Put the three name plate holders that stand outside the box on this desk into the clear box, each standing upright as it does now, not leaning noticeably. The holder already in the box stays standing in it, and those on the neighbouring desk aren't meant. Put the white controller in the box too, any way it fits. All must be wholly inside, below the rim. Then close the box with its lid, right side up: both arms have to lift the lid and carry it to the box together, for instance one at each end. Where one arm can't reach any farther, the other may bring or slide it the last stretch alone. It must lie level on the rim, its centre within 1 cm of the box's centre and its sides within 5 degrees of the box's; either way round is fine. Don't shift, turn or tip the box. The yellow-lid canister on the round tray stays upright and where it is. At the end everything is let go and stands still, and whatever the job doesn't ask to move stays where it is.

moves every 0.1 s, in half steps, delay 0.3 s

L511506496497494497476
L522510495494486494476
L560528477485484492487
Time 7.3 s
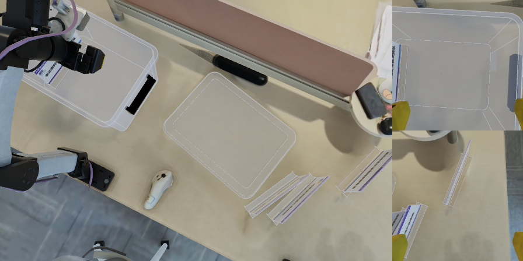C577 R627661243521587544591500458095 L428663340520589542591499458089

L595542462478484490500
L621556438472486492500
L625562424471484494500
L615562406472482498500
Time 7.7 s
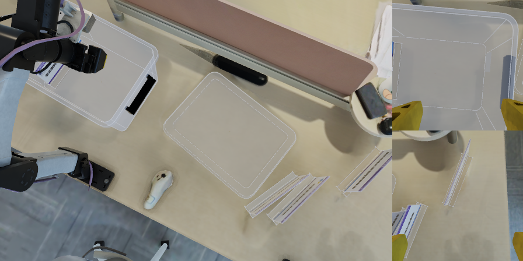C577 R627661243521587544591500458095 L439667336523591536591493459071

L606560396475478501500
L590558384479476506500
L580560379481476508500
L563560370486476510500
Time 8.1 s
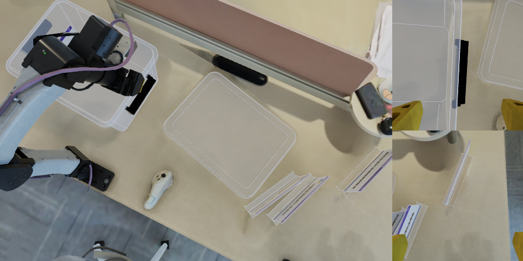C577 R627661243521587544591500458095 L460677318524595521590487458071

L550560363491474511500
L532560358495474512500
L519562358500474513500
L501564360505474509500
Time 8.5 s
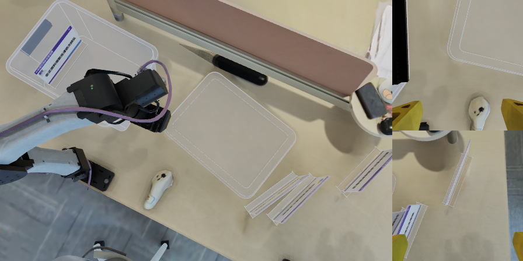C577 R627661243521587544591500458095 L472685297520597514590488459071

L490566359509476508500
L478574360511480501500
L471580366512482498500
L464594398512488498500
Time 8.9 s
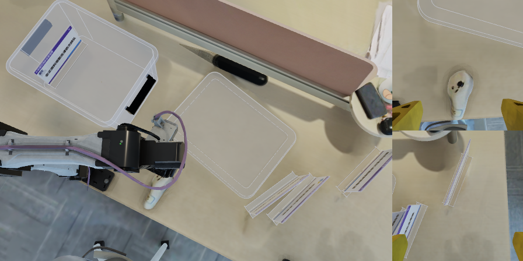C577 R627661243521587544591500458095 L475695269515598513591492459071

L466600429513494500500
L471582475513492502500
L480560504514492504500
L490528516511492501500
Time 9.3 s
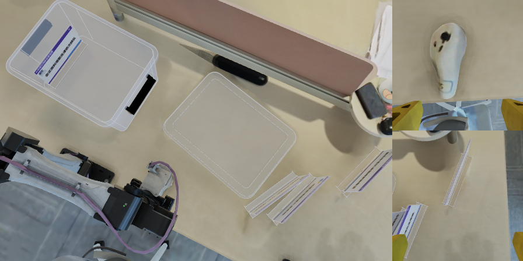C577 R627661243521587544591500458095 L469710247513598516589495456071

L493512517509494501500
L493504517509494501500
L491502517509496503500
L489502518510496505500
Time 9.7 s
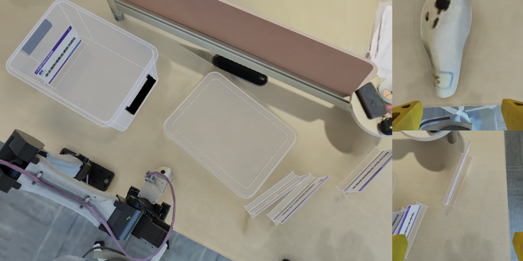C577 R627661243521587544591500458095 L467717246513598518590496457071

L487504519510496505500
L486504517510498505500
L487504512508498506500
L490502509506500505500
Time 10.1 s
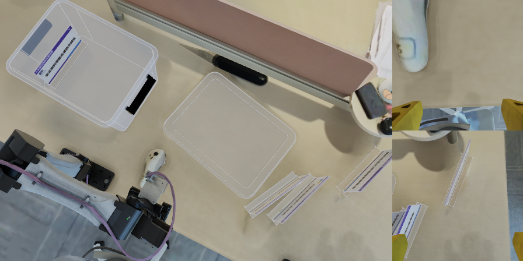C577 R627661243521587544591500458095 L468717247513597519591496459071

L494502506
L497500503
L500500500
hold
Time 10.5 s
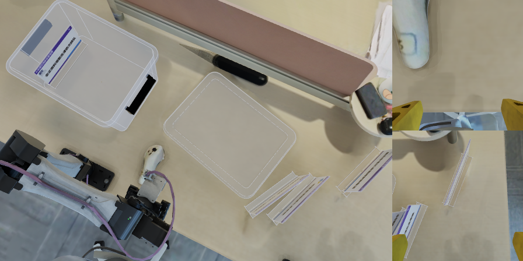C577 R627661243521587544591500458095 L466717248511597523591499459071

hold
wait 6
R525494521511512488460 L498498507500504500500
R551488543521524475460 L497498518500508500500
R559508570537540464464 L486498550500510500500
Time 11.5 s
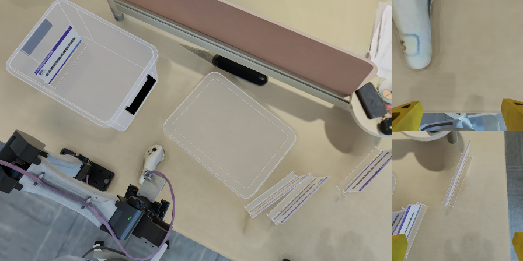C577 R627661243521587544591500458095 L466717248511597523591499459071

R558522587551550455484 L477496582499510498500
R533546586566556455492 L486502596497506490500
R522548585579560457500 L499512592495504485500
R504568566579550465500 L513544569496504487500
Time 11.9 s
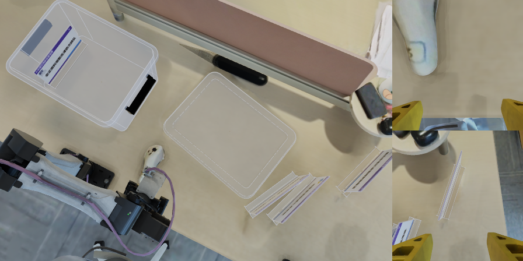C577 R631671251537579548584493447041 L463718257510597523591501458071

R494578550577542472500 L520570550496504489500
R497582524555530483500 L517574528498504494500
R499578511536522489500 L512568517499504498500
R510528512527516492500 L514542506
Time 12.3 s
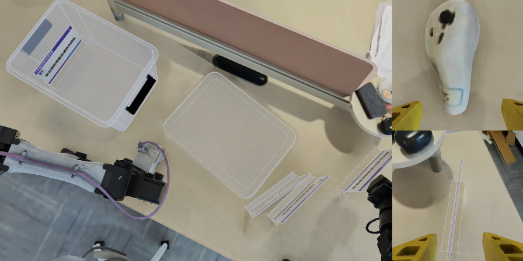C577 R627693257554564555575494434041 L460724270511597523592499460071

R510502514521512494500 L513524502497502497500
R511478515517508495500 L513510500496500495460
R510478512515508495500 L510506499496500495460
R506486506510506497500 L502504499498500499460
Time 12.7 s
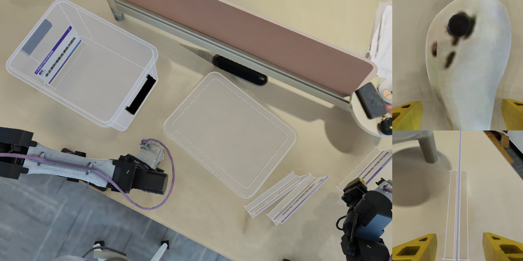C577 R625707257559558556570497429041 L460733272509597524591501459071

R506490505508506498500 L496502499499500502460
R505492503504506499500 L480482502499500509460
R504494501504504499500 L466462504500502515460
R502494501 L461414510499504517490
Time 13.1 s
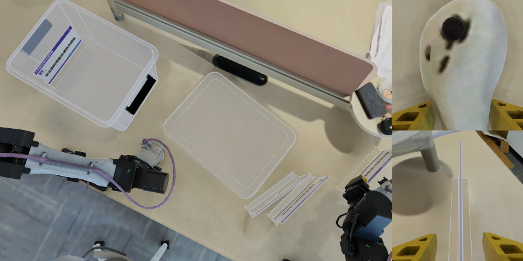C577 R626705258560555558569500428041 L460733273510597524591501459046

R502494501 L470370511497506511490
R501496502 L477338520493508504490
L467330529491512505490
L451338544490516509490
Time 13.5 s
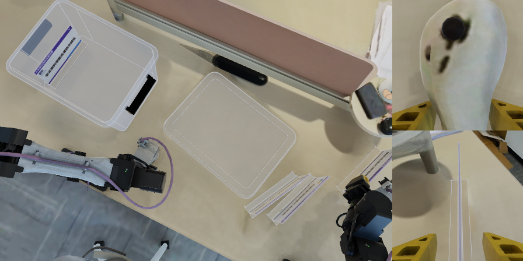C577 R626705258562554557568500427041 L457724274504597524591506458046

L443346553488520510490
L447358573490526503490
L455366585493530496490
L464388607499532490490
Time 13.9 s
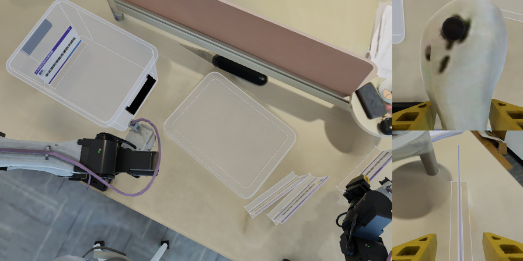C577 R626705258562554557568500427041 L455697281508597521590502456046

L472404621504534486490
L475438642512532486490
L477460658521530485490
L477496664527526485490
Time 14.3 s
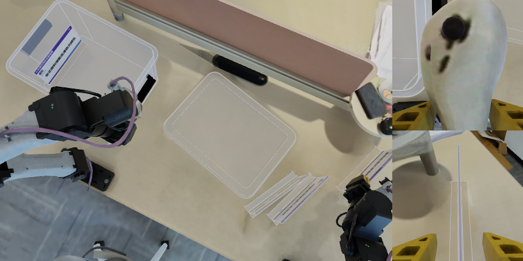C577 R626705258562554557568500427041 L447677301512597520589498455046

L480516672535522483490
L484550637529518487490
L485576601520512490490
L501562558514512491490
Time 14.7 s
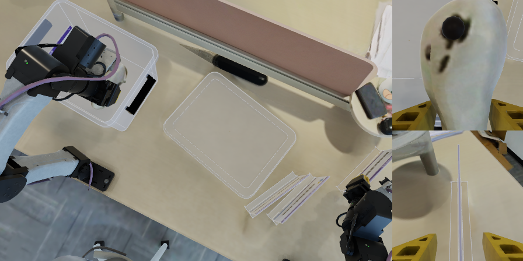C577 R626705258562554557568500427041 L437677325513596525589500454046

L512534538512510490490
L521502533515508487490
L520490530515504487490
L518488526513504488490
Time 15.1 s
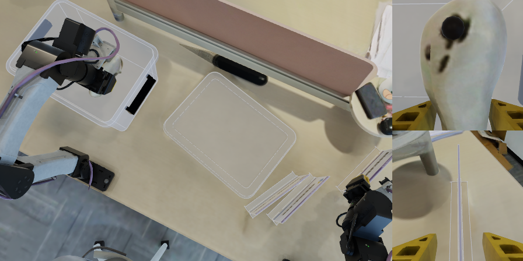C577 R626705258562554557568500427041 L432691332511596524588502452046

L517488522511502488490
L517488520511502488490
L517488520509502489490
L515488516509502489490
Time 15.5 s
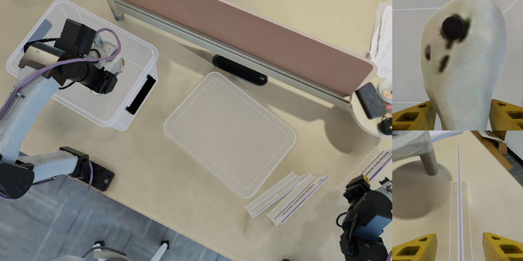C577 R626705258562554557568500427041 L433691334512596526587502451046

L510490512506502492490
L507492508505502494490
L503494503
L502496499
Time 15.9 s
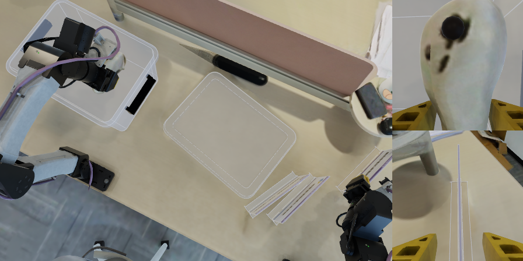C577 R626705258562554557568500427041 L434690336516595528587500450046

hold
hold
hold
hold
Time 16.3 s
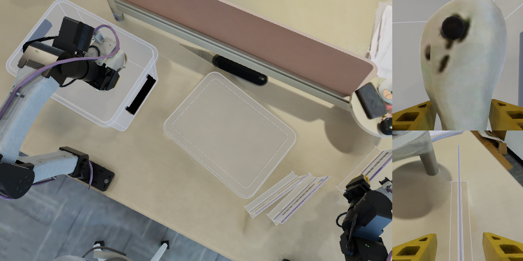C577 R626705258562554557568500427041 L435690336518594529586499450046

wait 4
R497506497495500506500 L507506508504508501490
R491514492491500511500 L514512517510516499490
R494518502495500512500 L517548520512522498490
R500520513504502511500 L517578520511524496490
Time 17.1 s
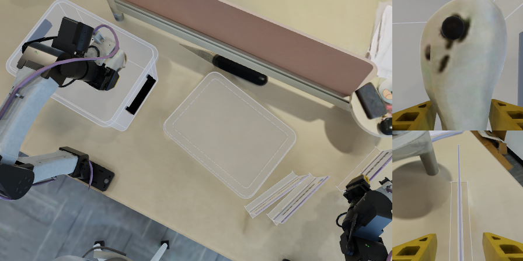C577 R626705258562554557568500427041 L435690336518594530586500449046

R500550506500502508500 L514606519510520497490
R499572498496502507500 L513614523511512495490
R497570490495502506500 L513616527513506494490
R498554486495502506500 L511618530513504494490
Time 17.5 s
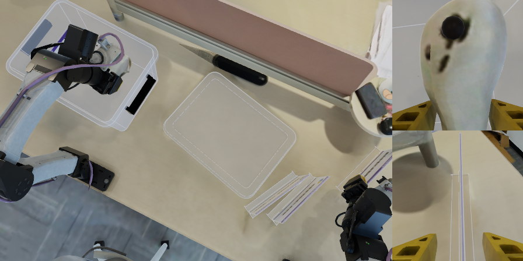C577 R625709259559558556568501427041 L436702336520594528580501441046

R498522494501502504460 L510612524507502496490
R502506499505502503460 L505606515503500497490
R499512490497502503482 L504578511501500498490
R496516480491502505500 L503556510
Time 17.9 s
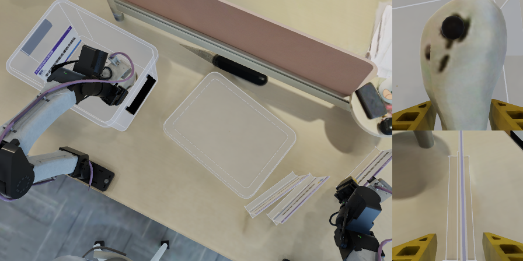C577 R625718258558562553568499427011 L435725335520594527579501438046

R491498465479498506500 L503532510501500498490
R485480450469496507500 L502522508
R476432436463488507497 L500524500
R471394432462482505497 L496524495494500502490
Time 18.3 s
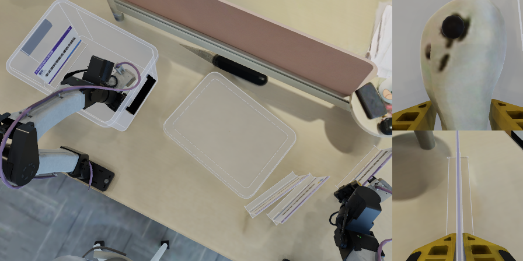C577 R625717257557563553569499427004 L436732335521594527579501438046

R461362422466472504497 L491516478487500504516
R450354413468466504497 L484508463479500506516
R428370401464454507497 L484464461479498506515
R409386396461442510497 L486416467481498506500
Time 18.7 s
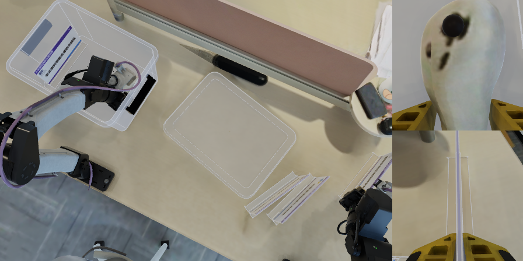C577 R620697250551570550575492434004 L436732335521594528579501438053

R388398428466424511497 L492364494496492499500
R374402459474410512497 L490346507501486496500
R365422516481402512497 L483350499498482494500
R361438559487400512497 L478356490496480493500
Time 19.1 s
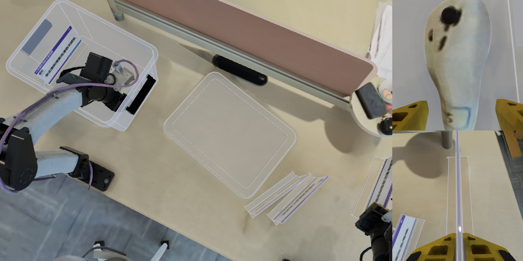C577 R608673240534576555591489459004 L436716336521593529579501439061

R360468597491404513497 L486358469494494494479
R362488616496410514497 L497358451494508495479
R361500620502416514497 L526378427493538498489
R362494622513422515497 L550400411495564504500
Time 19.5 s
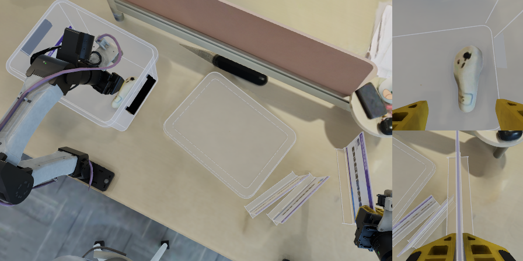C577 R588664251501582557600493507004 L435688339525589538582502443046

R357494621520426519497 L579446396490588509500
R355500620523428520497 L595480393489602512500
R350512611523430520497 L601516394487608512500
R344516606524430522497 L604534397487608512500
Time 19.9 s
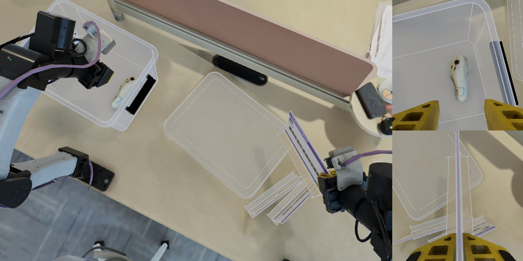C577 R570669267478584549592500540004 L442670331535587536567504426040

R338522594527430525497 L611534397491602505500
R336524586527430527497 L617528397494596495500
R333528568530428529497 L603534412496572493500
R328526559533426532497 L586546427496552493500
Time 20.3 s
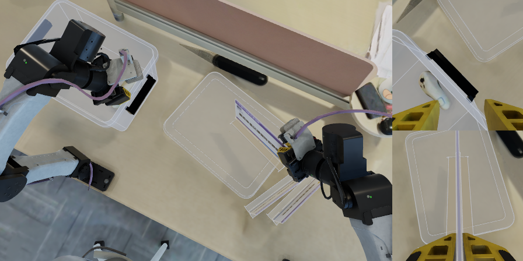C577 R548678283457581540573505568004 L459672315543590511516504401040

R330526540531426532497 L552550453493530498500
R333522528531428534497 L529546472490516503500
R367508516526442530497 L515528489492506502500
R400496508520456525497 L509522495493504504500
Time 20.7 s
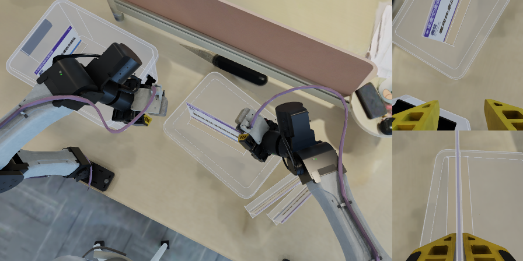C577 R524691292438574527546506588004 L472677302547588495482504402040

R441478506515472521497 L505518496493502504500
R468466506512482517497 L505518496493502504500
R482466503509488514497 L505518494493502504500
R486472502506490513497 L505518494493502504500
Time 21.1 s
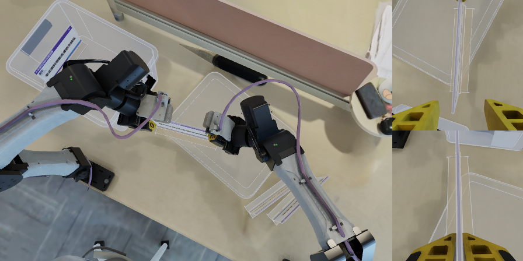C577 R507697293428567517525502597004 L474678301548588494481504402040

R487478500505492511497 L503516495493502504500
R488478502504492511497 L501510496495502504500
R490480501503494510497 L501504496
R492486500502496508497 L499502496
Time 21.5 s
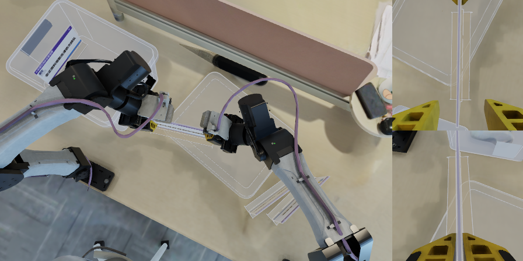C577 R507696294426565517523501597004 L474680301546588492480502402040

R496494499
hold
R502504499
R502506499
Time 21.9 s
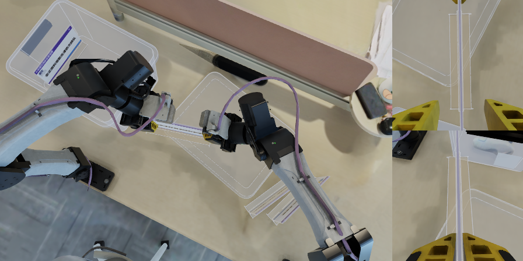C577 R505693294423562516520500598004 L474680301546588491480500402040

R502506499
R502506499
R502506499
R502506499
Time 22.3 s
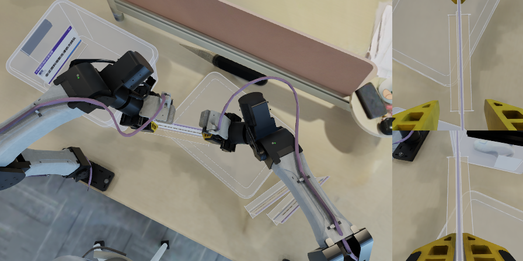C577 R505693294422561515520500598004 L474680301546588491480500402040

R502506499
R502506499
R502504499 L511506507503498497500
R502506499 L519512513506496494500
R502506499 L526534509505498496500
R501506498 L531552505506498498500
R502504499 L526552503504498501500
L521544506502496501500
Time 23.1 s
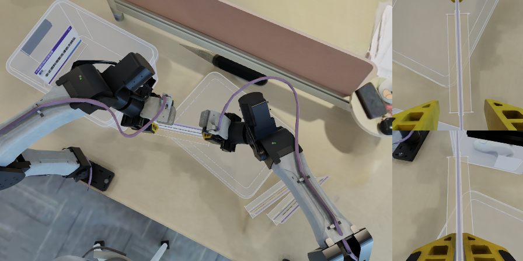C577 R505693294422561515520500598004 L475683300546588490478500402040

L516522512504494501500
L510510514506494498500
L508504512506494498460
L504502511504494499460
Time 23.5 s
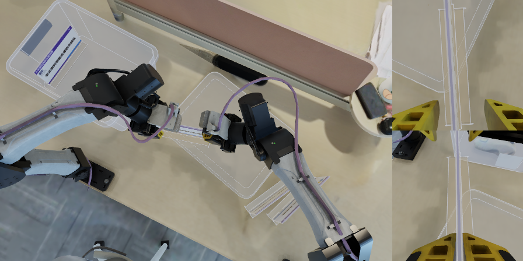C577 R505693293423562515520501598004 L477691298543589488476498403040

L504500511504494499482
L504500505
R511498496502498499525 L499500502
R520496492502496499525 L494500502502502501500
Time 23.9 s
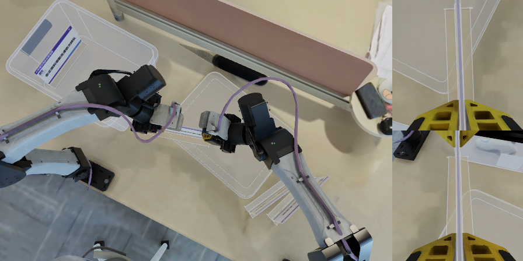C577 R505693293423562515519501598004 L478692299543590490479499402004

R557496480492504494518 L482482503501498502497
R591496468480514489500 L473462508498492501497
R599492447459536481513 L478414524500482494497
R588486431444556475513 L485366540504472486497
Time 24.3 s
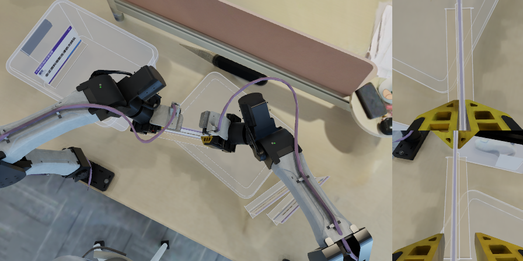C577 R506695293423562515519500598027 L477693298541590489478498402004

R562496408435570466507 L484332557506464479497
R547512394427580460500 L474330565504456480497
R546528383426590456500 L446358577500448485497
R555536380429596453500 L427380583498442488497
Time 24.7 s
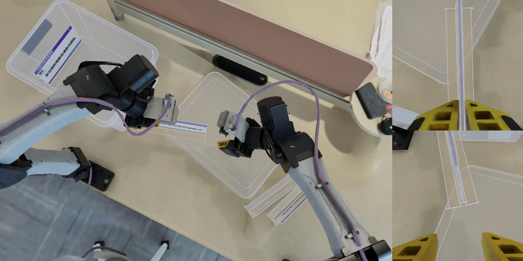C577 R519693288432571518540515590039 L475677304547588495487501401004

R577536382440606447500 L401410593497438490497
R591530386449610444500 L388426599500436492497
R602522389463614442500 L377450603500436494497
R611516391475616441500 L373468604501438496497
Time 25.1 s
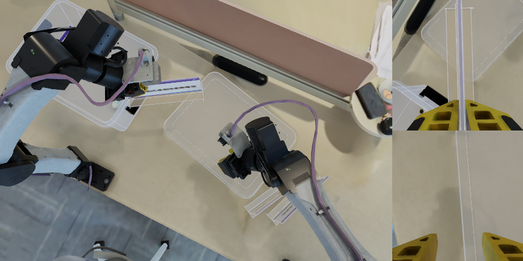C577 R522696272455588515575528560039 L465656319553584513517505402004

R623510395491618442500 L366490594499442498497
R629504402505618440500 L359502587499446498497
R637492414522616443500 L355516572498452501497
R640486424537614443500 L352528564498456501497
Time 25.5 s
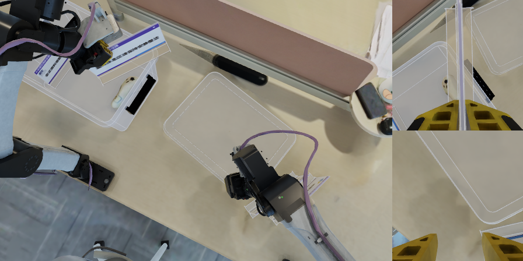C577 R533700255489598517599510506039 L440652338543585532556503417004

R643478435554608450500 L352544556499462502497
R642470446567602452500 L351554554501464502497
R627476459577588464500 L358564554505470503497
R611484468581574471500 L366568554507476504497
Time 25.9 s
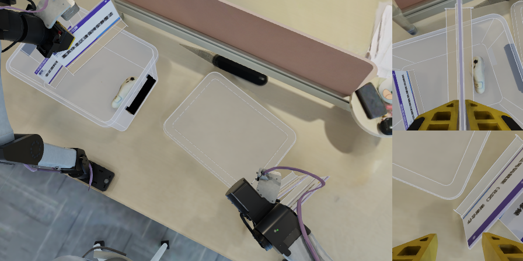C577 R546701244518595526592492462039 L417657346532587537575500434004

R592508474563550474500 L402560541507484502497
R574524481545530476500 L430546532506490500497
R556518491529518479500 L465520523509498501497
R541504496519508481500 L485500519511500501497
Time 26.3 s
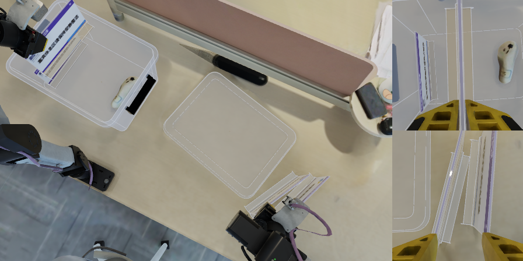C577 R560704236544579543571499429039 L393672351524590536586498449004

R530488501514504485500 L493490517511500501497
R527484500510502484500 L495490512510500499497
R527484498507500483500 L497490509508500498497
R529484498505498484500 L497490509508500498497
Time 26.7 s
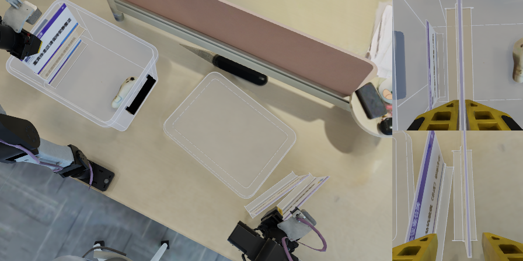C577 R563707235548575545566503425039 L391675353523590537586499449004

R529484498505498482500 L496490507506498498497
R528484496503498482500 L495490506
R526484496504498484500 L497492505
R521488494500498487500 L499494502
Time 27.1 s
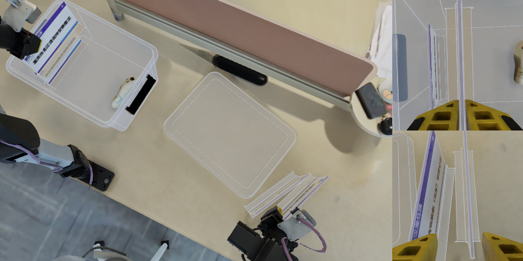C577 R563707236549574547566504425039 L391674354524589539586499449004

R517490495500500492500 L499494502
R509494495 L499494502
R503498497 L499494502
L500496500
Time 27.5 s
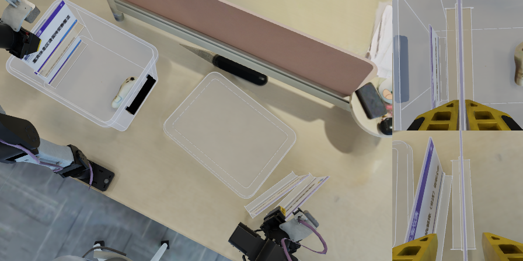C577 R566706235552571548567501426039 L391674354524589539586499449004

hold
hold
hold
R489512505504500505500 L496508507505500503497
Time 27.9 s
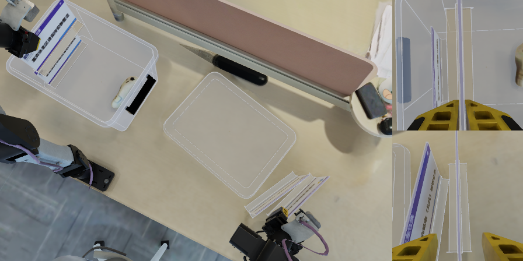C577 R567705235553570548566500425039 L390673354524588540586500449004

R483524512505500509500 L491516517508498506497
R485552511504500507500 L489550520508498506497
R488576508 L491580517508498506497
R495576504500500500500 L493606512508500506497
R495564504500500500500 L494614514509500508497
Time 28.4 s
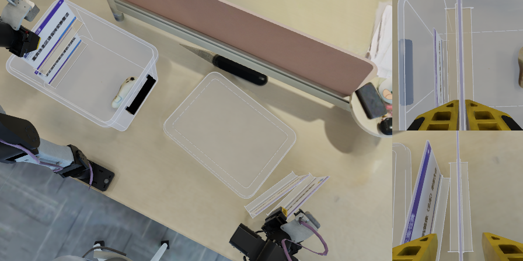C577 R566707235552570549567502425039 L390676356523588542586501450004

R491540505501500502500 L494616514511500507497
R491526505 L493614512511500507497
R493516504501500502460 L496598507508500506497
R495512504501500502460 L499584502506500505497
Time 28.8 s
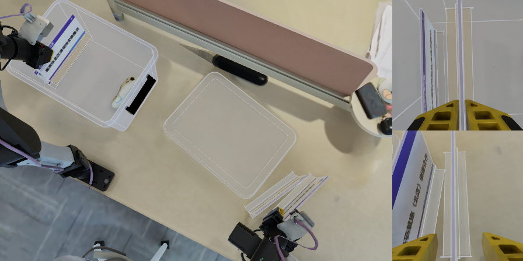C577 R567717234554570547567499425040 L390700355524589539586498450004

R502506499499500498483 L497560505504500505497
R507498496496500493500 L498548501
R521466494494502487500 L500534500499500502497
R534434494492504481500 L501528496
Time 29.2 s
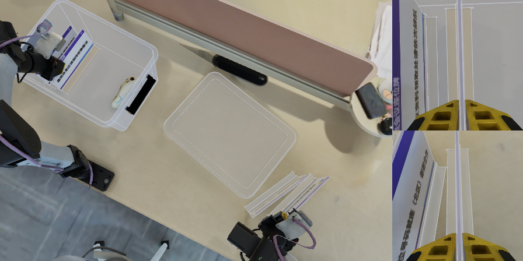C577 R567717235553570548567500425004 L390712354524589540586499450004

R549390504495510483497 L502524493
R560356513500516485497 L503522489494500500497
R572340524501520491497 L509512476487500498525
R571338528503520495497 L512502465482500495525
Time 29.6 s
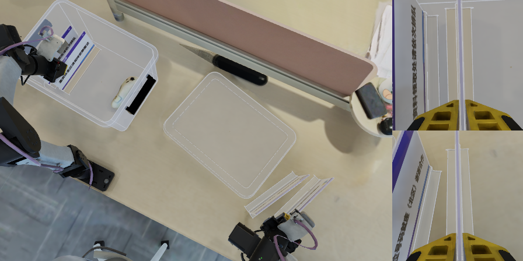C577 R569711234557569545566495425004 L390714355523588541586501450004

R550346539498508513497 L517458461480500496518
R527354548494496529497 L518414463482502495500
R487378559483472541497 L535376472489510499500
R452404563473450548497 L556364472492518500500
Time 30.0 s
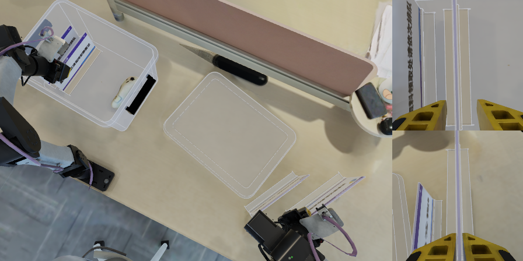C577 R577687240559571540554503416004 L391713353525589538586497450027

R406448583472424546497 L602386464492534500500
R373480604479410542497 L633410457489546499500
R345498621495398539497 L653440440485556500512
R330492634512396540497 L657450431487560500512
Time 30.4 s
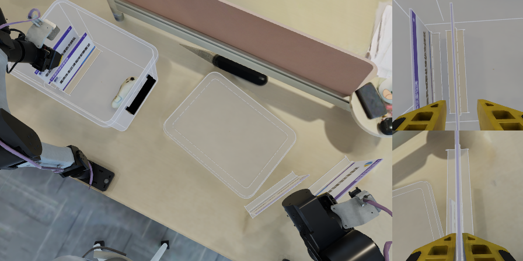C577 R573667251532585541565512425004 L399688356527588539581501441028

R321480641529392539497 L654460417490564501507
R318466642541390540497 L651462407492566502500
R314462637550386535497 L644468395495566504500
R314458628558382532497 L637472387495568504500
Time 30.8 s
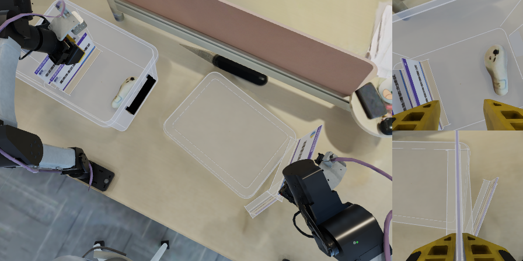C577 R552672265499590543590520460004 L426678349539588527557500418039

R315460613566380526497 L624480374495568504500
R319462600572380524497 L614482367497570505500
R330472580576380516497 L600488354499572504500
R337486561577378512497 L590490349501572502500
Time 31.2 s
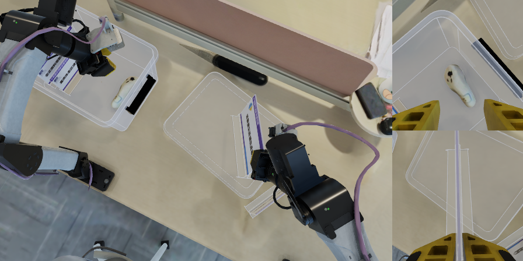C577 R533675278470585544595531504004 L448674336546588512527500404039

R360518535574380502497 L578504353502568501500
R380540518572382497497 L572518359504564499500
R410556500560396492497 L548546385501548504500
R431558494550410493497 L529564411498534507500
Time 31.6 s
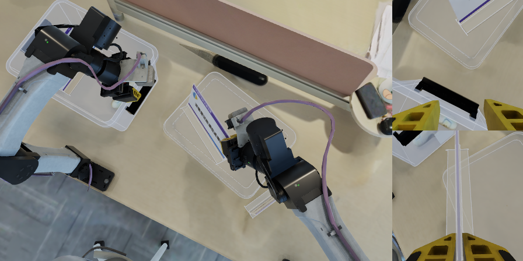C577 R513682285445574538574522564004 L468671310548587493482502402039

R449532497540436500497 L509554453498516507500
R458508505530456508497 L500538479500506506500
R460484512526470515497 L496518493
R462472518520478519497 L492514494
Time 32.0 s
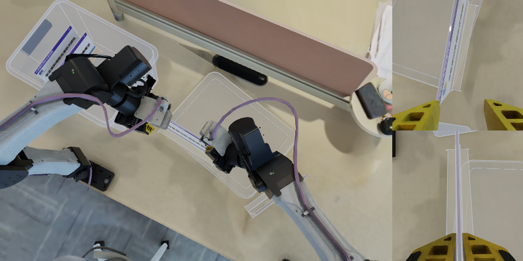C577 R508696281442577526547506588004 L474678296544588482463499407039

R462472518517482520497 L488512495
R463474516514484519497 L488514493500500506500
R465474515514486519497 L488514493500500506500
R465474517514486519497 L488514493500500506500
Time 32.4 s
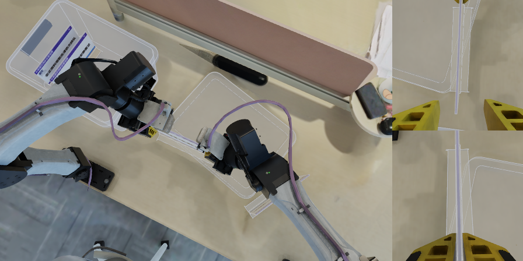C577 R508697281442577526543502590004 L475678296546587482463501407039

R467474516512488519497 L490512495
R473478515511492515497 L493508496
R481480512508494512497 L493506498
R488482510507498508497 L494504500
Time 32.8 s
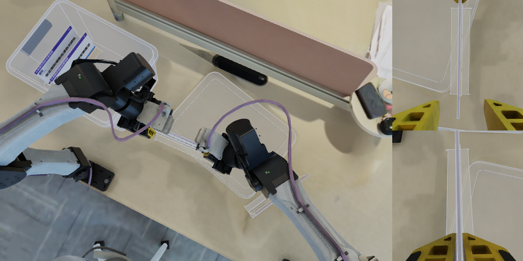C577 R505696282437574525539502592004 L474679296544588482463500407039

R494488506504500505497 L496502501
R499494504
R501496502
hold
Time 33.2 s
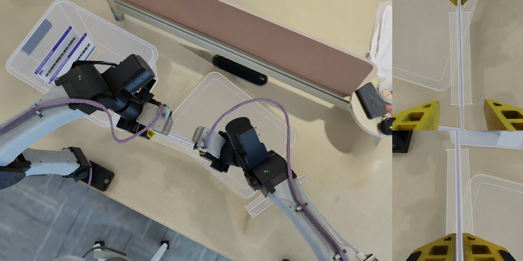C577 R503694283433570525536501593004 L474680295544588483463500407039

hold
hold
hold
hold
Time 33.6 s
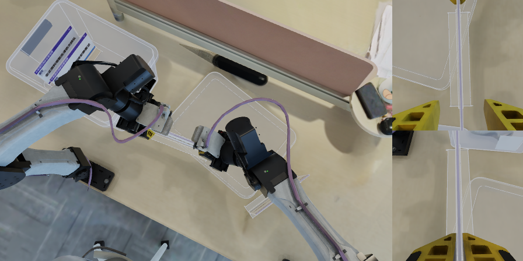C577 R503694283433570526536500593004 L473680295543589482463500407039

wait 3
L514506504503500495500
L526512511506498492500
L533538506504498493500
L537560499505498494500
L529566493501500498500
L525554492502500499500
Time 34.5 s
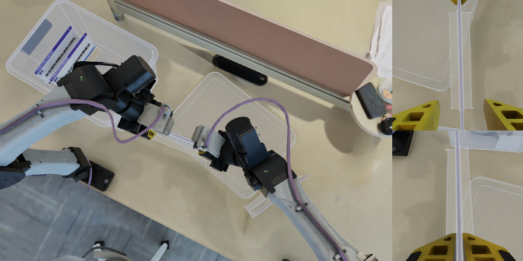C577 R503694283433570526537501593004 L475682296544588483463501407040

L521528500
L516516504
R501498502 L512508507501498498460
L508506506501498498460
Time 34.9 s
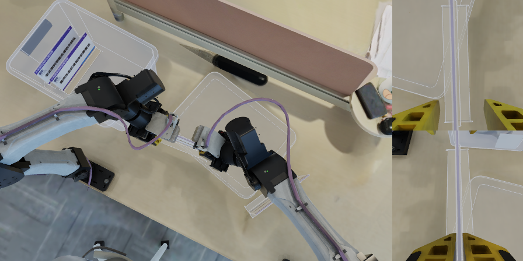C577 R503694283434570526537501593004 L477692293542589481462499408040

L507504504501498498483
R501498502 L507504502
R510496497502498499525 L502504499500502500500
R520494490502496499525 L498504499
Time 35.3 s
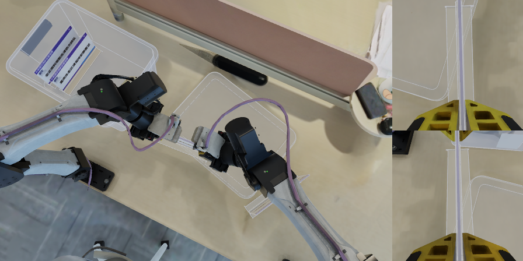C577 R503694283433570525536501593004 L478693293542589483463499407004

R556492472493502498518 L487486506498498501497
R593492455482510495500 L479470513496494501497
R626496453462532491513 L484422530498484494497
R635502456445552490513 L494376550504476484497
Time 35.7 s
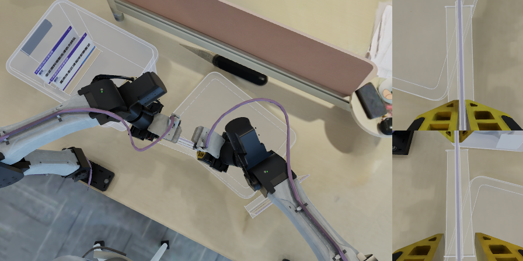C577 R504693282433570526537500593027 L477694293541589482463499407004

R629516464430568490507 L495346566508468477497
R626528468421580489500 L483344574508462477497
R625530470419588487500 L454368583504452484497
R624526468421594487500 L433386590501448489497
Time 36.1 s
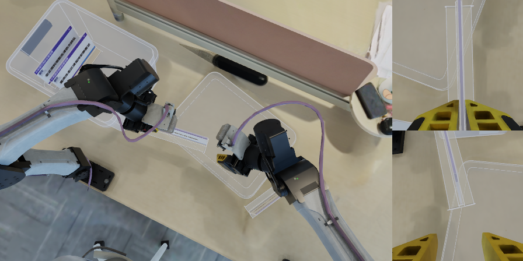C577 R522687280439574529555514582040 L475679301548587490473503404004

R624532460421596487500 L409418597498442494497
R625540451420598485500 L393440600499440496497
R623546443420600485500 L375472597496438501497
R622546440422602484500 L368492593494436502497
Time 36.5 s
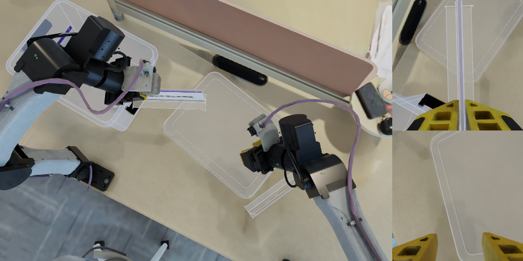C577 R541687280455586526587534537040 L463657319555583512507510401004

R618548434424604484500 L361512587492436502497
R615548433425604481500 L358526581493438504497
R612550430429604480500 L353544574493436504497
R609550431433604479500 L352558569492434502497
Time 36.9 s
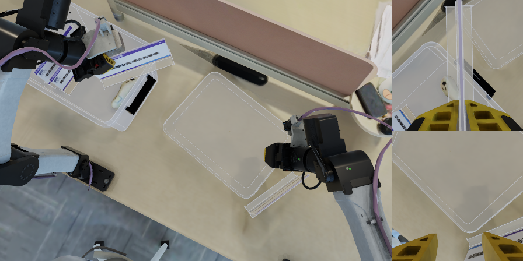C577 R556688276468593519593535487040 L443656333546585527540507409004

R598564436442592480500 L357566559496434501497
R587578444449578484500 L363562552500432500497
R561592441454552487500 L400544537502448499497
R540596440457532490500 L432522525506464500497
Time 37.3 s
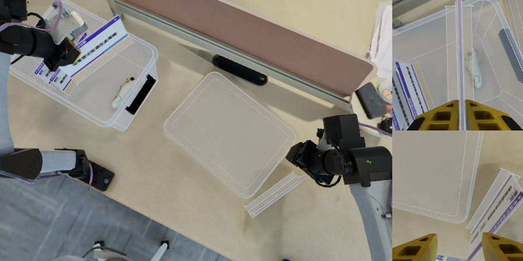C577 R572691271480597510574522437040 L418667342532589533571500430004

R521572454469516493500 L466500519511482501497
R515548466475508495500 L483492514511492501497
R515532473482504495500 L491486511511494501497
R514528471482502495500 L495484510511496501497
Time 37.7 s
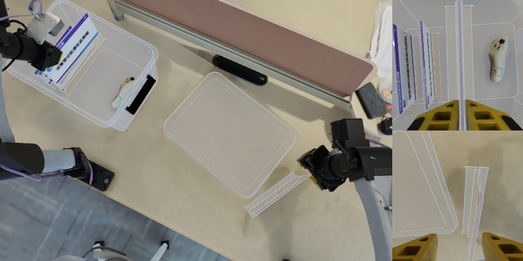C577 R578701266484599499559509420040 L405675345525590535585497448004

R513528469480502496500 L494486508511496501497
R513528467479502494500 L494486508511498501497
R511526469480502496500 L495488506508498500497
R507518475484500496500 L497492505
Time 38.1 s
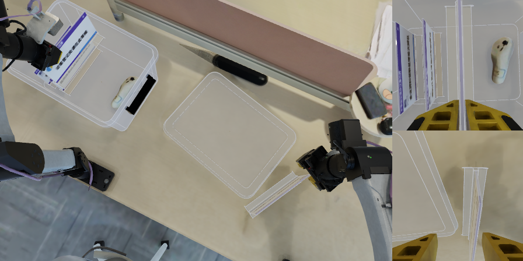C577 R579703266485599499558508419040 L405675345524590537586498449004

R503506482491500499500 L499496504
R501500489
R500498494
hold
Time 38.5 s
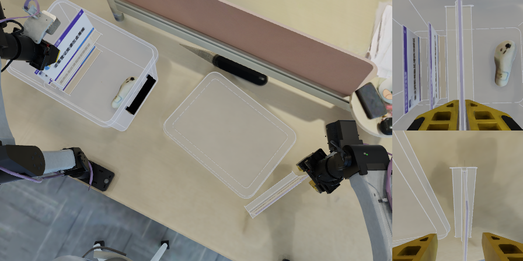C577 R580705264486599492558502418040 L404674346523589540586500450004

hold
hold
hold
hold
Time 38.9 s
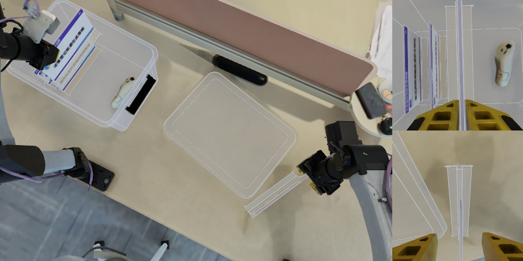C577 R580706263486599491558500418040 L404674346523589540587500450004

hold
hold
hold
R499508511506500500500 L497506511505500503497
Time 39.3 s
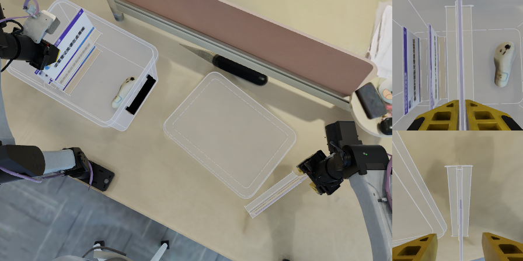C577 R580706263486599491558500418040 L404674346524589540586499450004

R500518521511500501500 L492512521509500503497
R502544520508502500500 L489548526512500505497
R503564518508502500500 L487584525509500503497
R501566510504502501500 L490612516507500504497
R502560506502502499500 L493616517510500505497
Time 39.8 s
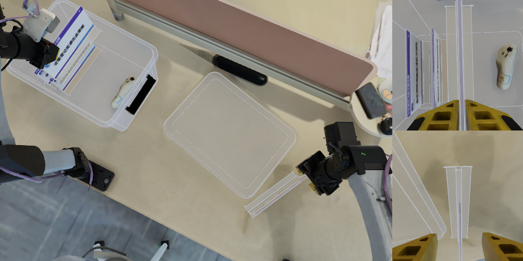C577 R580710262486599491558500418040 L403678348523588542587501450004

R500538513 L495616516512500505497
R500526513 L494616514512500505497
R500516513502500499460 L497602509507502504497
R499512511500500500460 L497588505505502503497
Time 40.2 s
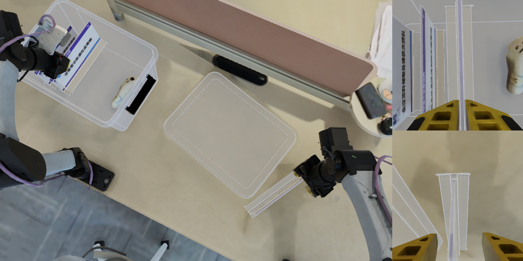C577 R580717261486599490557499418040 L403697347524589540587499451004

R499506502498502499483 L497564505
R499500496494502500500 L498552501501500502497
R492474500491514499500 L499536498
R485448505489526497500 L499526498
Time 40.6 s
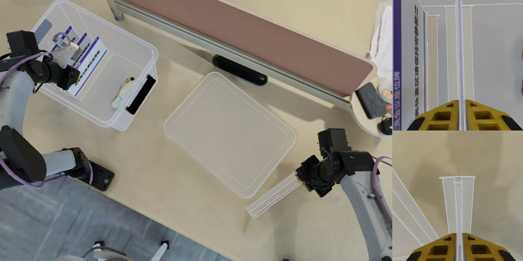C577 R580718261486599491557500418004 L403712347524589540587499451004

R455428545493546498497 L500522494
R428422579497562497497 L503522489494502502497
R390448599498572499497 L505512475487502500525
R365472600496578501497 L507502462480502498525
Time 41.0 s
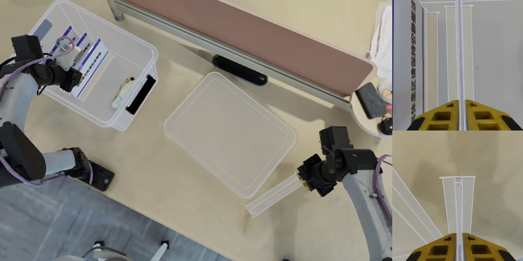C577 R579710266488599492545499411004 L403714347523588542587500451004

R356496582493574504497 L510460465480502498518
R353506572492570507497 L512418471485502498500
R382506551494552508497 L541394491492510502500
R409504536498536507497 L572394497495518504500
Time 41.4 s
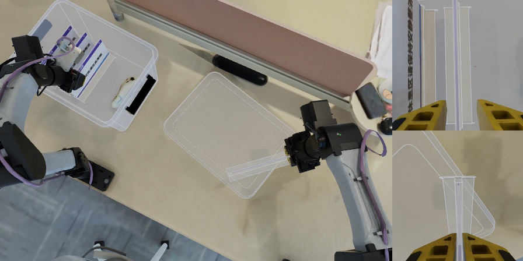C577 R562704282488599499520501402004 L403713346524589538587498451027

R448502514497522505497 L619422493490530503500
R470498505497514505497 L640446486487534504500
R484500503497508505497 L649472475483536507512
R484500503497504505497 L649486469482536510512
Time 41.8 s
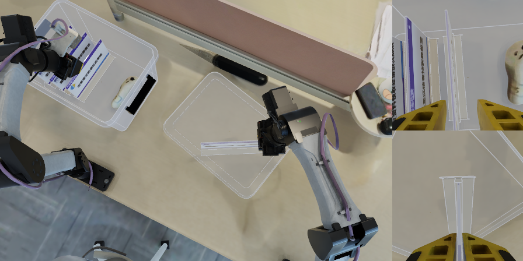C577 R546706289487599501501501400004 L414691351528586542581502441027

R485500505 L646494457485534511507
R483502507 L644494450488534510500
R485504505 L641498436491532511500
R490504501 L637500429493532511500
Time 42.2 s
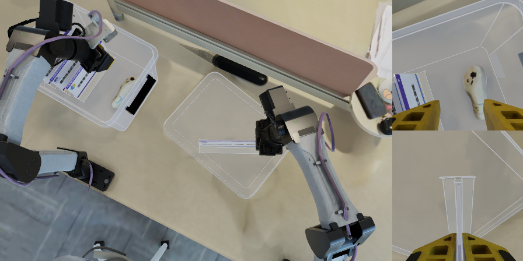C577 R546705289487599501498500400004 L442684349539587531562500422039

R494500500 L632502418495532512500
R496498501 L625506411497530511500
L618510401499530511500
L614514394499528511500
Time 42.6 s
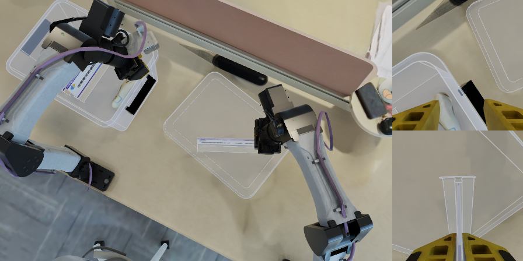C577 R545706289485599500497500400004 L469680337546587520541499409039

L607518385500528508500
L601518381502528508500
L596524378505526503500
L596528378508526500500
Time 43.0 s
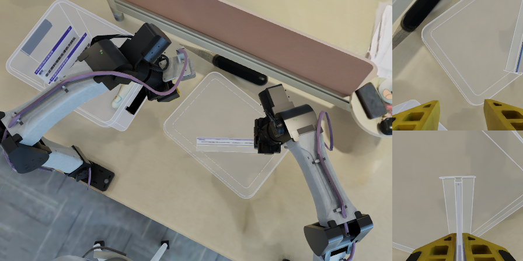C577 R545705289484599500497500400004 L491679318548587508519498402039

L578548401506520500500
L563570424506514505500
L533572465505504509500
L510570491504498513500
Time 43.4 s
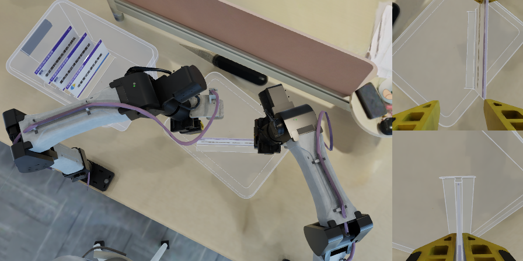C577 R545706289484599500497500400004 L507681295551586498498498400039

L499548504505496511500
L496534507507496508500
L494530508507496508500
L492532507505496511500
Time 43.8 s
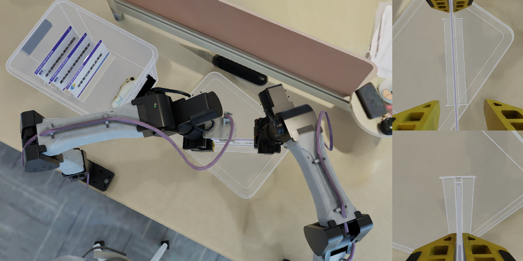C577 R545706289484599500497500400004 L511688289550587495494497400039

L491532505505496511500
L491532505505496511500
L491530505505496511500
L493520504502498508500
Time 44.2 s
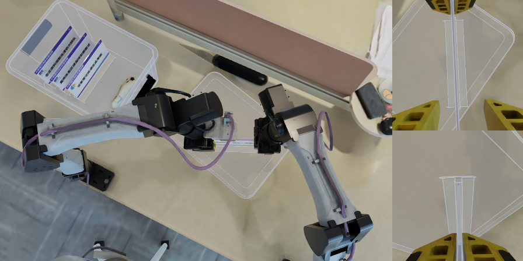C577 R545706289484599500497500400004 L512688290550586496495498400039

L496508501
hold
hold
hold
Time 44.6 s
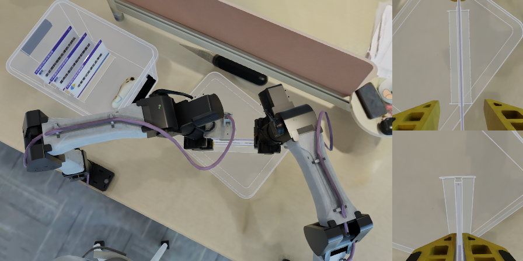C577 R545706289484599500497500400004 L511691291547588498497500400039

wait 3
L510504499501500496500
L523508501501500491500
L536534501500500492500
L545558503500500494500
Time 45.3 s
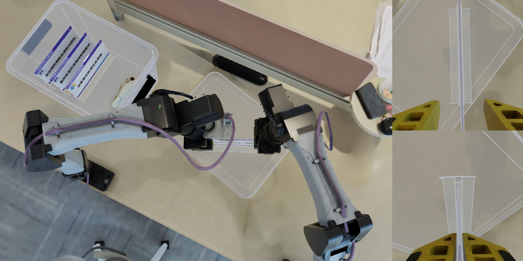C577 R545706289484599500497500400004 L511692291546589498497500400039

L540568500499500498500
L531562499498500501500
L523532501
L520510502500498494500
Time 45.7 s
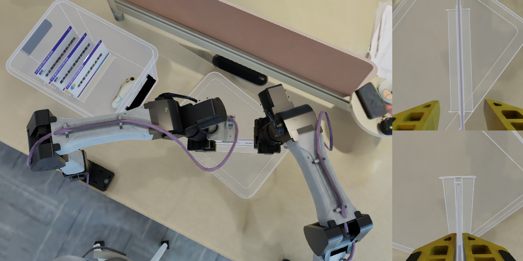C577 R545706289484599500497500400004 L514702290545590497496499400039

L515500502500498494460
L511498503500498494461
L509500501501500496483
L509500501
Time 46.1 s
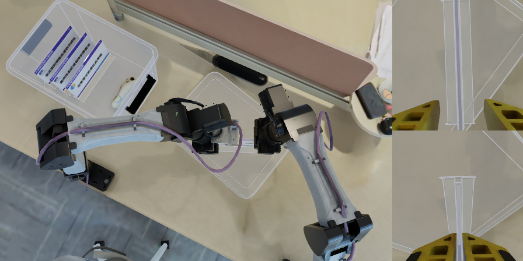C577 R545706289484599500497500400004 L516705290545589497496499400018

R511498501502496499525 L504498501
R521496500502494499525 L500500500499502498500
R547486504506486500518 L477486499497502505497
R571476507511478501500 L458468498497500509497
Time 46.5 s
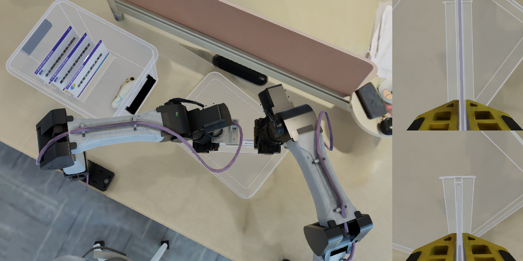C577 R545706289485599500497500400009 L516705290545589498497499400004

R563462514526458503526 L445420511498498507497
R539446517544438505526 L441368520499496502497
R493438511556416506514 L441322547501488491497
R461440508566402503500 L435304568504482484497
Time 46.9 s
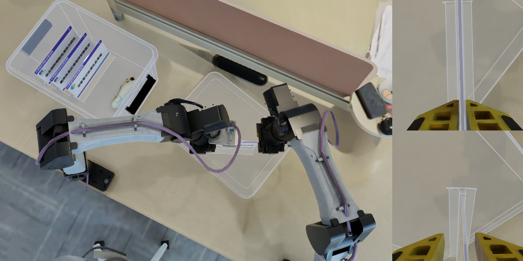C577 R551706290484599500506501400039 L510707289536593496497496400004

R447452504569396500500 L408328581503478489497
R440464502572394497500 L389356582500474494497
R445472498574396494500 L372384581499472498497
R449472497577398493500 L367396579499470496497
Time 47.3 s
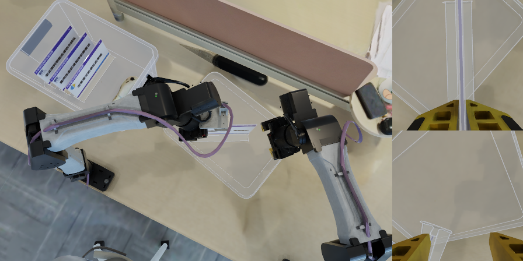C577 R550700289478596516544525414053 L503682300541591502507498400004

R450474494582398489500 L360404575501466496497
R449474491586400488500 L354408570502464493497
R450478486592402486500 L350420563504462493497
R451480484594404486500 L346428558505460490497
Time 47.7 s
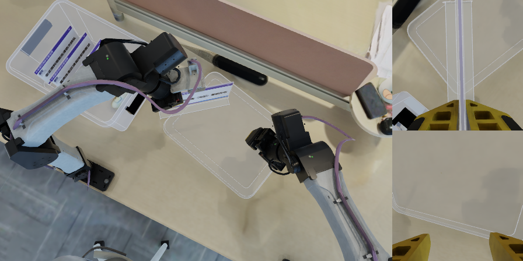C577 R542701283469591528579541455053 L484668316539592510528498404004

R456484478597406483500 L342442551509458489497
R457484476601410481500 L343448546512456490497
R459488469605412480500 L343466542515454489497
R462488464609416481500 L345486539516452491497
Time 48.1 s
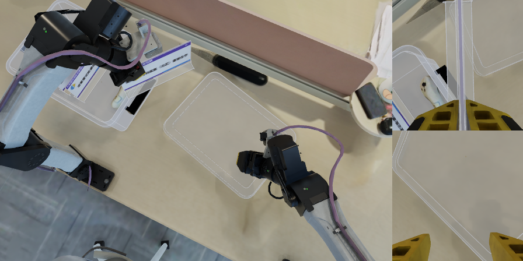C577 R537705275459582540591540511053 L459660330535591521553498415004

R469504461602426485500 L357522538515454493497
R475516460595436490500 L373542541519458494497
R484538467565456495500 L411562525515472493497
R492550473541470496500 L441568514511482495497
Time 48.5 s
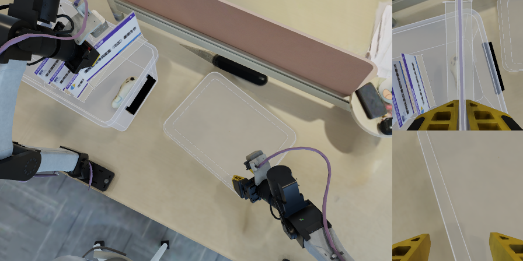C577 R533714262447568550576513563053 L427662337526590534580500440004

R489522493528484502500 L478536509513494494497
R492506502520490504500 L495506512515500495497
R492486507518494505500 L503480516519502494497
R492482507516496505500 L504474513519502494497
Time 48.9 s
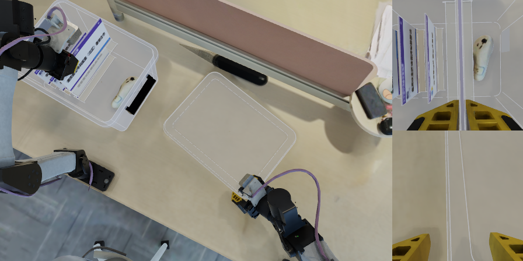C577 R533725256443565550566500575053 L417676336521592533587498451004

R495488504512496505500 L503476510515502495497
R496490501509496503500 L502478508513502496497
R500494500507498504500 L502478506513502496497
R500494500507498504500 L504478505513502496497
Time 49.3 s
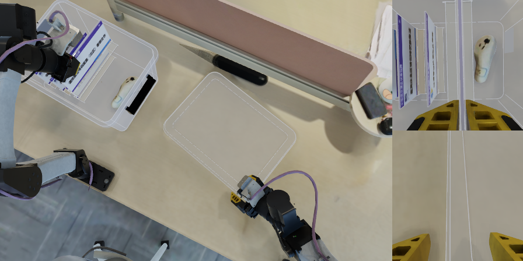C577 R532724257442562552565498576053 L417676338521591535587499451004

R500496500506498505500 L504480505511502496497
R498494501 L503486503508502498497
R499494502 L501494504
R500496500
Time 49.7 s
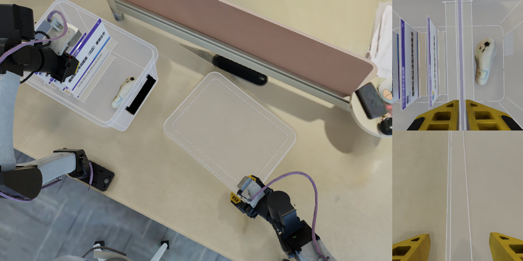C577 R532724257441561553565497576053 L417674338522589539587500451004

hold
hold
hold
hold
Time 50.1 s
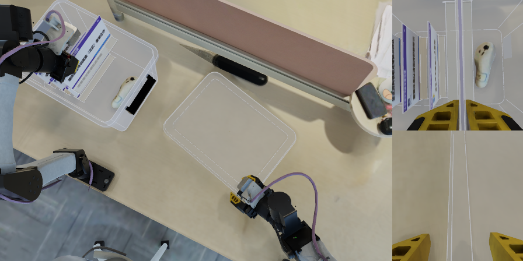C577 R532723257439559553564496577053 L417674338523589540587500450004

L499506509504500501497
L495512518507500502497
L492548521507500502497
L489578520507500502497
L492608515505500503497
L495616518509500501497
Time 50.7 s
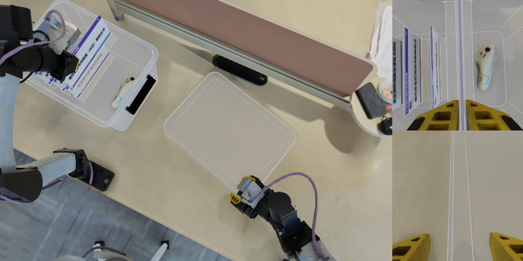C577 R532724257439559553564496577053 L417676340523588542587501450004

L500616519511500501497
L498616520511500501497
L498602515509500501497
L499590509504500501497
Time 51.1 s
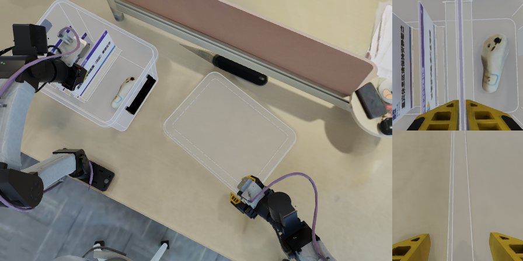C577 R532723257439559553564496577053 L416697339523589539587500450004

L499564509
L500550506501500502497
L499532504
L498522501
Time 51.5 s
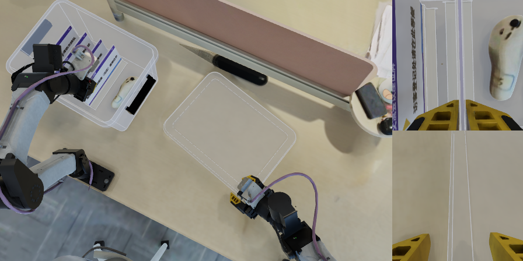C577 R532723257439559553564496577053 L416713338523589539587500450004

L499518496496500501497
L500516492
L499508477487500500525
L500500465481500500525
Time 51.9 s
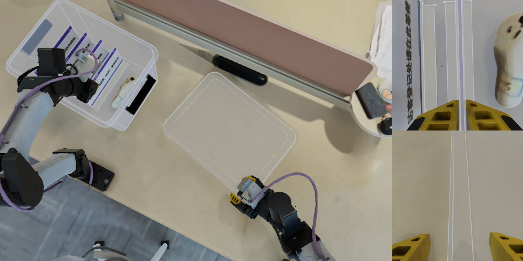C577 R532723256439559553564496577053 L416716339523589540587501450004

L500458473484496501518
L503416489490492503500
L533396511497492503500
L562406517497492503500
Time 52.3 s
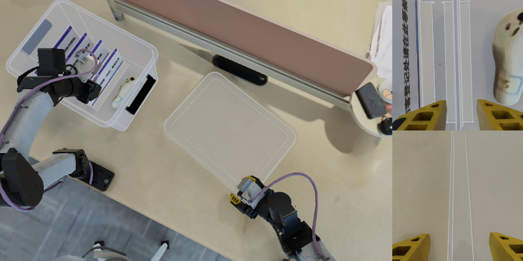C577 R532723256439559553564496577053 L416712338523590538587499450027

L600430499490496503500
L617448485487498504500
L623448473489496504525
L622438467494494502525
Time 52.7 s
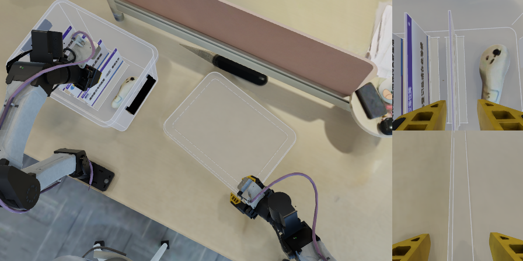C577 R532723256439559553564496577053 L430693343527586543584501446027

L628438467501492496514
L636442466506492492500
L647476474507494489500
L655502486507496488500
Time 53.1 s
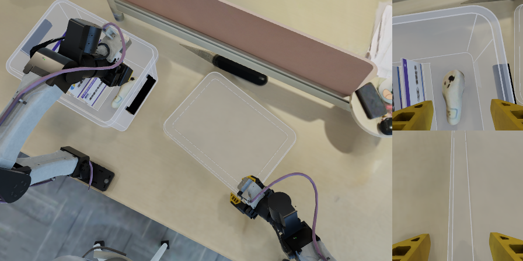C577 R532723256439559553564496577053 L453681339534584542579499439052

L647550503507494488500
L641578515508492485500
L616612523509492487500
L597640524508492491500
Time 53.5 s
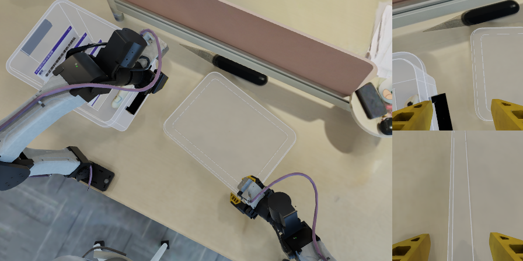C577 R532723256439559553564496577053 L479679333543580541574495433053

L566660524505492496500
L545668518506492498500
L516648510503492503500
L499626502500492508500
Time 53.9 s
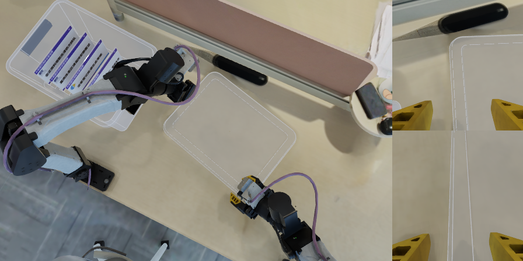C577 R532723256439559553564496577053 L495700334546579540573492432053

L497574503502492506500
L497540503504492505500
L495522504504494505500
L492522500504494507500
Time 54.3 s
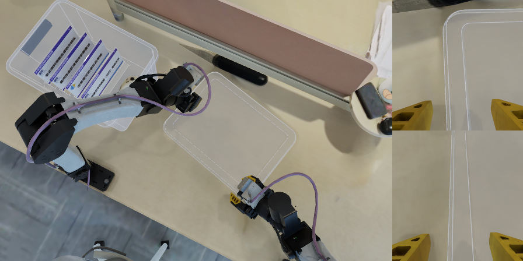C577 R532723256439559553564496577053 L496721334544581539574492433053

L489526497502494508500
L486526496501494510500
L484528496499494511500
L486526496499494511500
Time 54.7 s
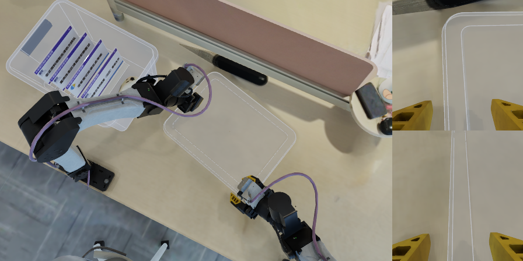C577 R532723256439559553564496577053 L497720335546579541574492433053

L486522496499496509500
L489514497498498507500
L493506498
hold
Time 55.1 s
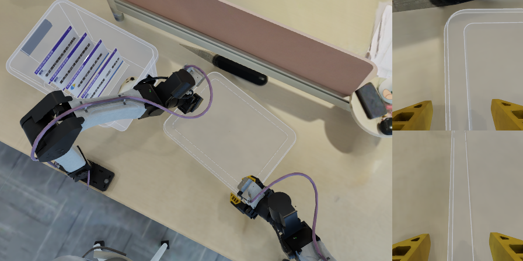C577 R532723256439559553564496577053 L496723334542580542575495434053

hold
hold
hold
L502498501
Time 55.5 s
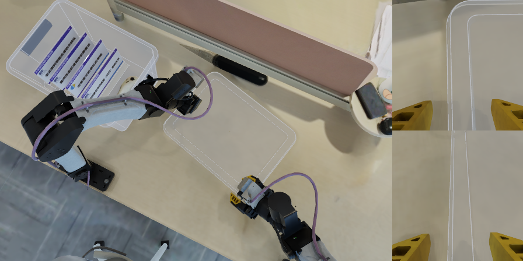C577 R532723256439559553564496577053 L495724334540581541575496435053

L502496501
L502496501
L502496501
L504496501
L504496501
R496496507507500502500 L510500505502500493500
R493494517512500505500 L517502509505500490500
R495518516512500505500 L515526508505500490500
R498546513509502503500 L509552503504500493500
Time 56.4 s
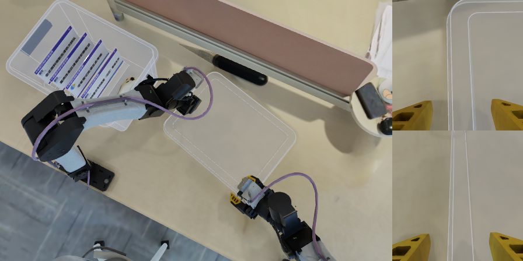C577 R532723257439558553564496577053 L495724334541581542575496435053

R505568503502502499500 L497568497501500498500
R508566500502502499500 L491570492500500500500
R507544502502502501500 L491550492499500498500
R507534502502502499500 L492536494499500498500
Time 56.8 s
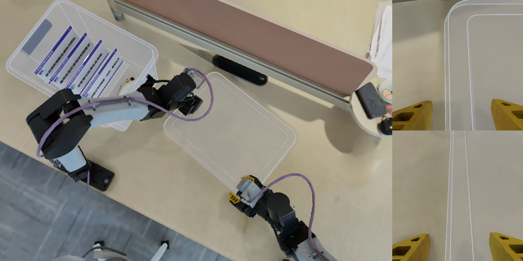C577 R532731256439559553564496577053 L496731334541581542575495435053

R510536493 L486536490
R511536488492500494500 L483536486495500506500
R512536486489500493500 L480536483494500508500
R512538486488500493500 L478536484494500508500
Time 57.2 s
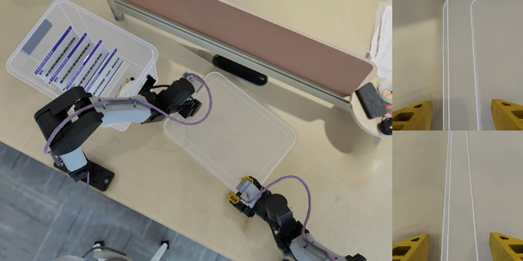C577 R532734257438555556564494577053 L497734335544578544575494435053

R512538486488502493500 L478536484493500511500
R512536486488502493500 L476536484493502511500
R512536484488502493460 L478534484493502511460
R512536484488502493460 L478534484493502511460
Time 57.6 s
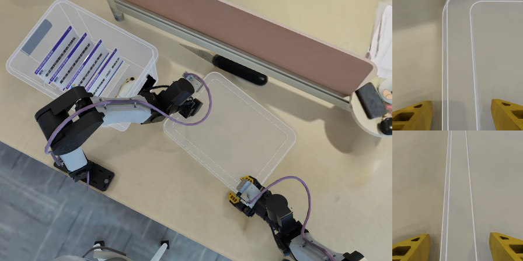C577 R532734257438554556564494577053 L497734335545577544576493435053

R509536481485500492465 L476532484493502512465
R512534484485502492468 L480532481491502513468
R514538479482502489468 L475532479490502514468
R517542474478502488468 L472532477488502516468
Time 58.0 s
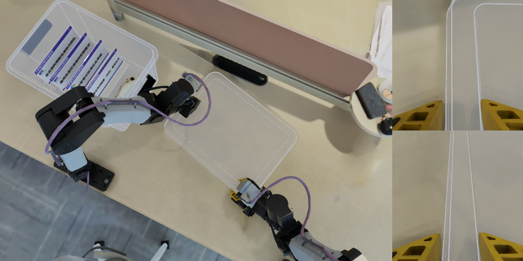C577 R532734258437553556563494577033 L497734336545576546576494436033

R516528472474502485490 L470516476487504519490
R518514471472502484490 L470500476486504521490
R513486479477502486490 L476476482487504519490
R505462488485502492490 L482452489490504516490
R499460496493502496490 L486448494495504512490
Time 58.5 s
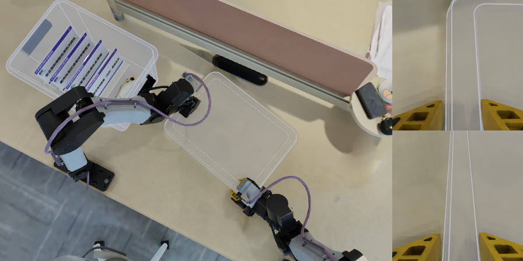C577 R532733257438556555563494577033 L497734335545578545576493436033

R497462503498502499490 L494444500502504506490
R498474507 L497448505507506502490
R499478509 L500450508509506501490
R499482511506504498490 L503452510508506500490
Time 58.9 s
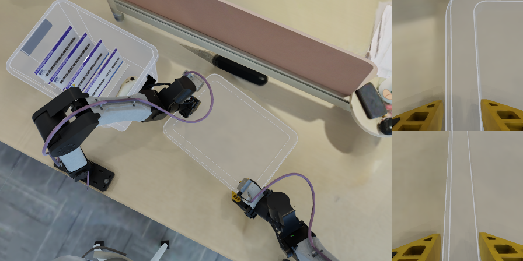C577 R532728256438559551563499578033 L496732333541582540577492437033

R499482511506504498490 L503452510510506499490
R499482511506504498490 L503452510510506499490
R499482511506504498490 L503452510510506499490
R502484512507504496490 L505454511510506499490
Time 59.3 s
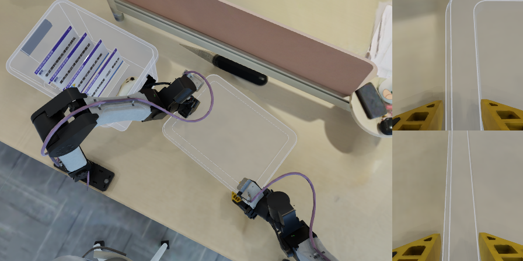C577 R532728256438560551563499578033 L496732333541583539577492437033

R506488513507504496490 L510462512510506497490
R507494510505504496490 L511474509509506495490
R507500508503504497490 L511486507505506496490
R506502506 L509492503503506497490
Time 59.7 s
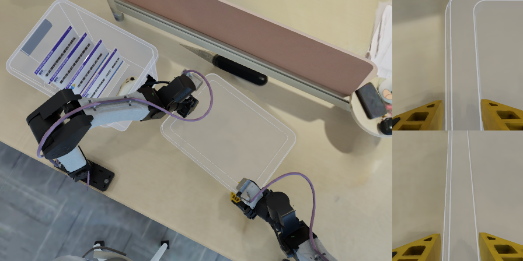C577 R531726256437559551563499578033 L495728333539583540577494437033

R506502505 L509494501503506497490
R505502503 L506496500
R502502501 L504498501
hold
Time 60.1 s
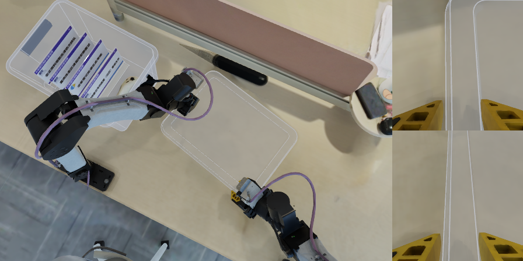C577 R531726257438559552563497578033 L495727334540582542577495436033

hold
hold
hold
R504504493493500498490 L494500494497500505490
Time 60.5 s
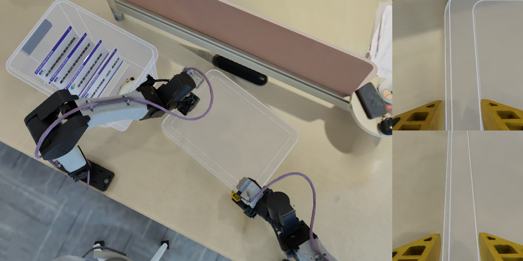C577 R532726257439559553563496577033 L496726334541581542576495435033

R509506487490500495490 L487496491496500507490
R508480485490500495490 L479470487495500512490
R508458485490500495490 L473448485494500514490
R503430489493500498490 L469414489497500518490
R499416490496500499490 L463396488498498520490
R493408496499500502490 L455386491501498523490
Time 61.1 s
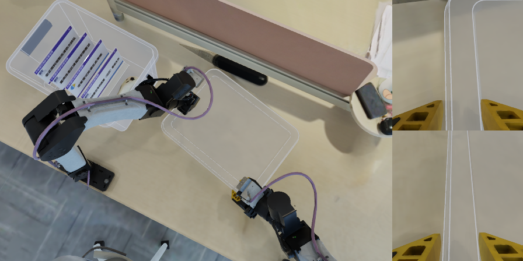C577 R531719257439559553563495577033 L495719334541581542576496435034

R485404498500500506490 L449384491501498523490
R474404504502498508490 L437386492501496523490
R465404509503498510490 L429388495501496523490
R451408517503496510490 L414394499500496521490
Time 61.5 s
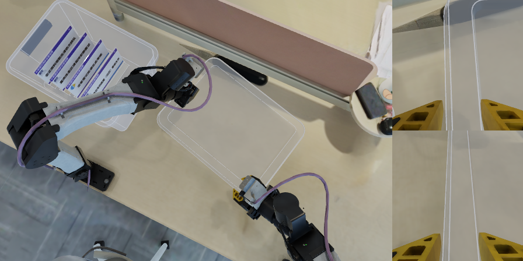C577 R530704258437555555563494577033 L494700335539580545576500435033

R442412522505496511490 L404400502502496520490
R423424530505494511490 L385414508501496518490
R413432535505492511490 L376426513501496516490
R403442538505492511490 L367440518500496515490
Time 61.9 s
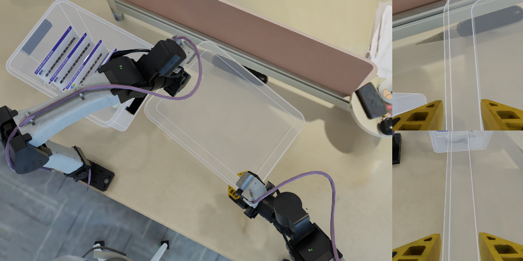C577 R522688261434550556562494578033 L485680337535580549576506436033

R397450540505492511490 L364448521502498512490
R393462541503492510490 L363460523502500512490
R390470542505492509490 L361464526504500511490
R390476542505492509490 L363468530504500511490
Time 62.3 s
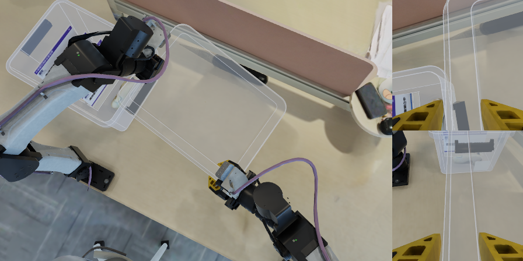C577 R507680267430546555559494581033 L467668341530580552578510439034

R390482542505494509490 L363472532505502511490
R388488545504494507490 L364474535505502511490
R388492545504494505490 L364476540507502510490
R389498547504494505490 L365476546509500510490
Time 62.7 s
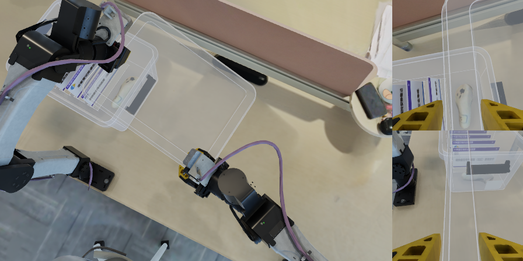C577 R485677274425542551555495583033 L441663347526581553580513442034

R391502546503496503490 L367478549509500510490
R395506545501496502490 L374480551509498508490
R397512546 L382484557509498508490
R411516544498498501490 L398490556506496506490
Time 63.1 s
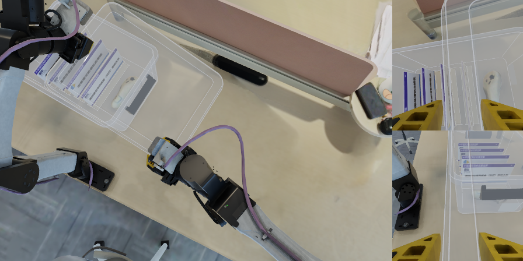C577 R464677281422539549551495586033 L418660351521580556582517445034

R419518537 L411490552506496506490
R436512530500498500490 L432488544508494506490
R445508525502498501490 L442488537508492506490
R462500518503498503490 L463490530506492505490
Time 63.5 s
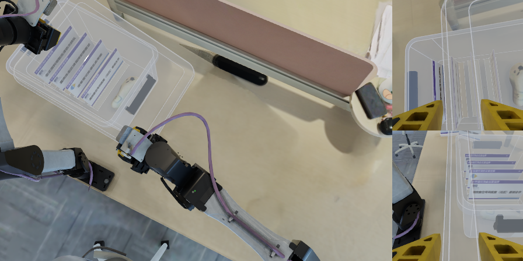C577 R450678287421537548550496586033 L403660356518580557582519447034

R471488515506498506490 L479490527504492501490
R484484509506498506490 L491492524504492499490
R490482507507498508490 L491496519503492497490
R495474504507498510521 L493496519503492497490
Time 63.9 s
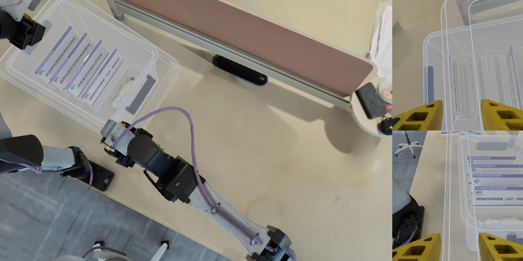C577 R443680290421538548550495586033 L397659358516580558582523447034

R497466503508498512521 L493496519503492497490
R512448492510496512518 L496500520502494493490
R524416476512492517500 L502504520499494484490
R549386454515490521500 L491526526494496473490
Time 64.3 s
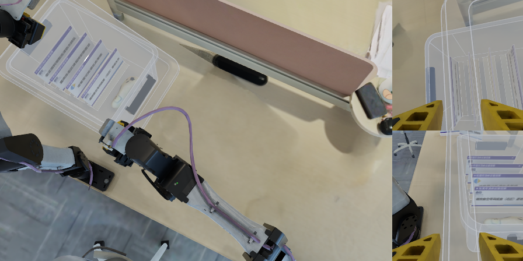C577 R443683291423541550552495585052 L396658359514579559580526446034

R565364440516490524500 L478544530486496462490
R580364421516488526500 L462566541481492453490
R583372410516486526500 L456580547478492450490
R566392415514484525500 L459584544478492448490
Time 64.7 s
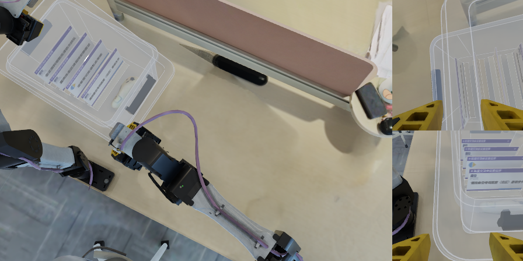C577 R453683286427546550554495584053 L392661362516580558580524445034

R547408429513484523500 L462582541477492446490
R514426456513484523500 L467560537481490451490
R495444470510484520500 L469544537483488459490
R479450479510484518500 L486518523488488466490
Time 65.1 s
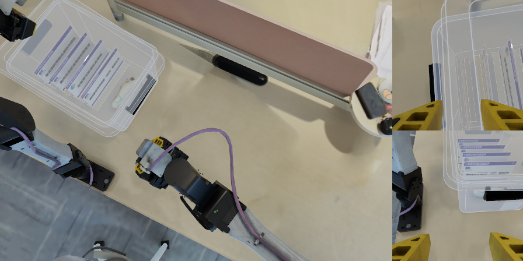C577 R471672274426543552555494583053 L379678372529583548583503444034

R478452482510484518500 L501504510491488471490
R478452482510484518500 L516498497492488473490
R478452482510484518500 L520498492490488474490
R480454481509484516500 L520500492490488474490
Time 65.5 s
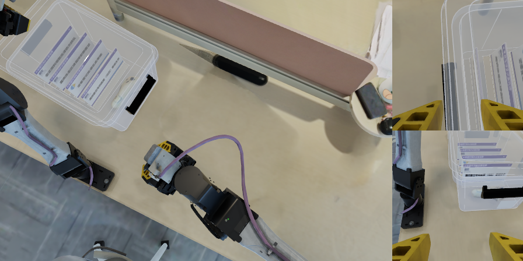C577 R472672274426542552556494583053 L373682377532582547583499445034

R482458482509486514500 L520500492490488474490
R487466485505488511500 L520504492490488474490
R491480490504492507500 L520504492489488472490
R494494494 L519504494490486474490
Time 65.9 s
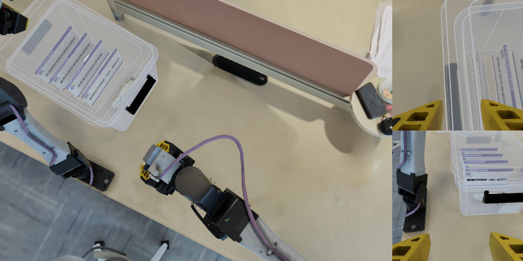C577 R470669273423538551553495584053 L373681377532582547583500444034

R497504497 L513502496492488480490
R499508498 L510500497493490485490
R500508500 L506498498495492491490
R501508502 L502500499497494497490
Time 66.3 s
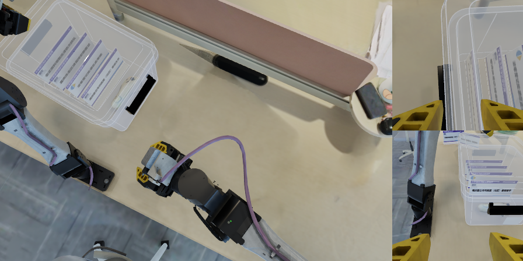C577 R469665272419533549550495586053 L375682377538580546584491446034

R501508502
R501508502
R501508502
R501508502
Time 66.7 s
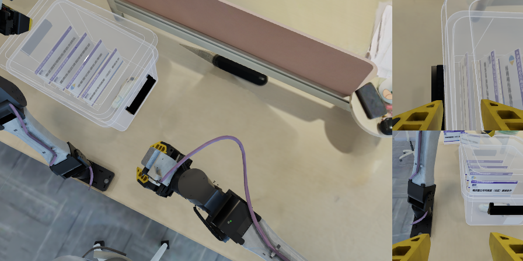C577 R469665272419533549550495586053 L376682376540580545585486450034

R501506502
R501506502
R500506500 L497500503505504503490
R500506500 L495500506509506501490
R500506500 L492508502511508501490
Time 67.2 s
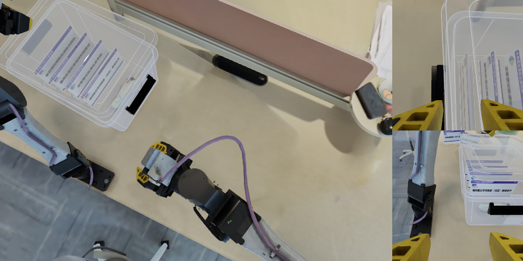C577 R469665272419533549550495586053 L376682376540580546585486450034

R500506500 L491514499515510500490
R500504500 L489522491514508498490
R500504500 L487518491515508500490
L491510492515506502490
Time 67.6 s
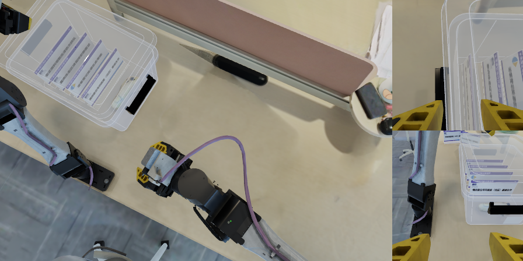C577 R469665272419534549550495586053 L375684377540579547585488448034

L494504495516506504490
L505502494514504504490
L510502493510504505490
L518500490506502506490
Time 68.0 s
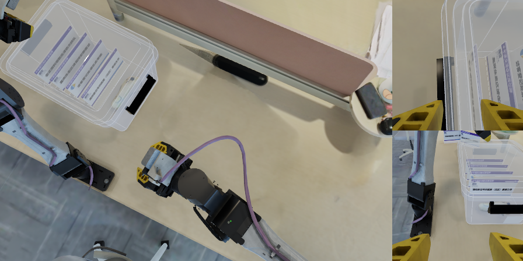C577 R469665272420534549550495586053 L372691376542577549584488447034

L524502490504500505490
L519504494502500508490
L517504501501498510490
L512508507499498511490
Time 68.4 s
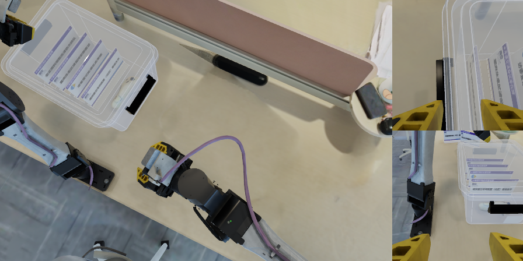C577 R469666272420534549550495586053 L373690375542575552584490447034

L509510508495496510490
L505510503494498508490
L501510498492500509490
L499510498494500508490
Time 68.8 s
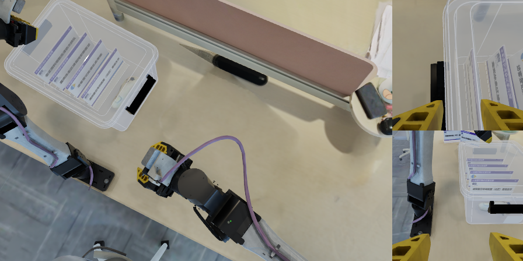C577 R469666272420534549550495586053 L376691376540575552584492447034

L498512499494500508490
L498510501494502508490
L498510501494502508490
L498510501494502508490
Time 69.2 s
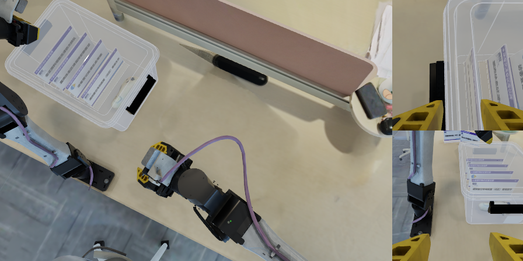C577 R469666272420534549550495586053 L376691376539577551585492448033

L498510501496502507490
L501508496494502506520
L501506491493504504520
L504490484490504501519
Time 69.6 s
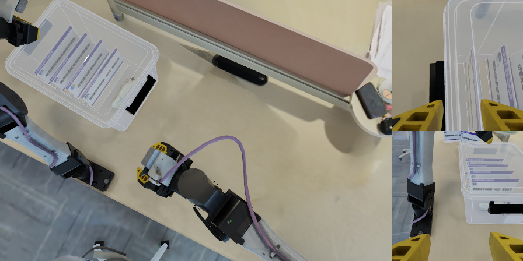C577 R469666272420534549550495586053 L376692376539577551585492448033

L497476482490502501500
L493454490494502502500
L490440495497502505500
L487450500500502506500
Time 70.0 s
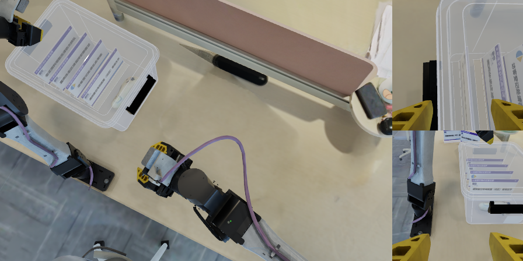C577 R469666272420534549550495586053 L378689375540578548584488447053

L488466502502502506500
L489494497
L491508497
L491512499
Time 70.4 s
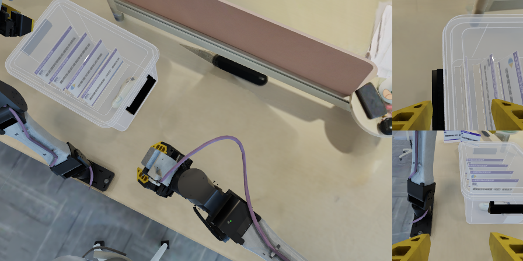C577 R469666272420534549550495586053 L377678376539577550584491447053

L490510501
L490510501500502506500
L488508502502502506500
L490508503502502506500
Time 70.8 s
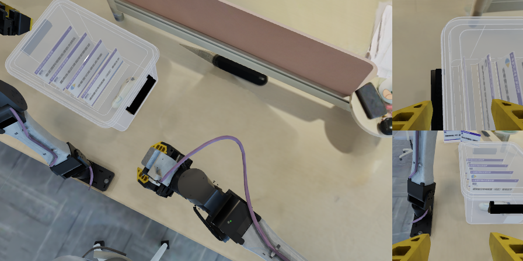C577 R469666272420534549550495586053 L377678375540578548584489447053

L490506503
L490506503
L492506500
L494504500
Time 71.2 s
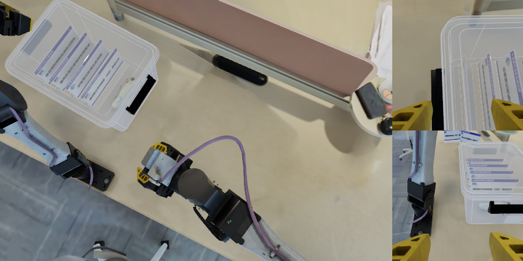C577 R469666272420534549550495586053 L377678375540578548584491446053

hold
hold
hold
L503502497
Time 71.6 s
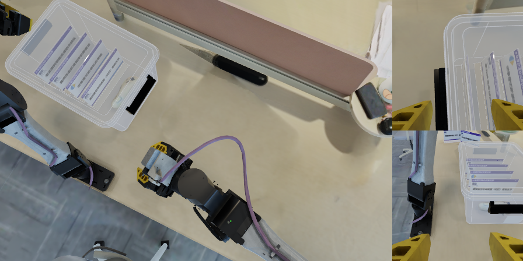C577 R469666272420534549550495586053 L376678376538578549584493446053

hold
hold
hold
L502496499
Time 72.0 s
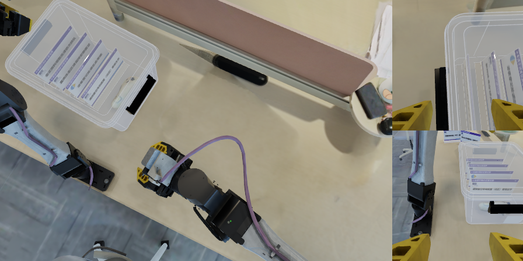C577 R469666272420534549550495586053 L376679376539579548584492446053

hold
L502496499
hold
hold
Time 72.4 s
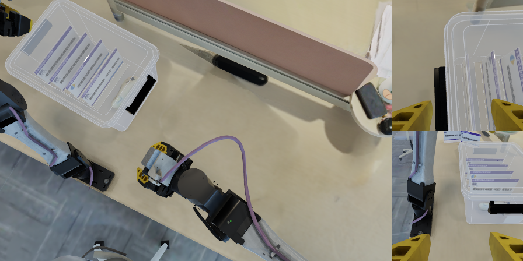C577 R469666272420534549550495586053 L376679375539579548584492446053

hold
hold
hold
hold
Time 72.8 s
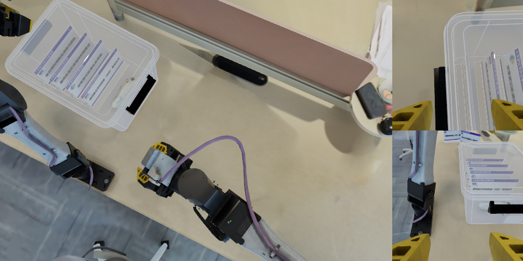C577 R469666272420534549550495586053 L376679375539579548584492446053

hold
hold
hold
hold
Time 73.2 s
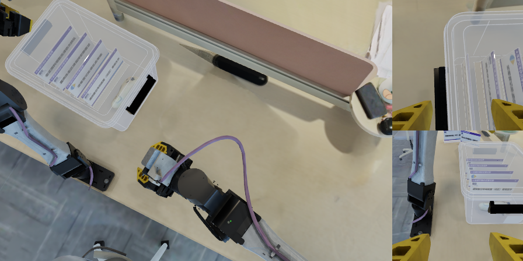C577 R469666272420534549550495586053 L376679375539579548584492446053

done
